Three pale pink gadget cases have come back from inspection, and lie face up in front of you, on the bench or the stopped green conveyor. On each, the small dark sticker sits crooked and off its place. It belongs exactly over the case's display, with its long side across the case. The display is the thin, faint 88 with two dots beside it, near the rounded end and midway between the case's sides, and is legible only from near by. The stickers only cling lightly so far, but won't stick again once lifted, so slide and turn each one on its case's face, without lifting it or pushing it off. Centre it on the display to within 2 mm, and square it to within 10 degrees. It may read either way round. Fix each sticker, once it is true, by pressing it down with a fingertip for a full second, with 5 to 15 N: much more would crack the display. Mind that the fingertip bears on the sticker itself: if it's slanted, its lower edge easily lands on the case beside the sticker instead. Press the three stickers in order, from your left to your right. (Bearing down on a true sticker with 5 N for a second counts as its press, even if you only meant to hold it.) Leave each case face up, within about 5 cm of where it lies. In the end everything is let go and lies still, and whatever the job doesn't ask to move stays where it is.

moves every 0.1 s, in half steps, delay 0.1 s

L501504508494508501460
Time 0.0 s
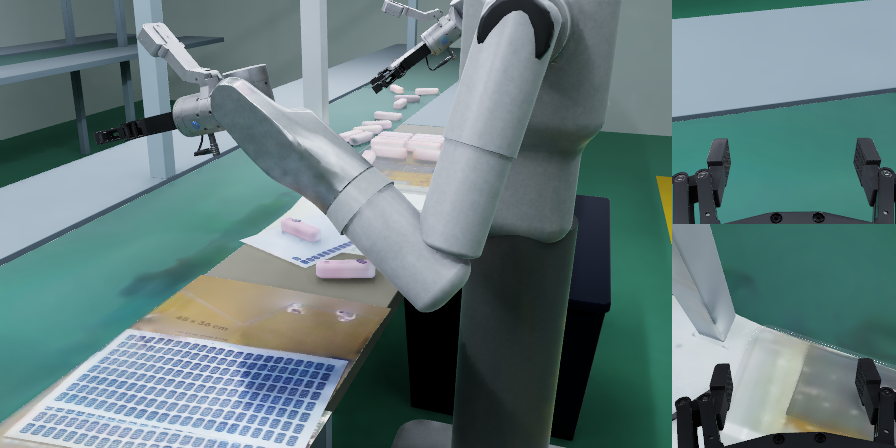C520 R525565638420560500498498600071e630569596 L421562503416527548550500587070e533586438

L505510515488516503460
L510516528481526506460
L515520539475534507475
L519520548471540509487
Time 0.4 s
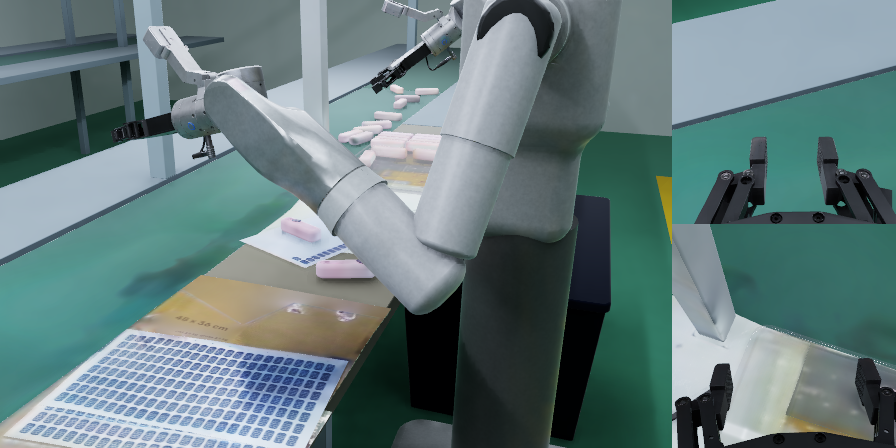C520 R525565638420560500498498600071e630569596 L424564509425531559564511576020e528582430

L523518551470542511500
L530518552470542511500
L534518553470544511500
L539518553471544513500
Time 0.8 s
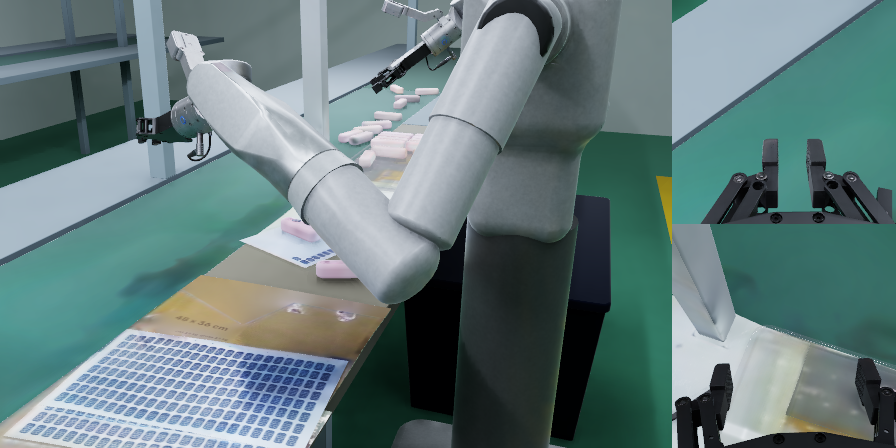C520 R525565638420560500498498600071e630569596 L430568521444539573583529548016e519573421

L540518550471544513500
L545520548473546514500
L545518541473544514500
L547522536473544514500
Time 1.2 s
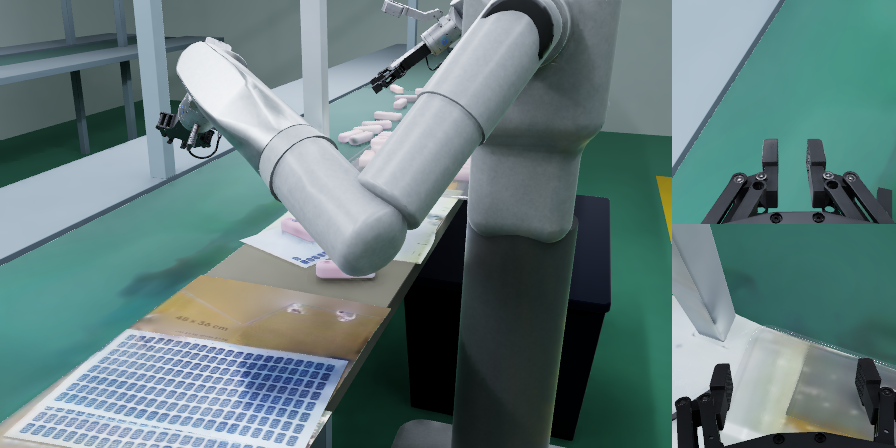C520 R525565638420560500498498600071e630569596 L440572530464550579589544513016e510564418

L549518535474544516500
L547522527475544518500
L548520525475544518500
L548522518475544518500
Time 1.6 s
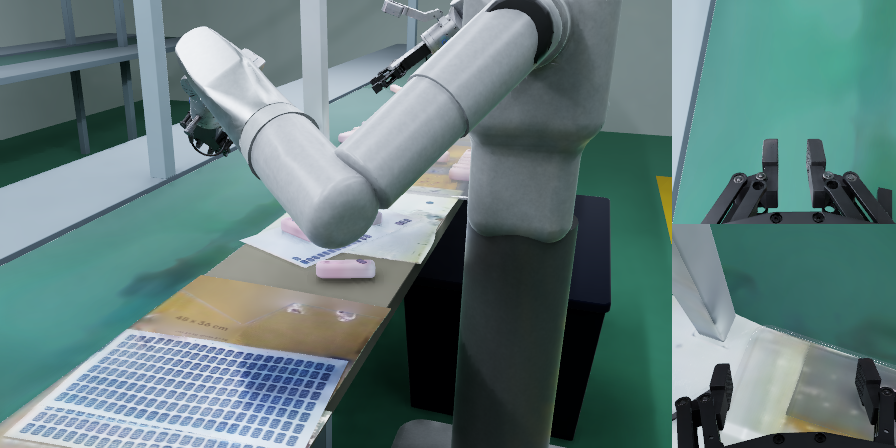C520 R525565638420560500498498600071e630569596 L450577536484561578581553476016e503557420

L549518517478544519500
L548520514478544519500
L549520511478544519500
L549518507480546520500
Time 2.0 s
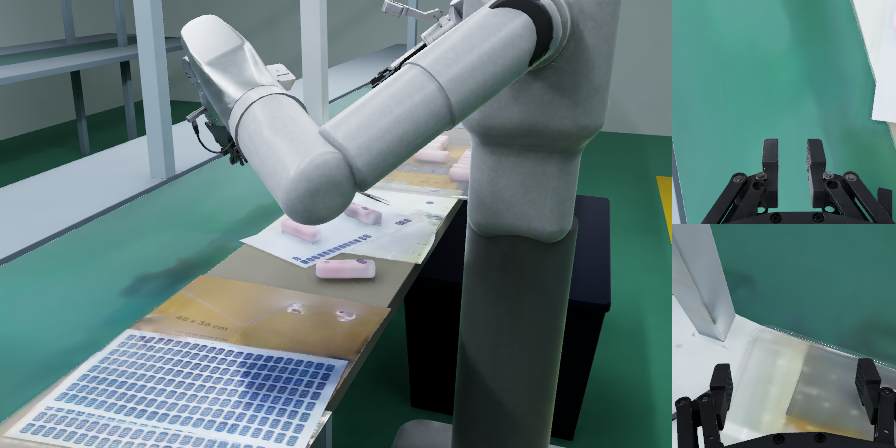C520 R525565638420560500498498600071e630569596 L461581538498572570561556444016e498552424

L549516502480546520500e473456512
L548518499480544520500e472450510
L544518491478546521500
L549518487478546521500
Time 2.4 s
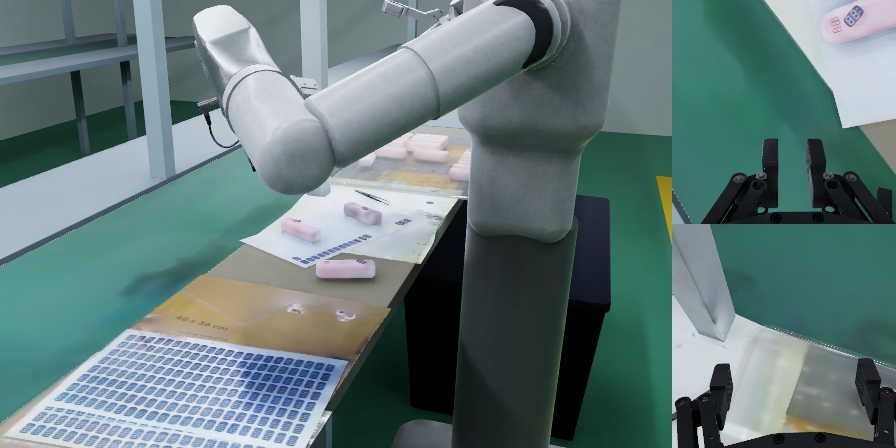C520 R525565638420560500498498600071e630569596 L471585538509581557530552420016e493545427

L552516490480546520500
L555518486480548520500e480452513
L555520482480548518500e478444514
L553520472478546519500
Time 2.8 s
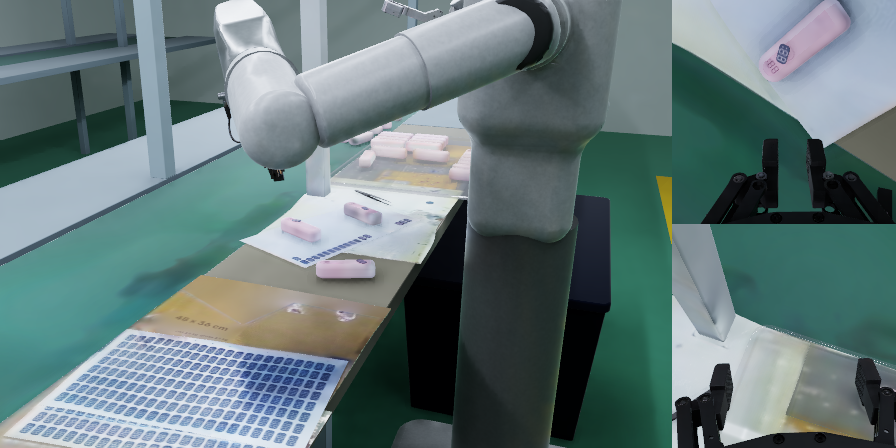C520 R525565638420560500498498600071e630569596 L481589535514590541495542409016e490539430

L556522468478546519500
L559524465478546519500e487460515
L559526461478546519500e487450515
L555526451476546520500
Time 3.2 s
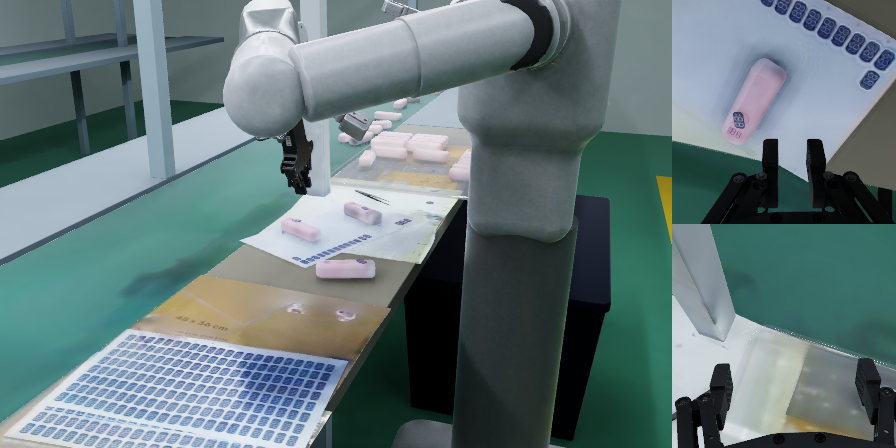C520 R525565638420560500498498600071e630569596 L493594527512597522462525411016e487531434

L555528447476546520500
L552526450480542518500
L545522454481538517500e492448521
L533516461486530513500e494452520
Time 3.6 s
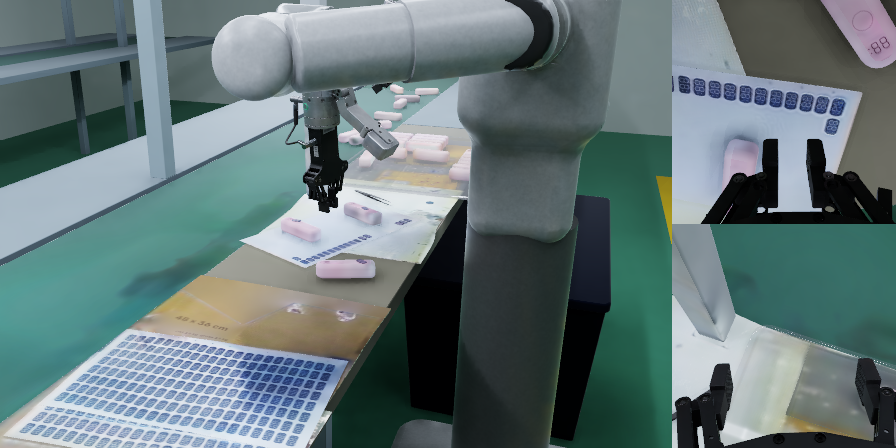C520 R525565638420560500498498600071e630569596 L503599518504600505436506424016e485524437

L526512471489522509500
L512506484494512505500
L506502495e499486507
L499500498e499488503
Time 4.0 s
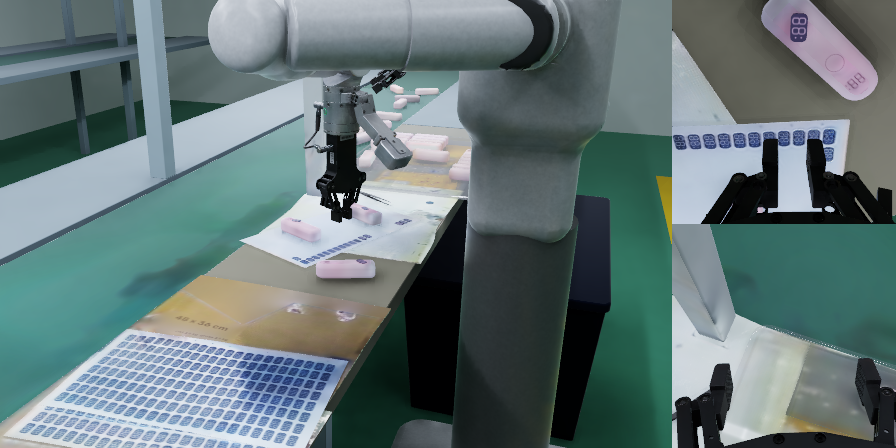C520 R525565638420560500498498600071e630569596 L506600514500600500428500430016e485519439

hold
hold
hold
L508508492
L513516485
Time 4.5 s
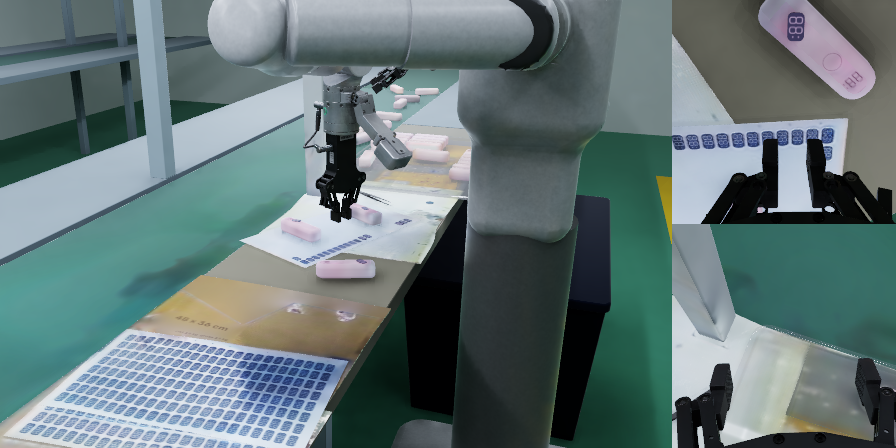C520 R525565638420560500498498600071e630569596 L506600514499600500428499431016e485517439

L524528474e502482490
L527536468e502476490
L522538462498502501500
L525540463
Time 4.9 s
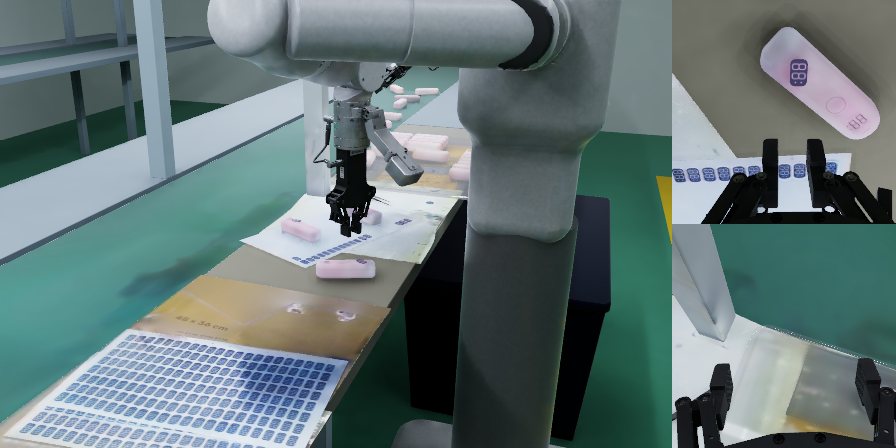C520 R525565638420560500498498600071e630569596 L510607508499600500428499431016e485516438

L523538472e501490497
L520534480501502497500e500480509
L504522489
L503516492
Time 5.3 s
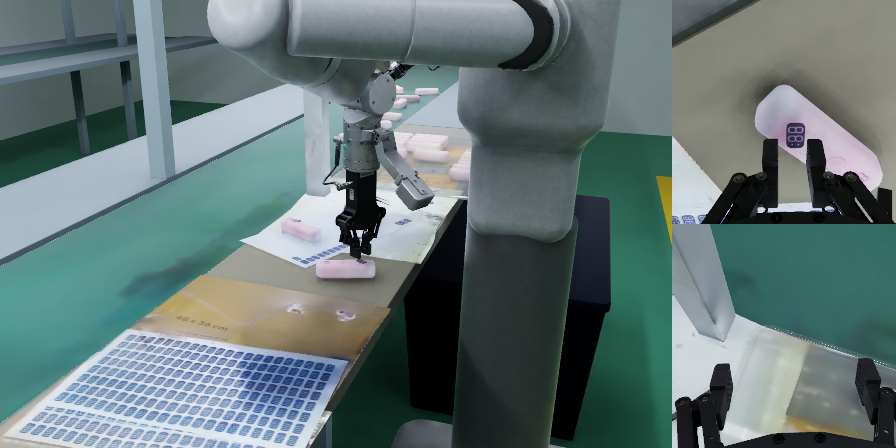C520 R525565638420560500498498600071e630569596 L514613504500600501427500432016e485515437

L501510497
L502506499e498488510
Le500486509
L496498500
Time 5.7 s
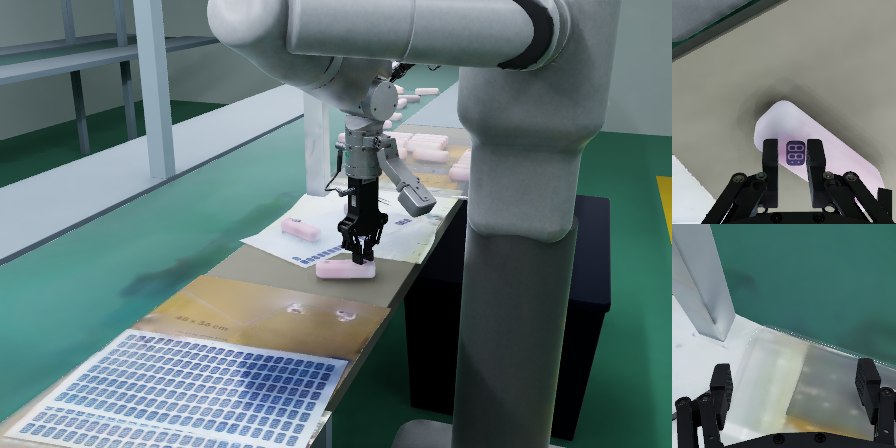C520 R525565638420560500498498600071e630569596 L515614504500600501427501432016e485514438

hold
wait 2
L498504501
L496506502
L498508501
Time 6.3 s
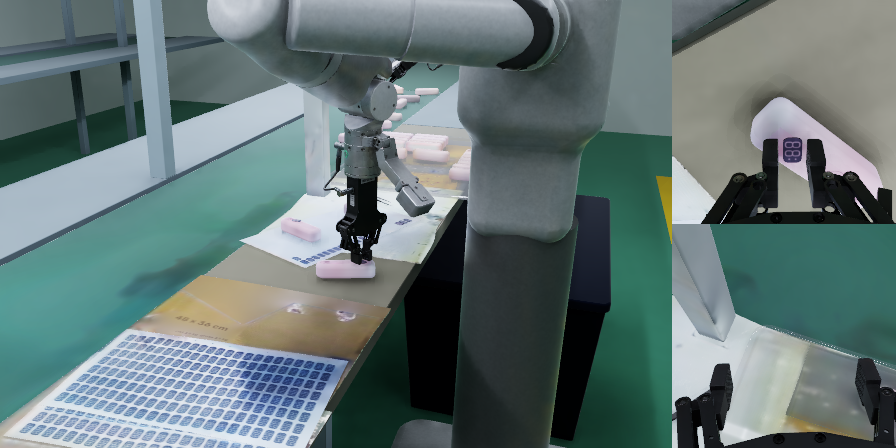C520 R525565638420560500498498600071e630569596 L514615504500600501427500432016e485513439

L502506499e498482516
L504504498e500482515
hold
hold
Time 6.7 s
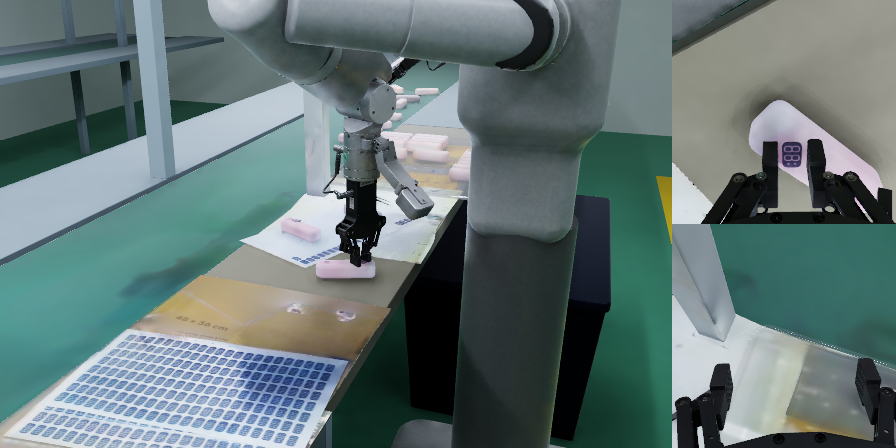C520 R525565638420560500498498600071e630569596 L514616504500600501427500432016e485511440

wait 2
L503500501500512500500
L503500501500526500500
L502500499498538501500
L499500498498542501500
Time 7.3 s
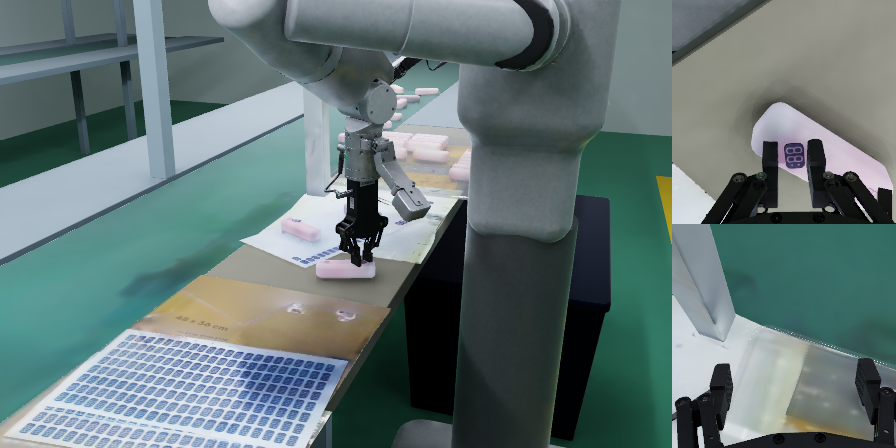C520 R525565638420560500498498600071e630569596 L514616504500600500417500445016e485511441

L497500499500544500500
L497500499500544500500
L497500499500544500500
L498500501500544500500
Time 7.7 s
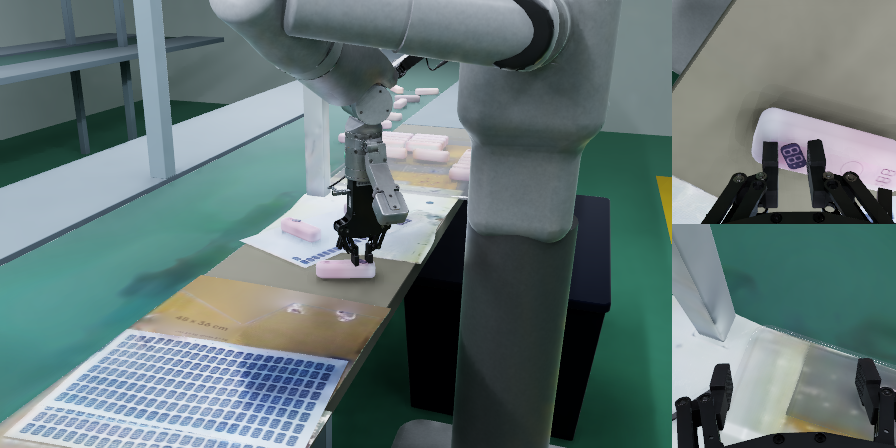C520 R525565638420560500498498600071e630569596 L514616504500600500403500475016e485510442

L499498503500538500500
L501500502499532498500
L501500502499516498500
hold
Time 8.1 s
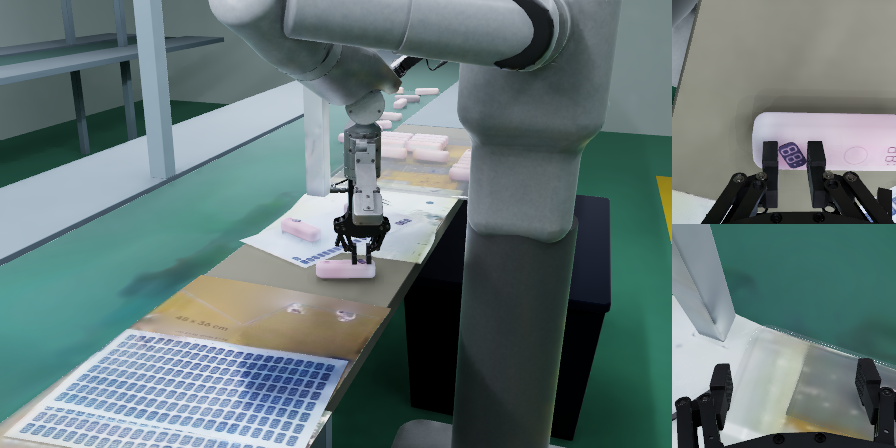C520 R525565638420560500498498600071e630569596 L514616504501600500400501496016e485510442

hold
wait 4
L493500499
L484500498501502502500
L479500498
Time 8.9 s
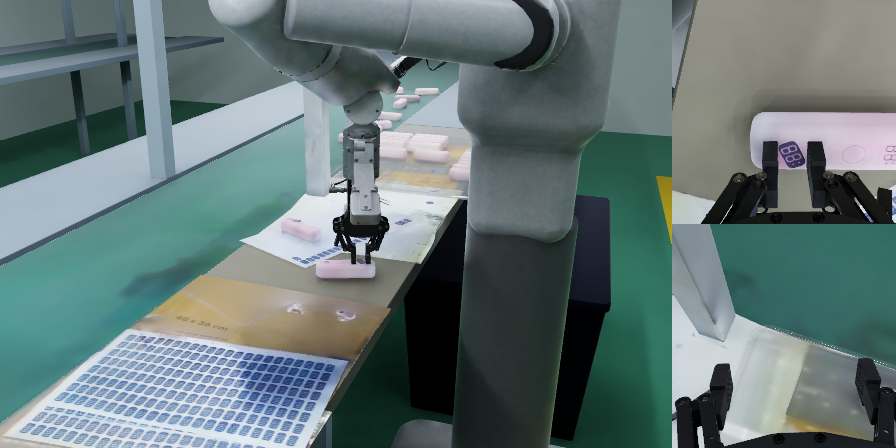C520 R525565638420560500498498600071e630569596 L513616504500600500400500497016e485510442

L481500497e503480503
L482500499e503474507
L476500500
L478500499
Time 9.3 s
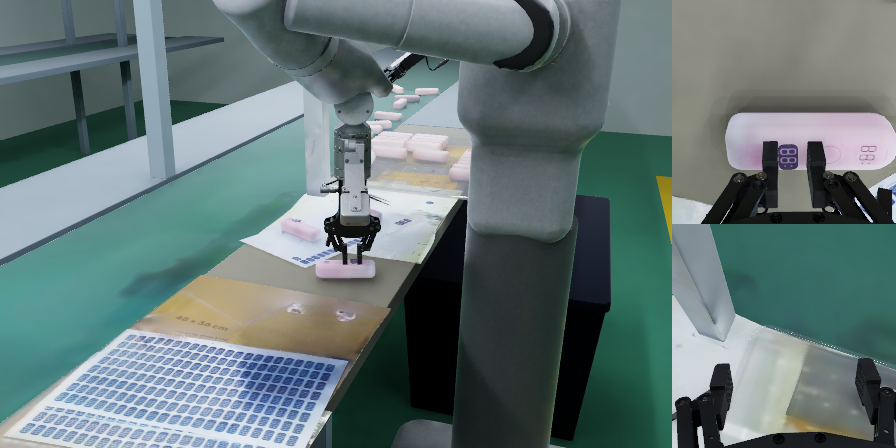C520 R525565638420560500498498600071e630569596 L509616504500600501400500497016e485508441

L479500496
L483500497e502480505
L487500499e503476512
L488498499
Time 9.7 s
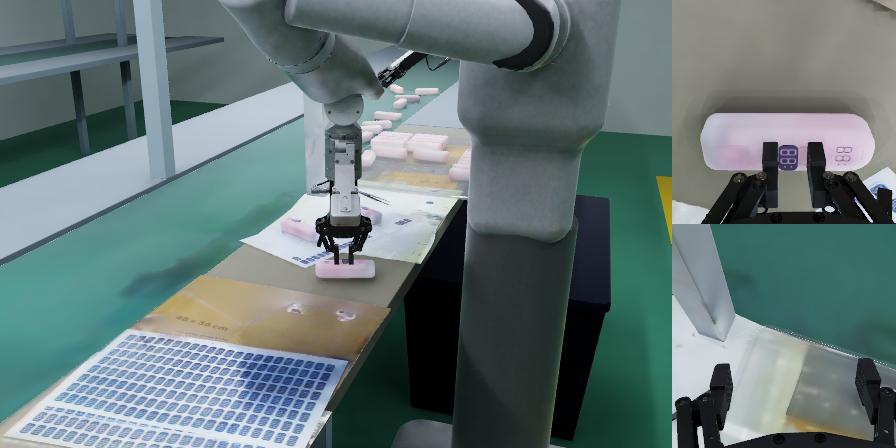C520 R525565638420560500498498600071e630569596 L506616504500600500400500497016e486506441

L496500500
L500500500
hold
L493500499500498500500
L488500499499496498500
L482500499
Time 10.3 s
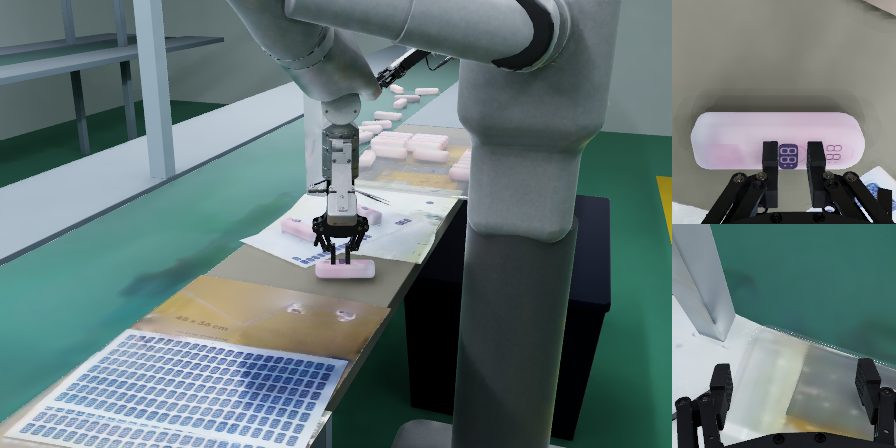C520 R525565638420560500498498600071e630569596 L505616504501600500400501496016e486505442

L478500499
L478500499e503488501
L479500498e503486503
L481500497
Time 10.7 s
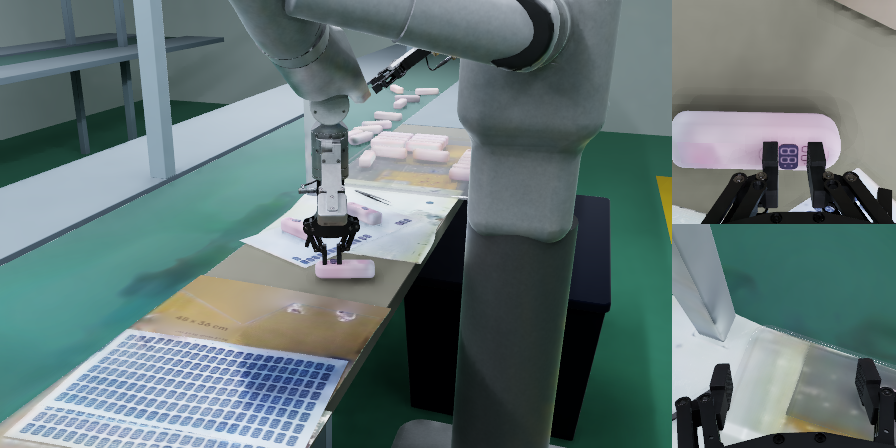C520 R525565638420560500498498600071e630569596 L501616504501600500400501496016e486504441

L487500499
L493500499
L497500497
hold
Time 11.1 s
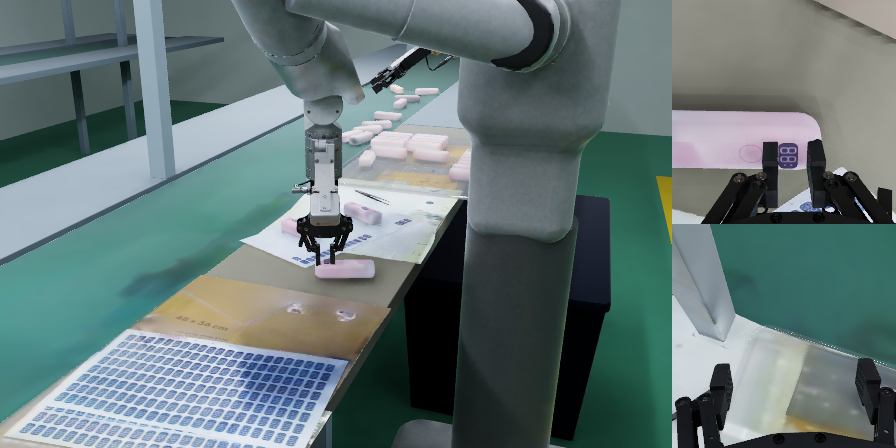C520 R525565638420560500498498600071e630569596 L499616504501600500400501496016e486503441

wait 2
L504498498
L507498501
L505492502
L503488501
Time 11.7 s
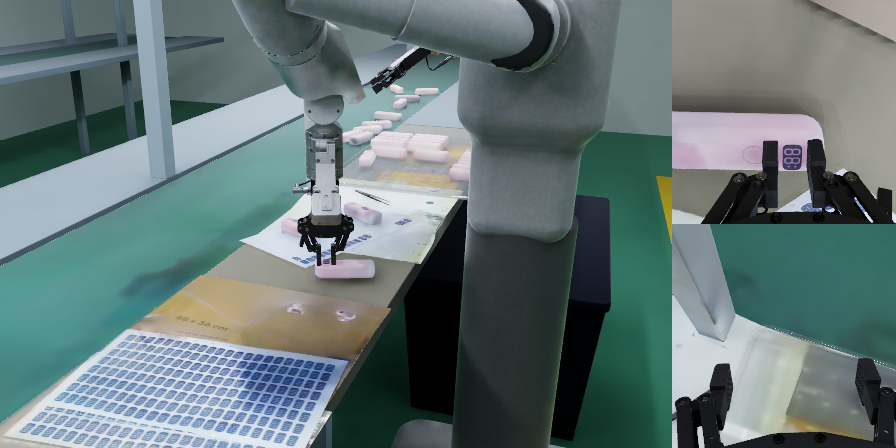C520 R525565638420560500498498600071e630569596 L500615504501600500400501495016e487503441

L487490501
L477496502e503488501
L481500502e502490505
L491504500
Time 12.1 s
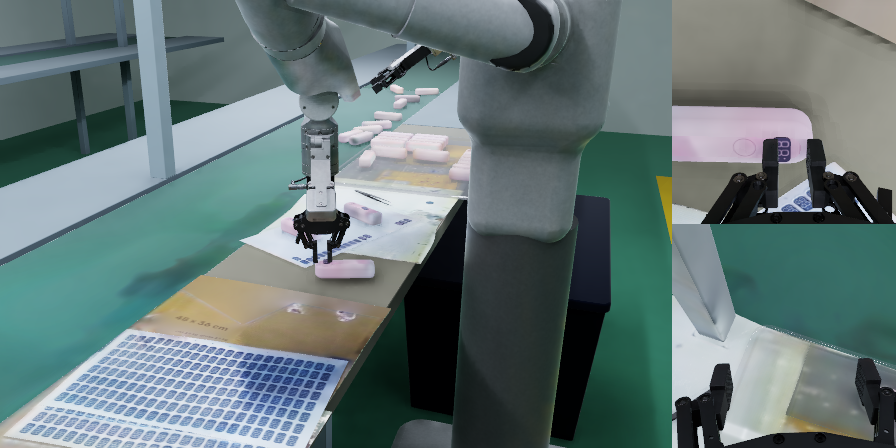C520 R525565638420560500498498600071e630569596 L497614504501600500400501495016e487502441

L502510499
L504514498
L504510498
L502504499
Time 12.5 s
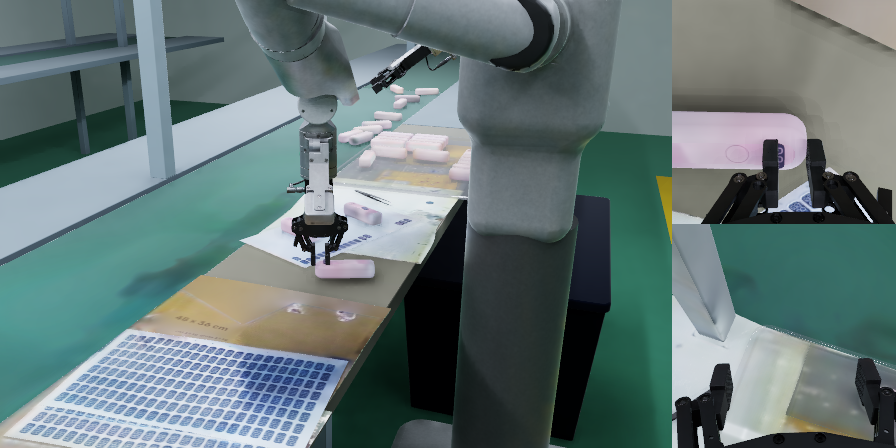C520 R525565638420560500498498600071e630569596 L497615504501600500400501495015e487501441

L502504499
L502504499
L502504499
L502504499
L502504499
L502504499
L502504499
L502504499
L502504499
L502504499
L502504499
L502504499
L502504499
L502504499
L502504499
L502504499
L502504499
L502504499
L502504499
L502504499
L502492499
L500478500
L497458512500490500500
L493446527501480502500
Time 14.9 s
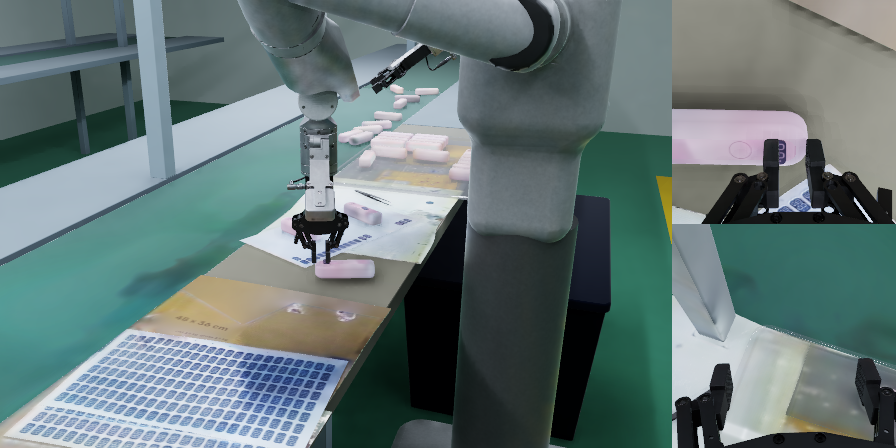C520 R525565638420560500498498600071e630569596 L498612504502600499400502492015e487499443

L479454551502466504500
L471466568502454504500
L465478579500450504500
L465486579500452504500
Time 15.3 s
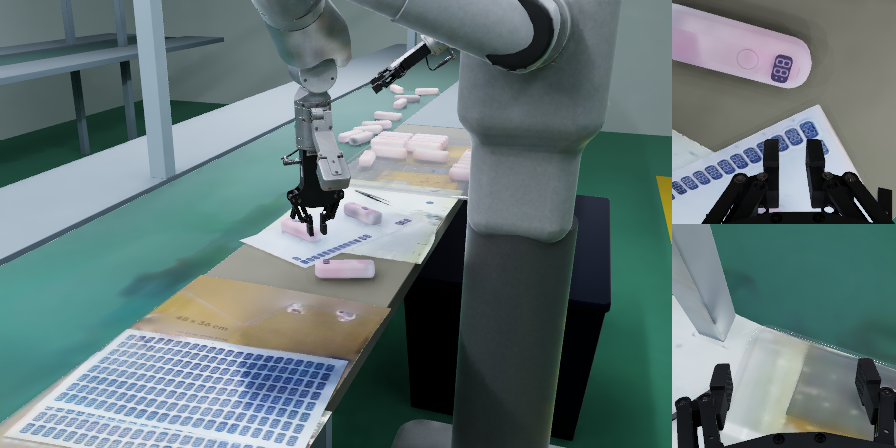C520 R525565638420560500498498600071e630569596 L494604515502600500408502462015e489493451

L467494578499452503500
L468496576499452503500
L469498577500450504500e499524557
L471502577501450502500e496538550
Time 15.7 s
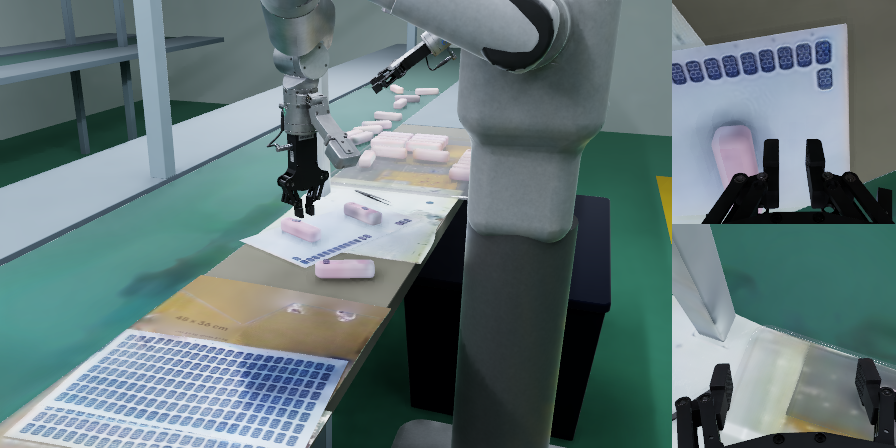C520 R525565638420560500498498600071e630569596 L488603530500600499427499431015e491493465

L477504580502450499500
L474502579500450500500
L478502573501456502500e502544549
L479504566501462502500e500548539
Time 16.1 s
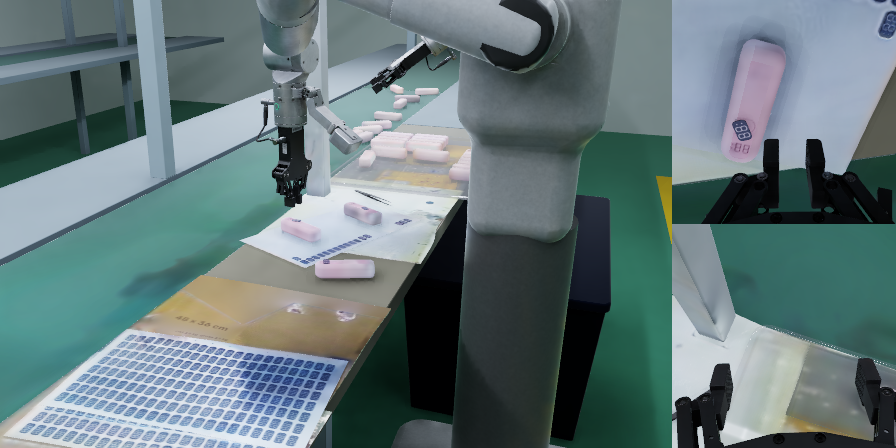C520 R525565638420560500498498600071e630569596 L482603545499600500455499411015e491499475

L492506552501470497500
L494504540502476499500
L496502519500488500500
L499502507
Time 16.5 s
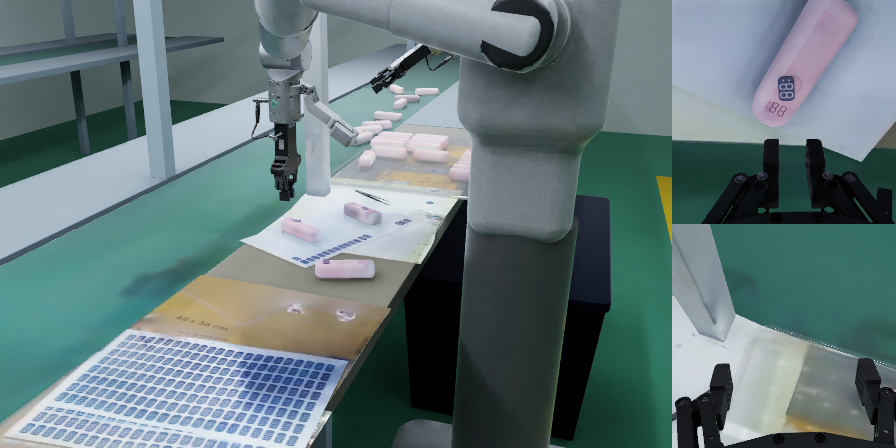C520 R525565638420560500498498600071e630569596 L480604553500600500471500404015e492504480

hold
hold
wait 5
L508508499
L512516497500498500500
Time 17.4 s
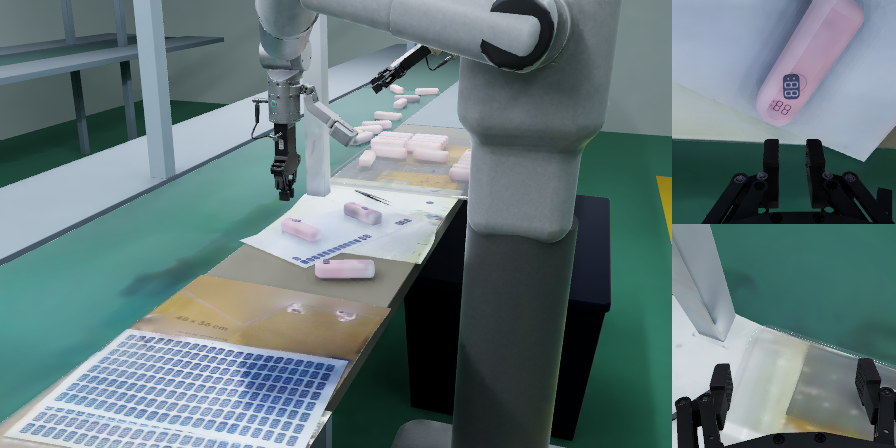C520 R525565638420560500498498600071e630569596 L481604553500600500471500404015e492505481

L519530494
L520540491500496500500
L516538491e492530492
L510534493e492532492
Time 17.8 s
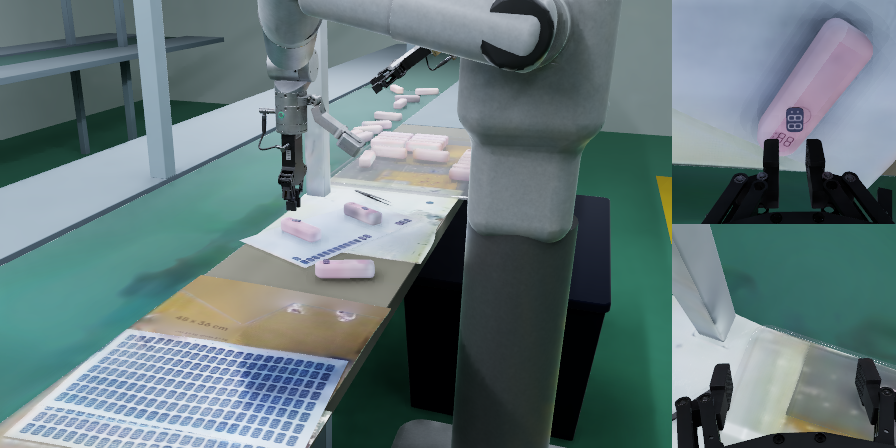C520 R525565638420560500498498600071e630569596 L484611552499600500473500404015e491508481

L507524497
L504516498502498499500
L498506501
L499504498
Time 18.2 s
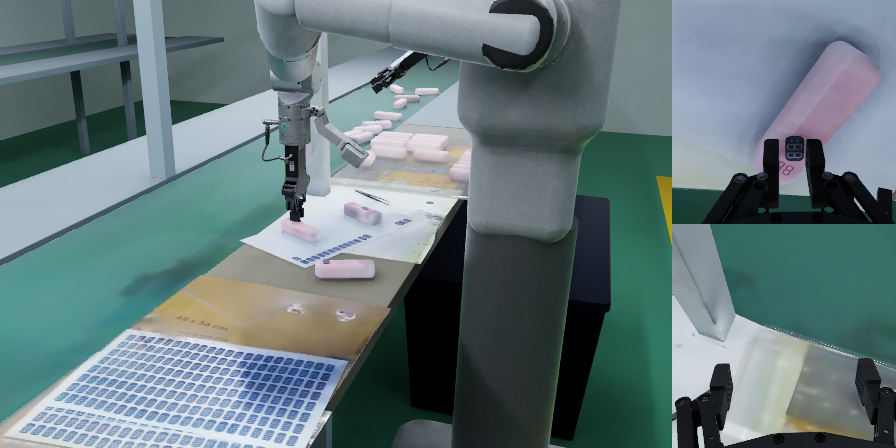C520 R525565638420560500498498600071e630569596 L485614552500600501473501404015e490511481

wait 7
L497502499
L497506499
L497506499
L498506501
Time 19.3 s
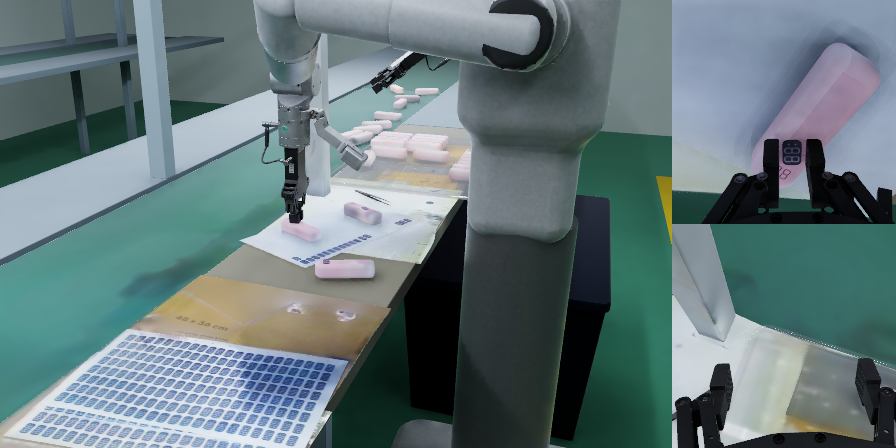C520 R525565638420560500498498600071e630569596 L485615551500600501474501403015e490512480

hold
Le497512499
Le499510498
hold
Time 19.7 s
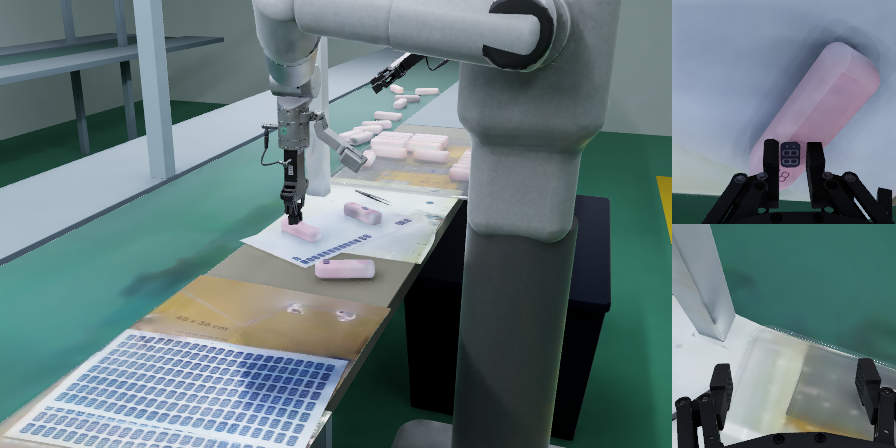C520 R525565638420560500498498600071e630569596 L485615551500600501474501404015e490513480

hold
hold
hold
hold
hold
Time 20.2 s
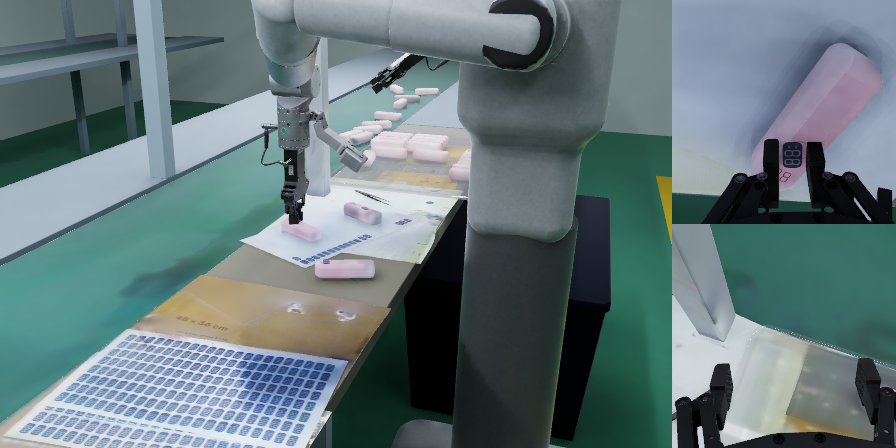C520 R525565638420560500498498600071e630569596 L485615551500600501474501403015e490513480

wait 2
L502500499498484501500
L502500499498470501500
L503500501500462500500
L504500500502456499500
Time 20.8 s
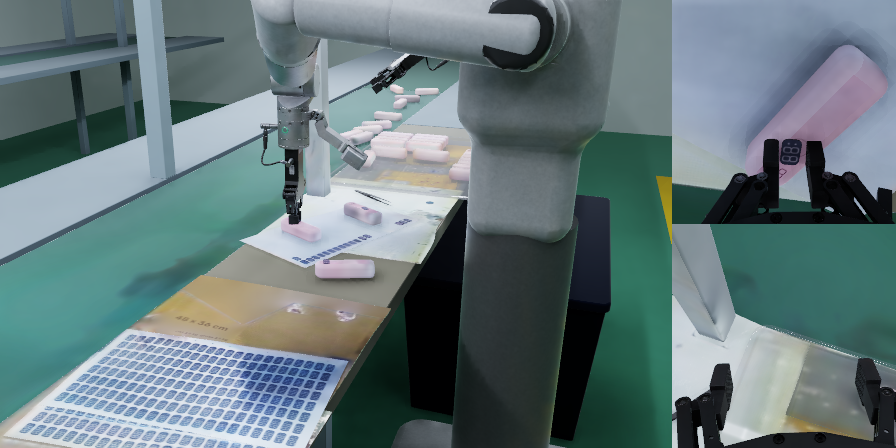C520 R525565638420560500498498600071e630569596 L485615551499600500492500400015e490514480

L502500499500454500500
L504500498499454498500
L503502501499454498500
L502502499500454500500
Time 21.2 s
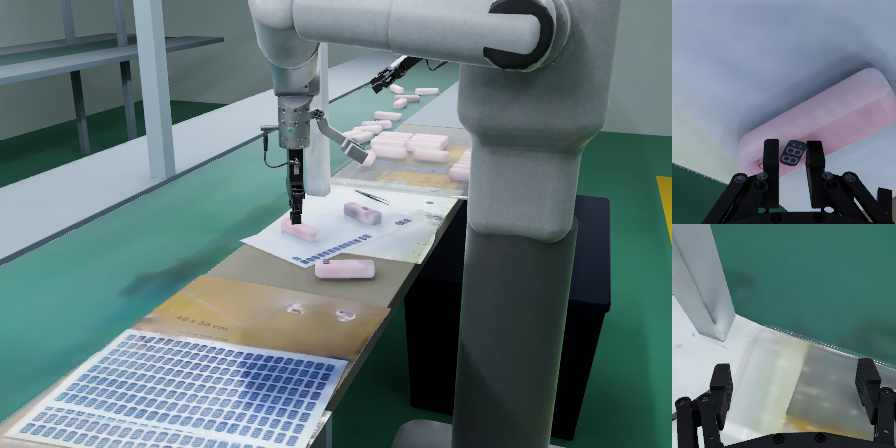C520 R525565638420560500498498600071e630569596 L485615551500600500526500403015e489515479

L502500499500454500500
L503500501502454499500
L501500502502452499500
L503502501500452500500
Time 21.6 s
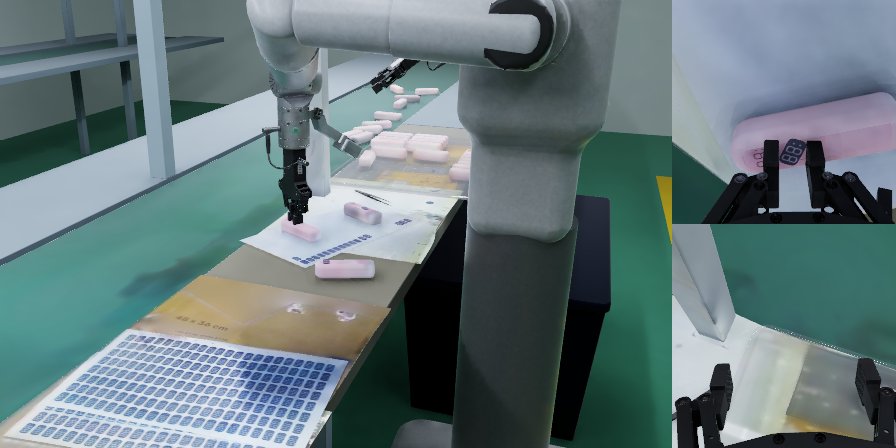C520 R525565638420560500498498600071e630569596 L485615551500600500557500418015e489517479

L503500501500460500500
L501500502500466500500
L500500500500482500500
Le498512495
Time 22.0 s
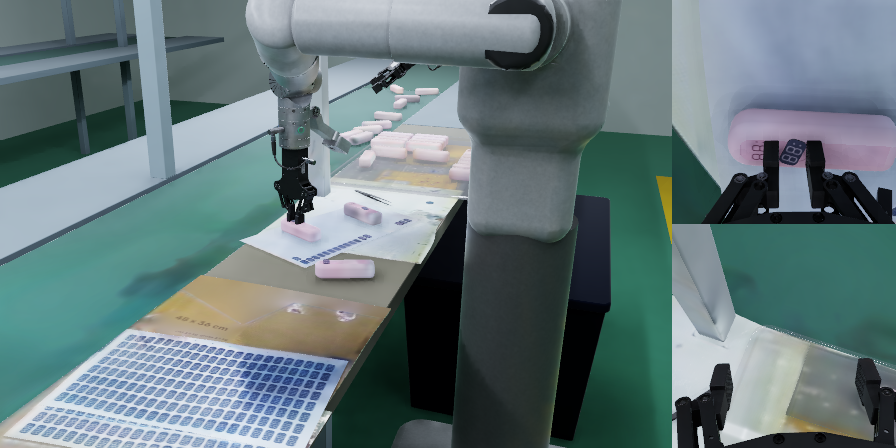C520 R525565638420560500498498600071e630569596 L485615551500600500574500433015e489520478

Le498510495
L504502500
hold
hold
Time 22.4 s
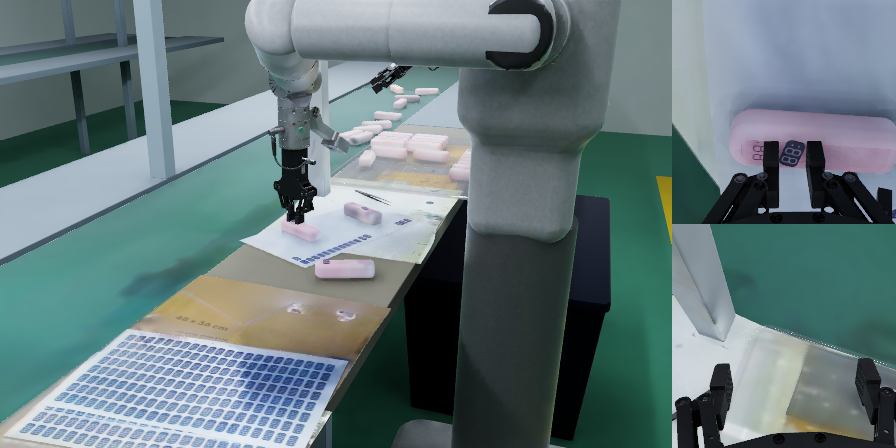C520 R525565638420560500498498600071e630569596 L485615551500600500575500433015e489521478

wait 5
L494500507500506500500
L488500512502512499500
L484500514501508502500
L482498513
L488498512
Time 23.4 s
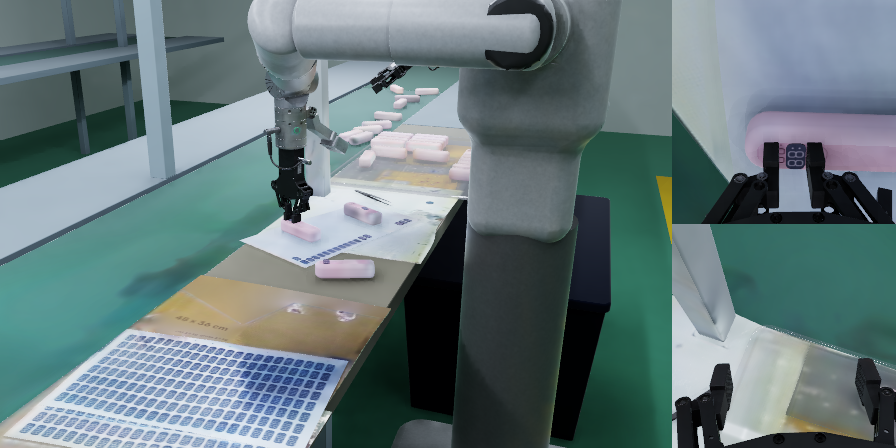C520 R525565638420560500498498600071e630569596 L483615553499600500571501430015e489521479

L489500509
L495500502
hold
hold
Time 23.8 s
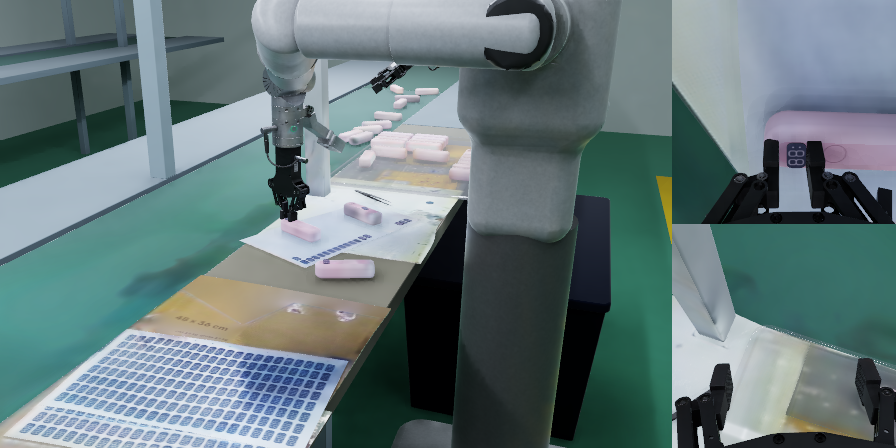C520 R525565638420560500498498600071e630569596 L482615555499600500571501430015e490521481

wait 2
L501500497
L503500497
L504494498
L500486500
L491488509
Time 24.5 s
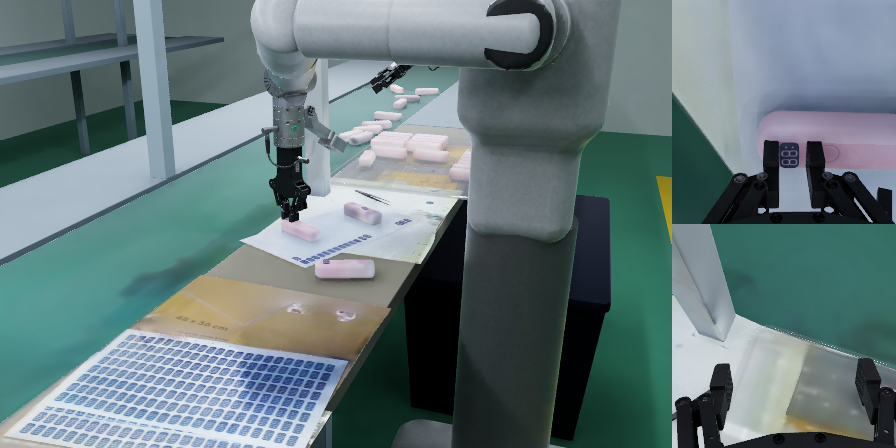C520 R525565638420560500498498600071e630569596 L482615554499600500571501429015e490521481

L483494516
L489500514
L498506505
L503514501
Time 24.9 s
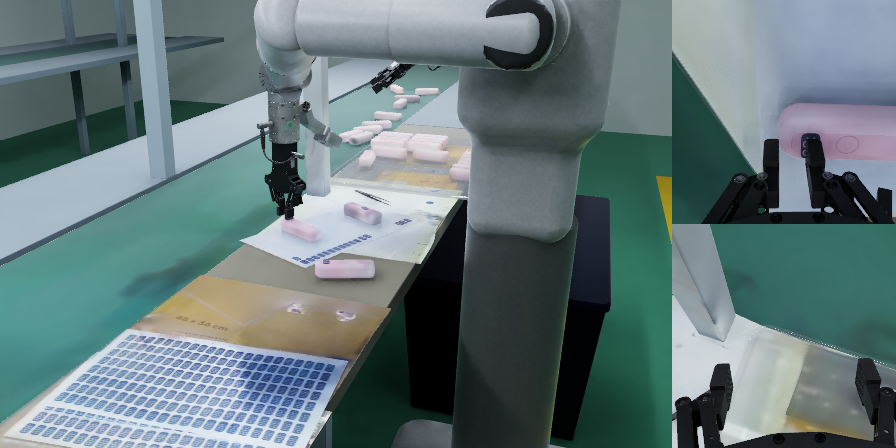C520 R525565638420560500498498600071e630569596 L480614556499600500571501430015e491520482

L504518498
L502512499
L502508499
L502506499
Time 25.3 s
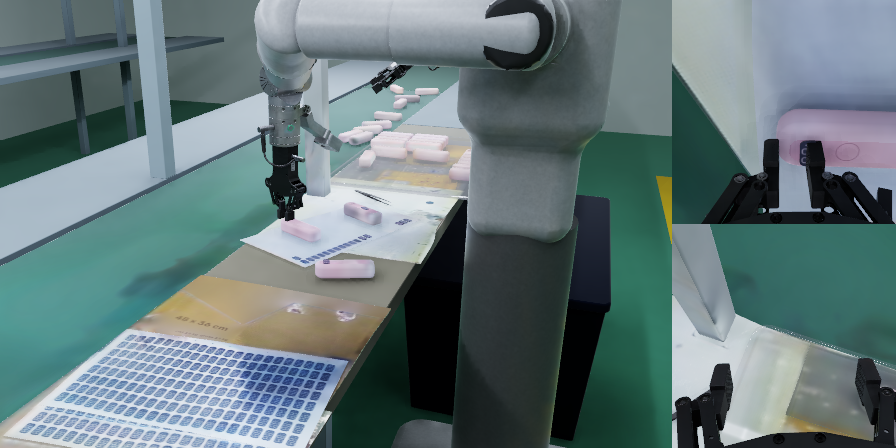C520 R525565638420560500498498600071e630569596 L480615556499600500571501430015e491521482

L502506499
L502508499
L502508499
L502506499
L502506499
L502504499
L501504502
L501504502
L502504499
L502504499
L502504499
L502504499
L502504499
L502504499
L502504499
L502504499
L502504499
L502504499
L502504499
L502504499
L502504499
L502504499
L502504499
R497510479504492498460 L501492497
R496522458509484496460 L500480496
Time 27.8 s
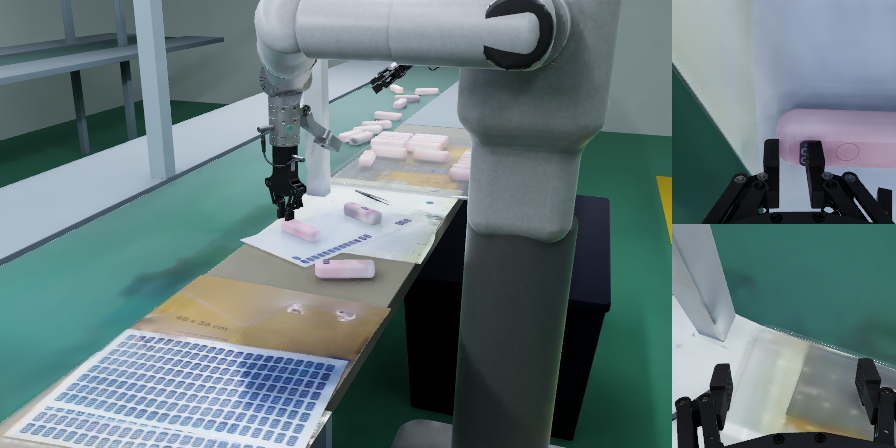C520 R525566637420560499497496600060e631568596 L480615556499600500571501430015e490520481

R493538426512472492460 L495458474499500498540
R492548407513464490474e544466496 L489442457502500499540
R487556392513458490486e546454506 L481440432503498501540
R489564387514456487494 L480448417500500500525
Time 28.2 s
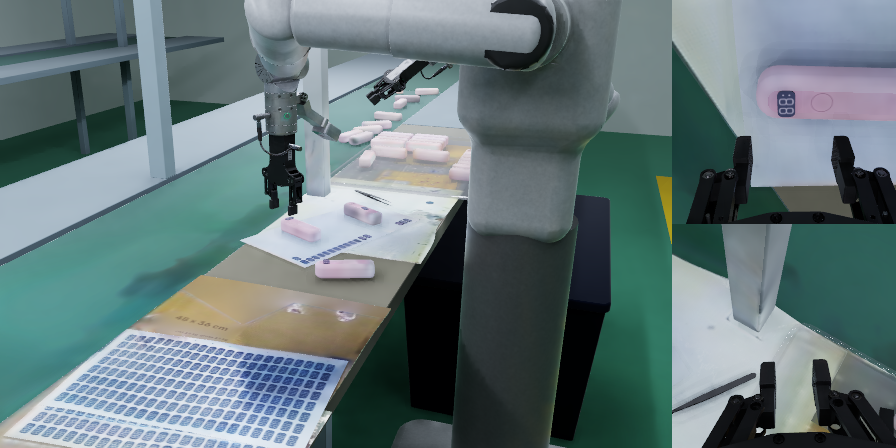C520 R523573621424564487473487595017e635565595 L479606547500600500571501429057e488514472

R484564380511454486500 L477458405500500500513
R478560383511454486500 L477464403501500502505
R472556383510452487500e480450564 L477474409e501454419
R470554384510450487500e459442580 L480480421e507456431
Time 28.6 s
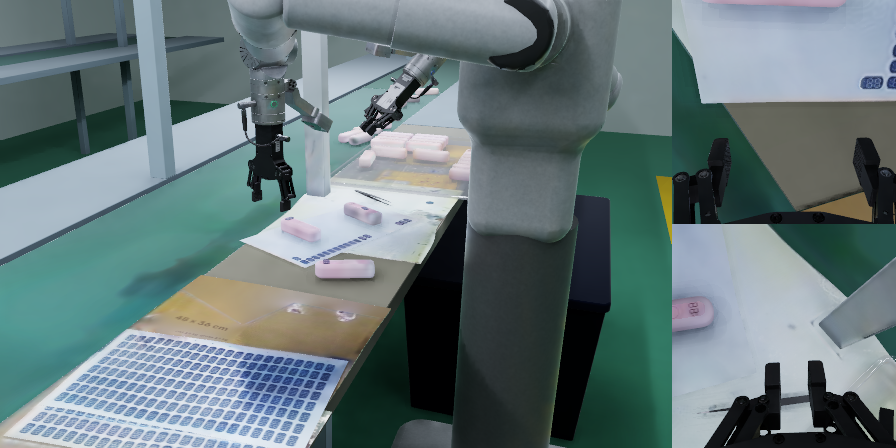C520 R518585597437572470444484581016e634557603 L475599529500600500571500429070e485507456

R472556392513448485500 L483484437
R469552400513448485500 L488488453
R471544425519450485500 L494494476
R471536445525450487500 L496498491
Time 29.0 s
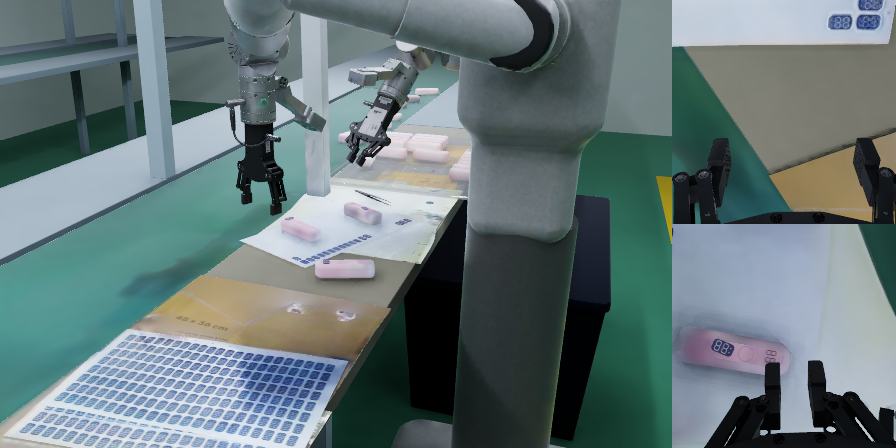C520 R513596577458580458418485555016e619548617 L472597519499600500571501430070e486502447

R474526461528448490500 Le503482507
R472518467529448491500 Le505478511
R477508482529452496500e405502512
R486506493529454496500e420484512
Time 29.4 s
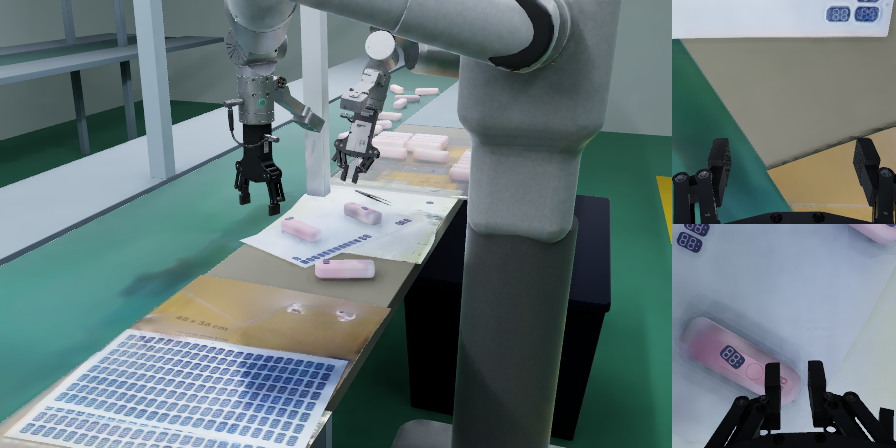C520 R510601571478591464403484520016e600549622 L472597518499600500571501429070e487500447

R496506511532456494500
R499504512531456495500
R503504523532456494500
R507502530533456492500 Le504482509
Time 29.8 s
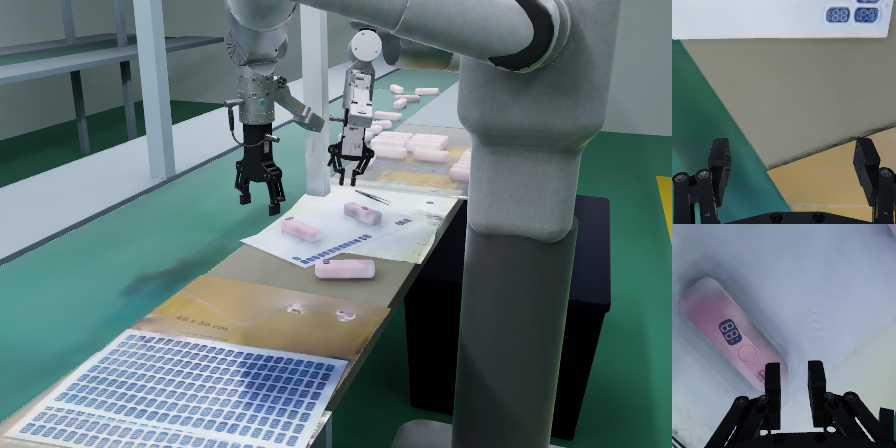C520 R510604573491598480402488485016e587540625 L472597519499600500571501430070e487499447

R507500530530462493500 Le505482511
R506498528526466495500
R505498522520472496500
R504498518515478495500e472452497
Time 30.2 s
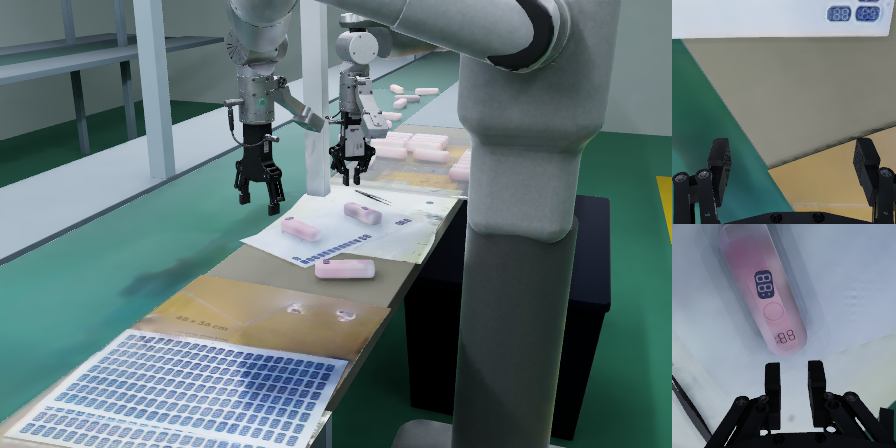C520 R513604578499600496408497460016e578527626 L472597519499600500571501429070e487498448

R500498511509490496500
R498498505
hold
hold
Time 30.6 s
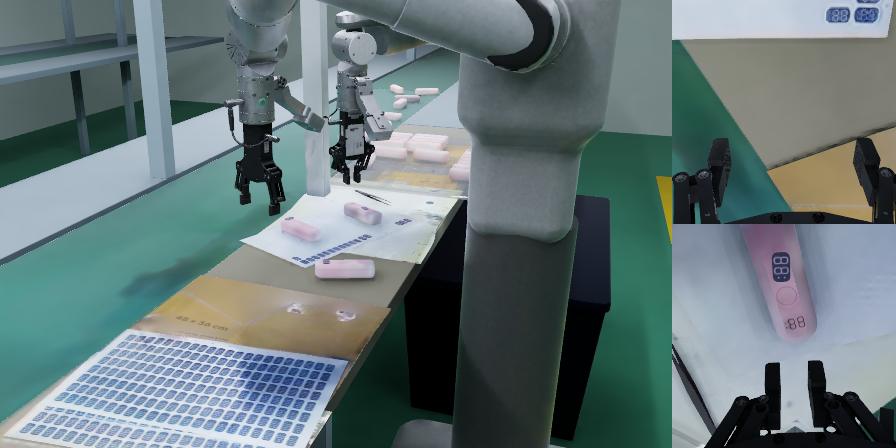C520 R513604579500600500410500456016e575523626 L472597519499600500571501430070e487497448

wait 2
R509508490
R514514478
R524526461499498503500
R529536452e485490496
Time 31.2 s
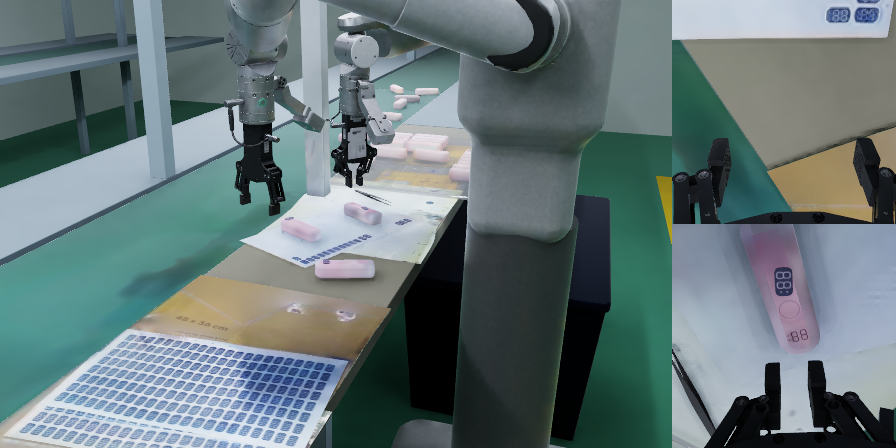C520 R514606575499600501410499457016e574523625 L472597519499600500571501429070e487497448

R530538458e481484496
R520532476
R510524487
R507520490
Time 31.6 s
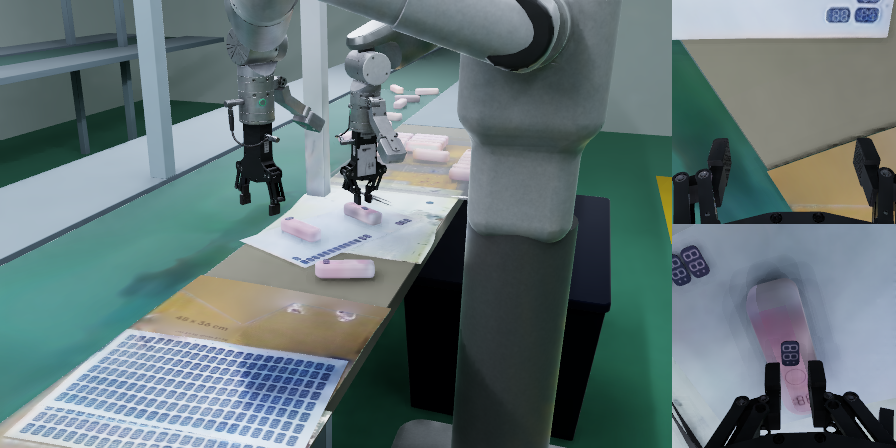C520 R518613570499600500410499456016e572522625 L472597519499600500571501429070e487497448

R505510496e493488499
R502504499e496486500
hold
hold
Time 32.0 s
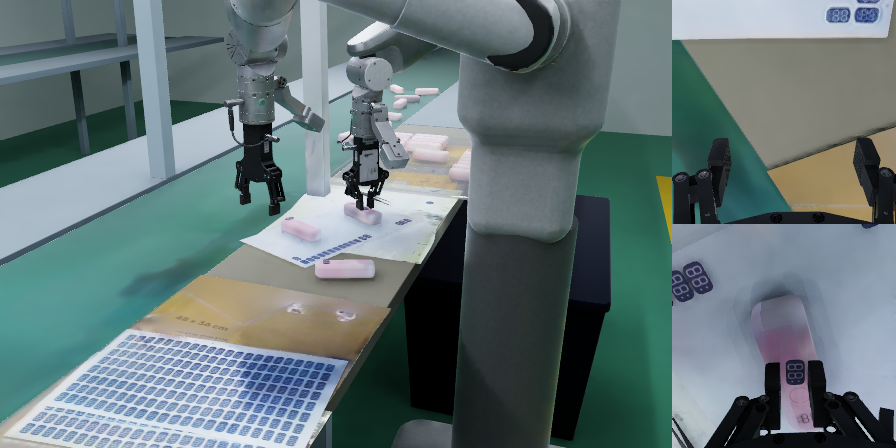C520 R519614569500600500410500456016e571521624 L472597519499600500571501429070e487497448

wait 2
R499504498
R499506498
R500508500
R500508500e495484498
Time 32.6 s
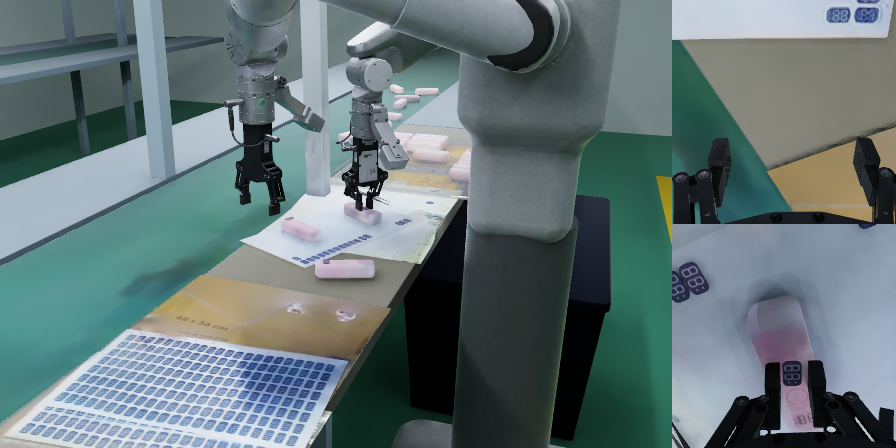C520 R518615569499600500410499456016e570521624 L472597519499600500571501429070e487497448

R502506499e495482498
hold
hold
hold
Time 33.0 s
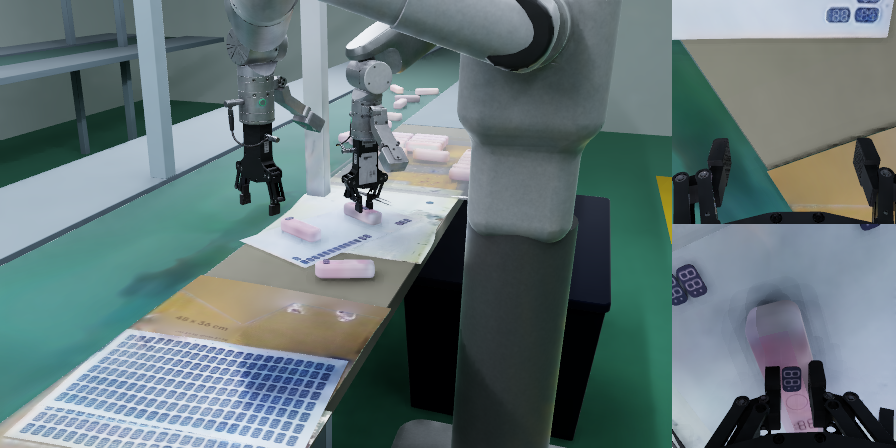C520 R518615569499600500410499456015e569519624 L472597519499600500571501429070e487497448

hold
R502498499498486501500
R503498501498472501500
R501498502500462500500
R501498502500458500500
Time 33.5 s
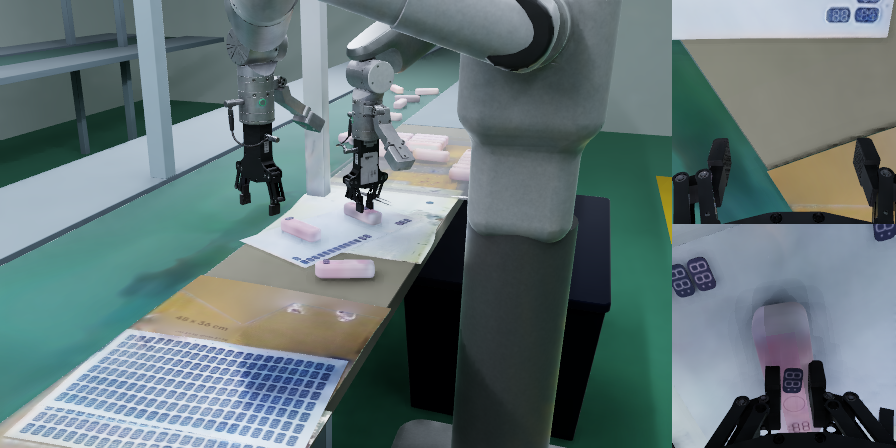C520 R519615569499600499420499441015e570518624 L472597519499600500571501429070e487497448

R499500503500456500500
R499500503501456502500e491476495
R496500502501456502500e489474494
R499498503502454499500
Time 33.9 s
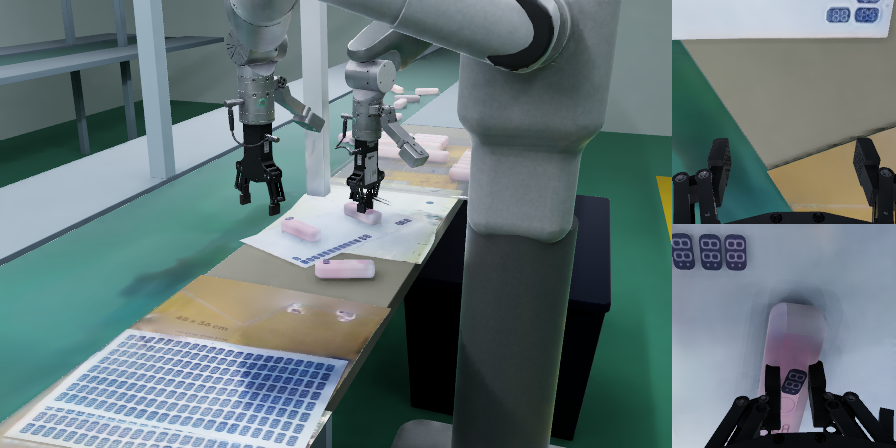C520 R519615568499600499443498418015e569516623 L472597519499600500571501429070e487497448

R499498503502454499500
R497498503501454502500
R496500502501456502500
R498500501500456500500
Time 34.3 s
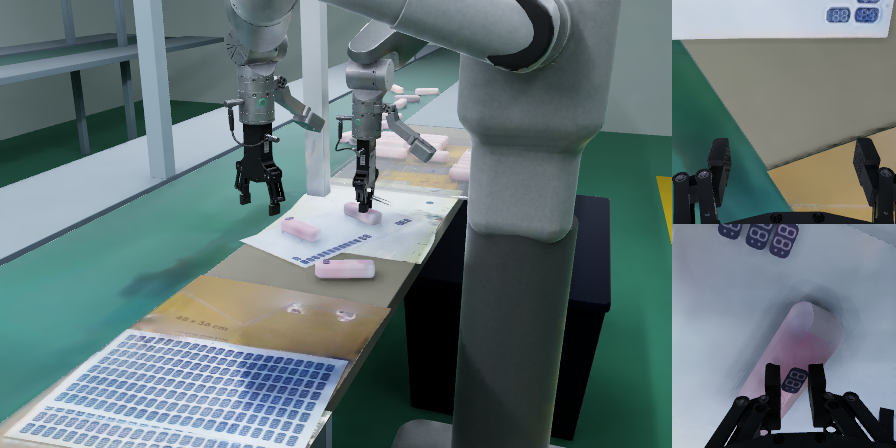C520 R519615569499600499474499404015e567513623 L472597519499600500571501429070e487497448

R498498501500454500500
R499498503500456500500
R498500501500456500500
R498500501500456500500
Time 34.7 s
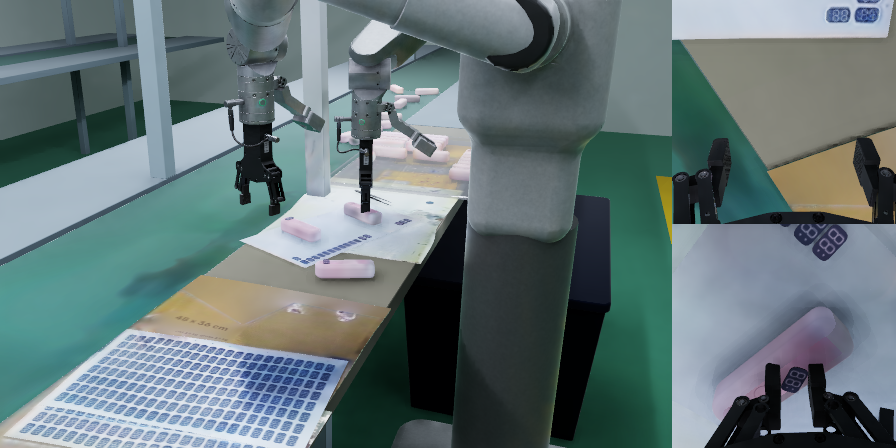C520 R520615569500600499503499400015e566513622 L472597519499600500571501429070e487497448

R498500501500456500500
R497498499500454500500e503518503
R499498498500454500500e503520503
R498500496498456501500
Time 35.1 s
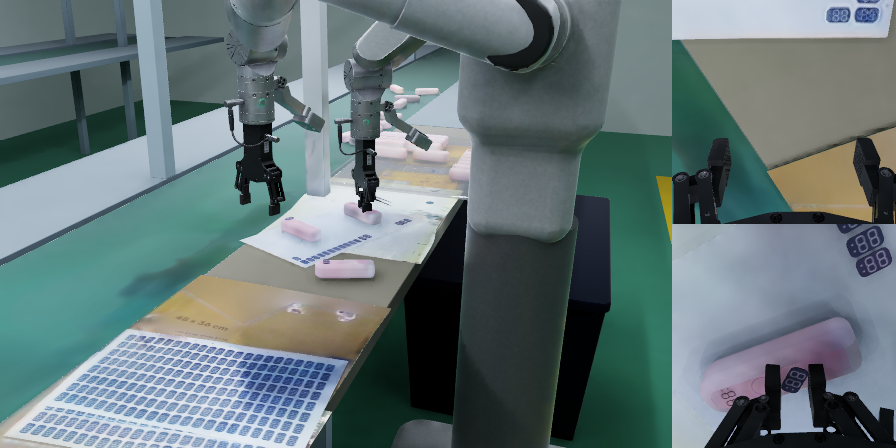C520 R520615569500600499540499408015e566515622 L472597519499600500571501429070e487497448

R499500498498462501500
R502500499498468501500
R502500499500484500500e495488498
Re491480495
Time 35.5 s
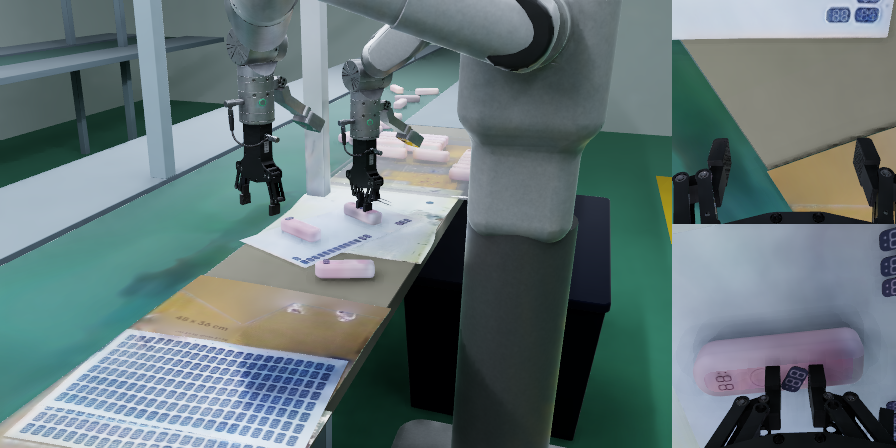C520 R519615569500600499559499419015e566517623 L472597519499600500571501429070e487497448

hold
hold
hold
hold
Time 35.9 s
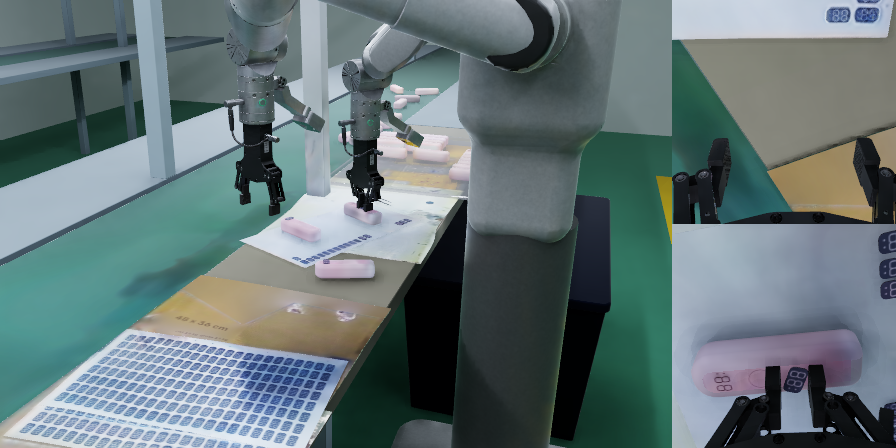C520 R520615569500600499559499419015e566515622 L472597519499600500571501429070e487497448

R495498504497500497500
R491498510494502496500
R487498519
R488500518e493470494
R490500513e487460490
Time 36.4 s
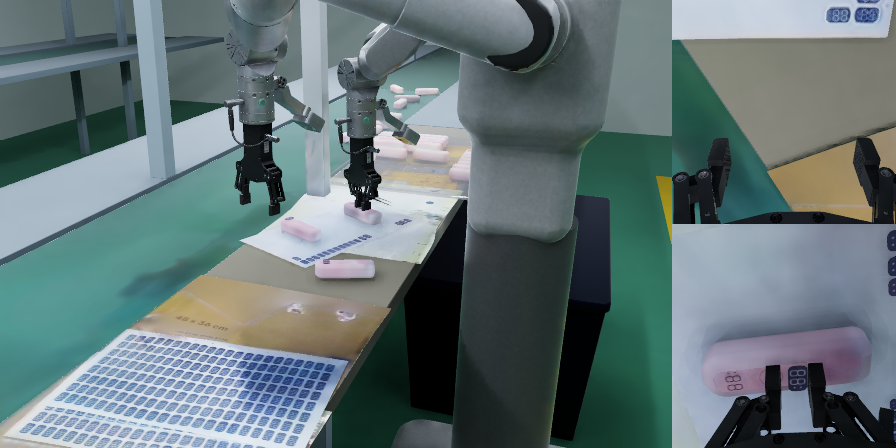C520 R518615571502600495558495419015e566514622 L472597519499600500571501429070e487497448

R488498518
R494498511
R496500506e497490497
Re497490497
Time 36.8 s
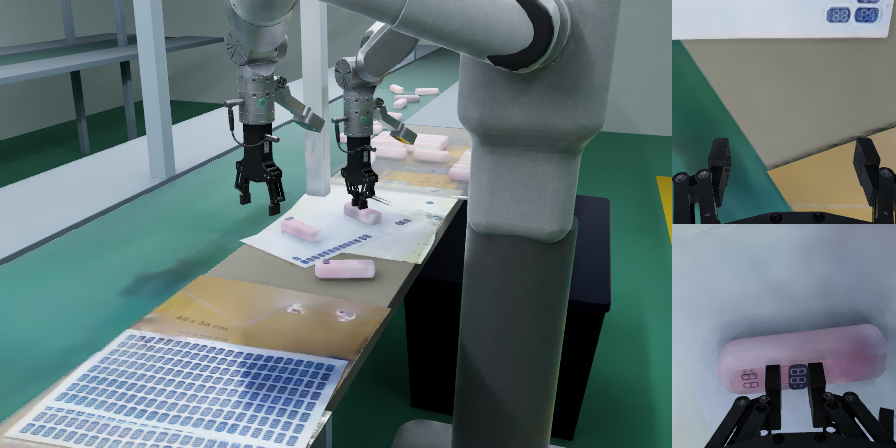C520 R517615572502600496558496419015e565510621 L472597519499600500571501429070e487497448

hold
hold
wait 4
R497500503500498500500
R494500507500494500500
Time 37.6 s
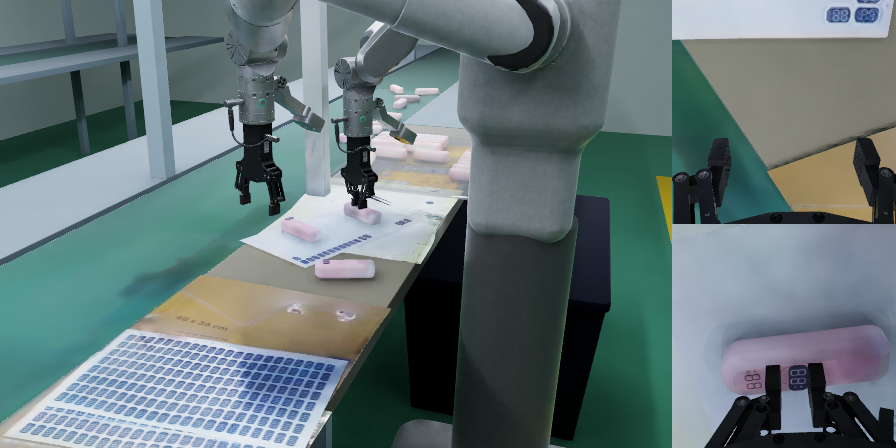C520 R517615573502600496559496419015e564509621 L472597519499600500571501429070e487497448

R490500513
R488500516e490476491
R486500517e489472490
R486498522
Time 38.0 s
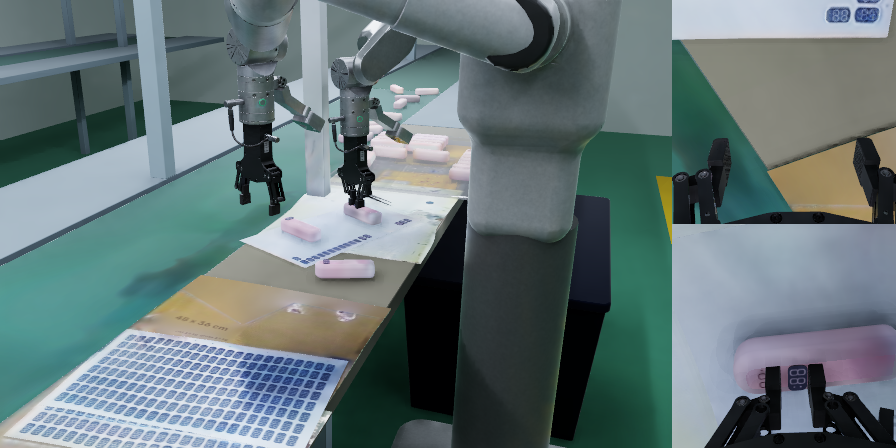C520 R515615575502600496560496420015e564507620 L472597519499600500571501429070e487497448

R489498516
R492500512
R496500506
hold
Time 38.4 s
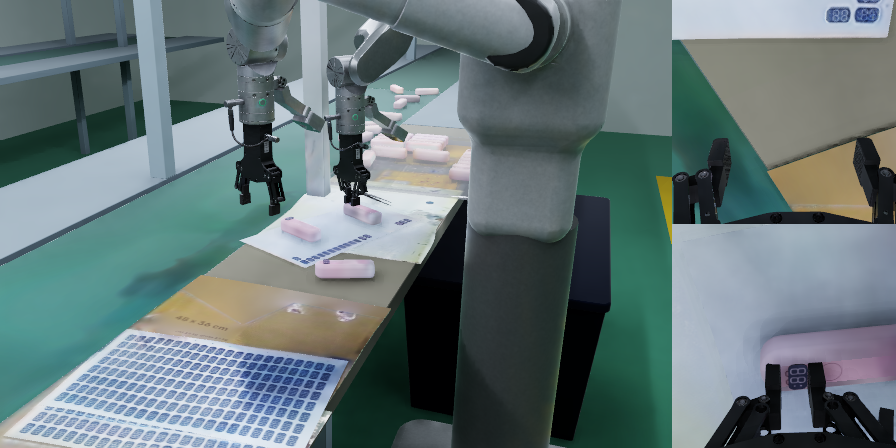C520 R513615578502600497560496420015e563506620 L472597519499600500571501429070e487497448

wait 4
R499500503
hold
hold
hold
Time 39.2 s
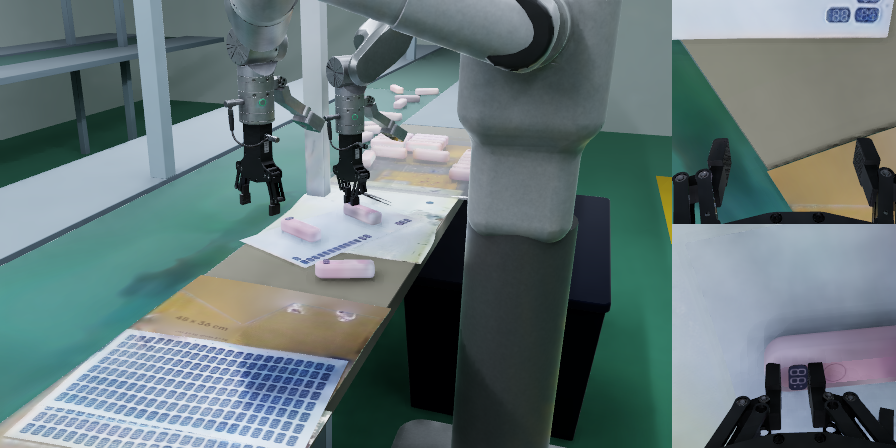C520 R513615578502600497560496420015e563506620 L472597519499600500571501429070e487497448

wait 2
R501500497
R504500494
R504494494
R505488496
R494488507
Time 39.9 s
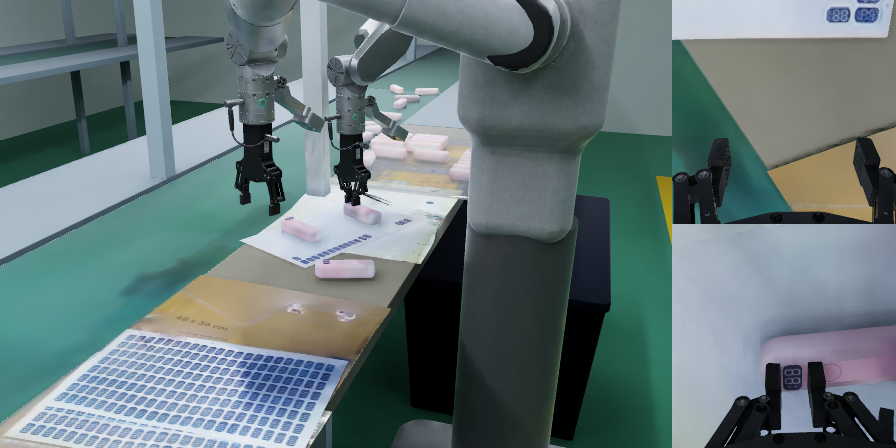C520 R514614578502600497560496420015e563505620 L472597519499600500571501429070e487497448

R486494517e498488496
R487502515e496492495
R494506507
R504510498
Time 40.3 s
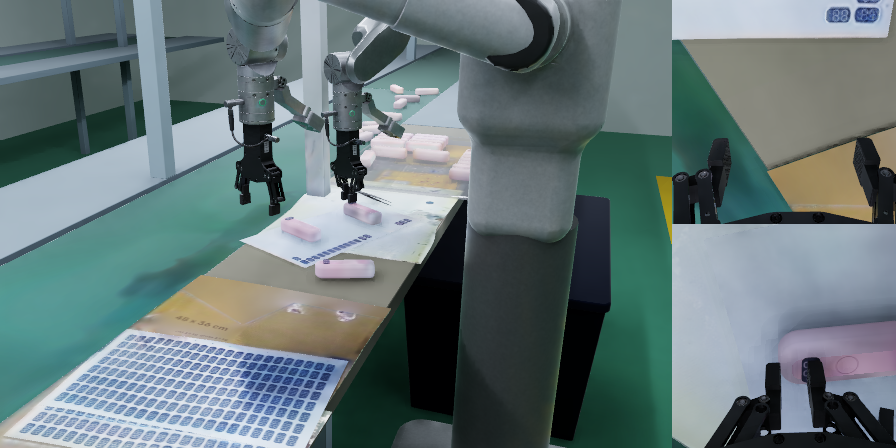C520 R512614579502600497560496420015e563504619 L472597519499600500571501429070e487497448

R506514499
R506510499
R505506498
R505504498
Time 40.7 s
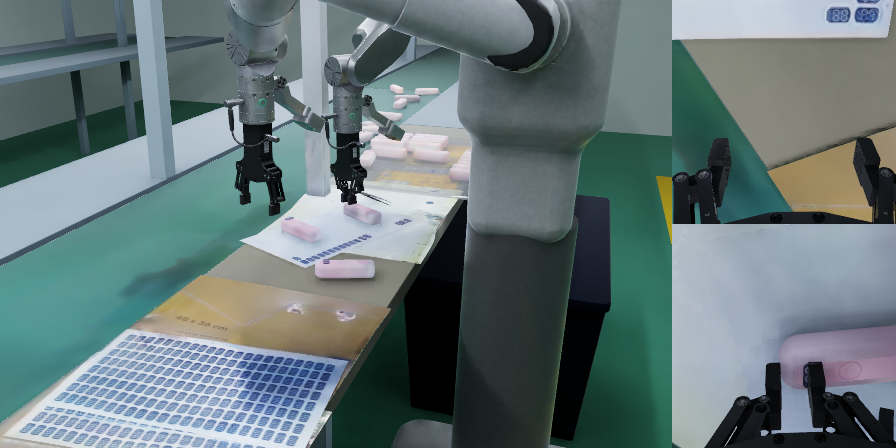C520 R512615580501600497560497420014e563504619 L472597519499600500571501429070e487497448

R505504498
R505504498
R505504498
R505504498
R505504498
R505504498
R505504498
R505504498
R505504498
R505504498
R505504498
R505504498
R505504498
R505504498
R505504498
R505504498
R505504498
R505504498
R505504498
R505506498
R505506498
R505506498
R505506498
R506506499
R506506499
R505506498
R505506498
R506506499
R506504499
R505504498
R505506498
R506506499
R506506499
R505504498
R505504498
R506506499
R506506499
R505494498
R505484498
R508458494500500500540
R505436491500502500540
R506428484501500502540
R508432479501500502526
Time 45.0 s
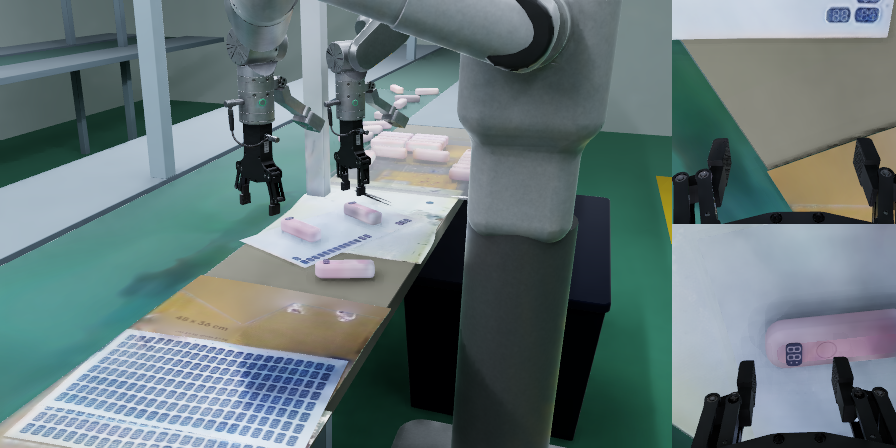C520 R514605578503600497560496420056e566500620 L472597519499600500571501429070e487497448

R512450477499498503514
R508462479499498503505e508462488
R506480489e501468488
R500492500
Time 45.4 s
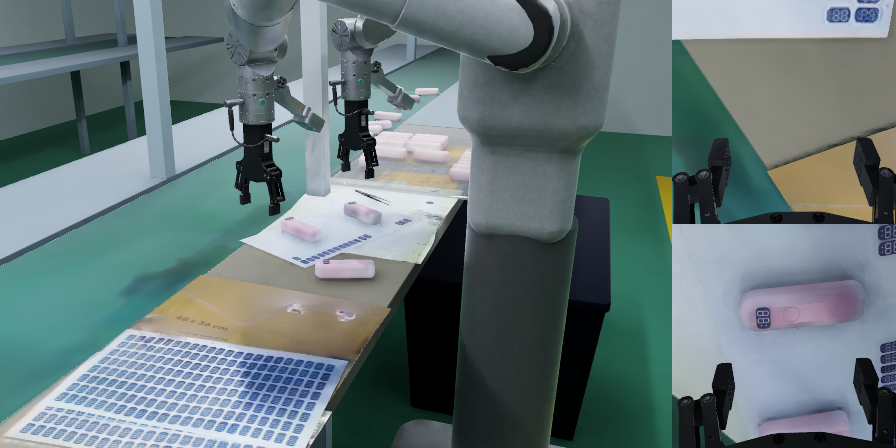C520 R516597574502600497560496420069e569495619 L472597519499600500571501429070e487497448

hold
hold
hold
hold
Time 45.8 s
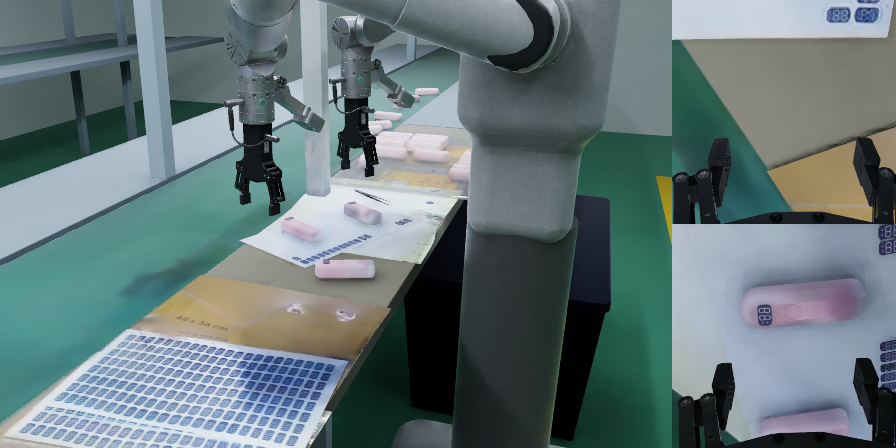C520 R516597574502600497560496420069e568494618 L472597519499600500571501429070e487497448

hold
hold
hold
hold
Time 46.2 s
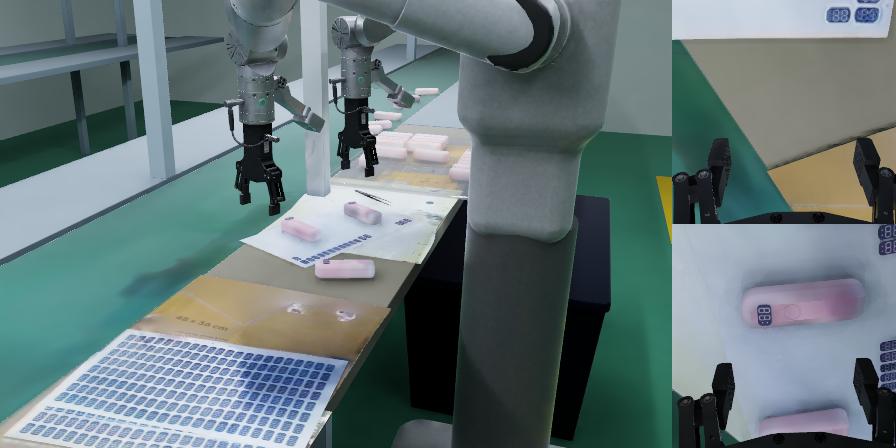C520 R516597574502600497560496420069e568494618 L472597519499600500571501429070e487497448

hold
hold
hold
hold
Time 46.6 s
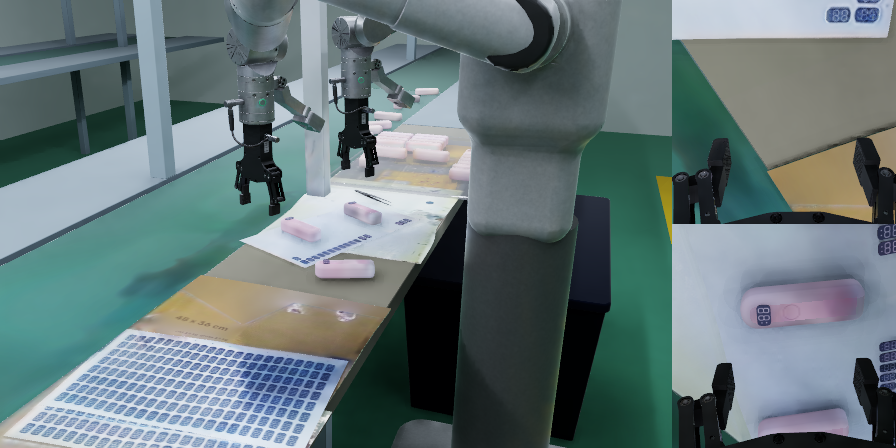C520 R516597574502600497560496420069e568494618 L472597519499600500571501429070e487497448

hold
hold
hold
hold
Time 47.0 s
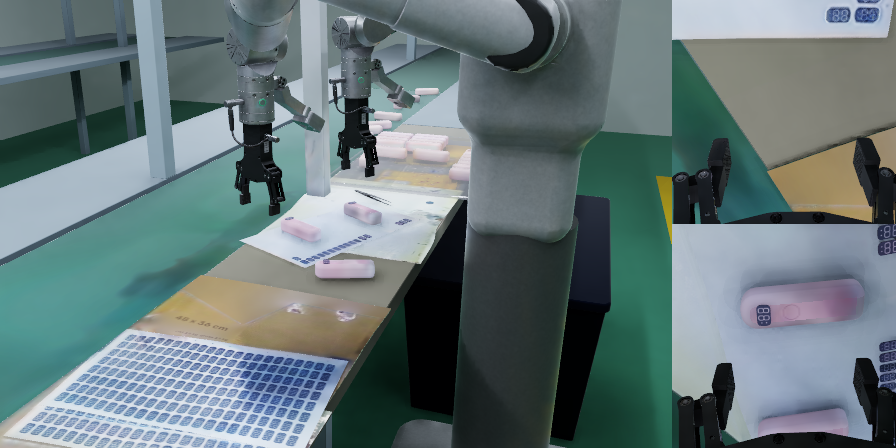C520 R516597574502600497560496420069e568494618 L472597519499600500571501429070e487497448

done
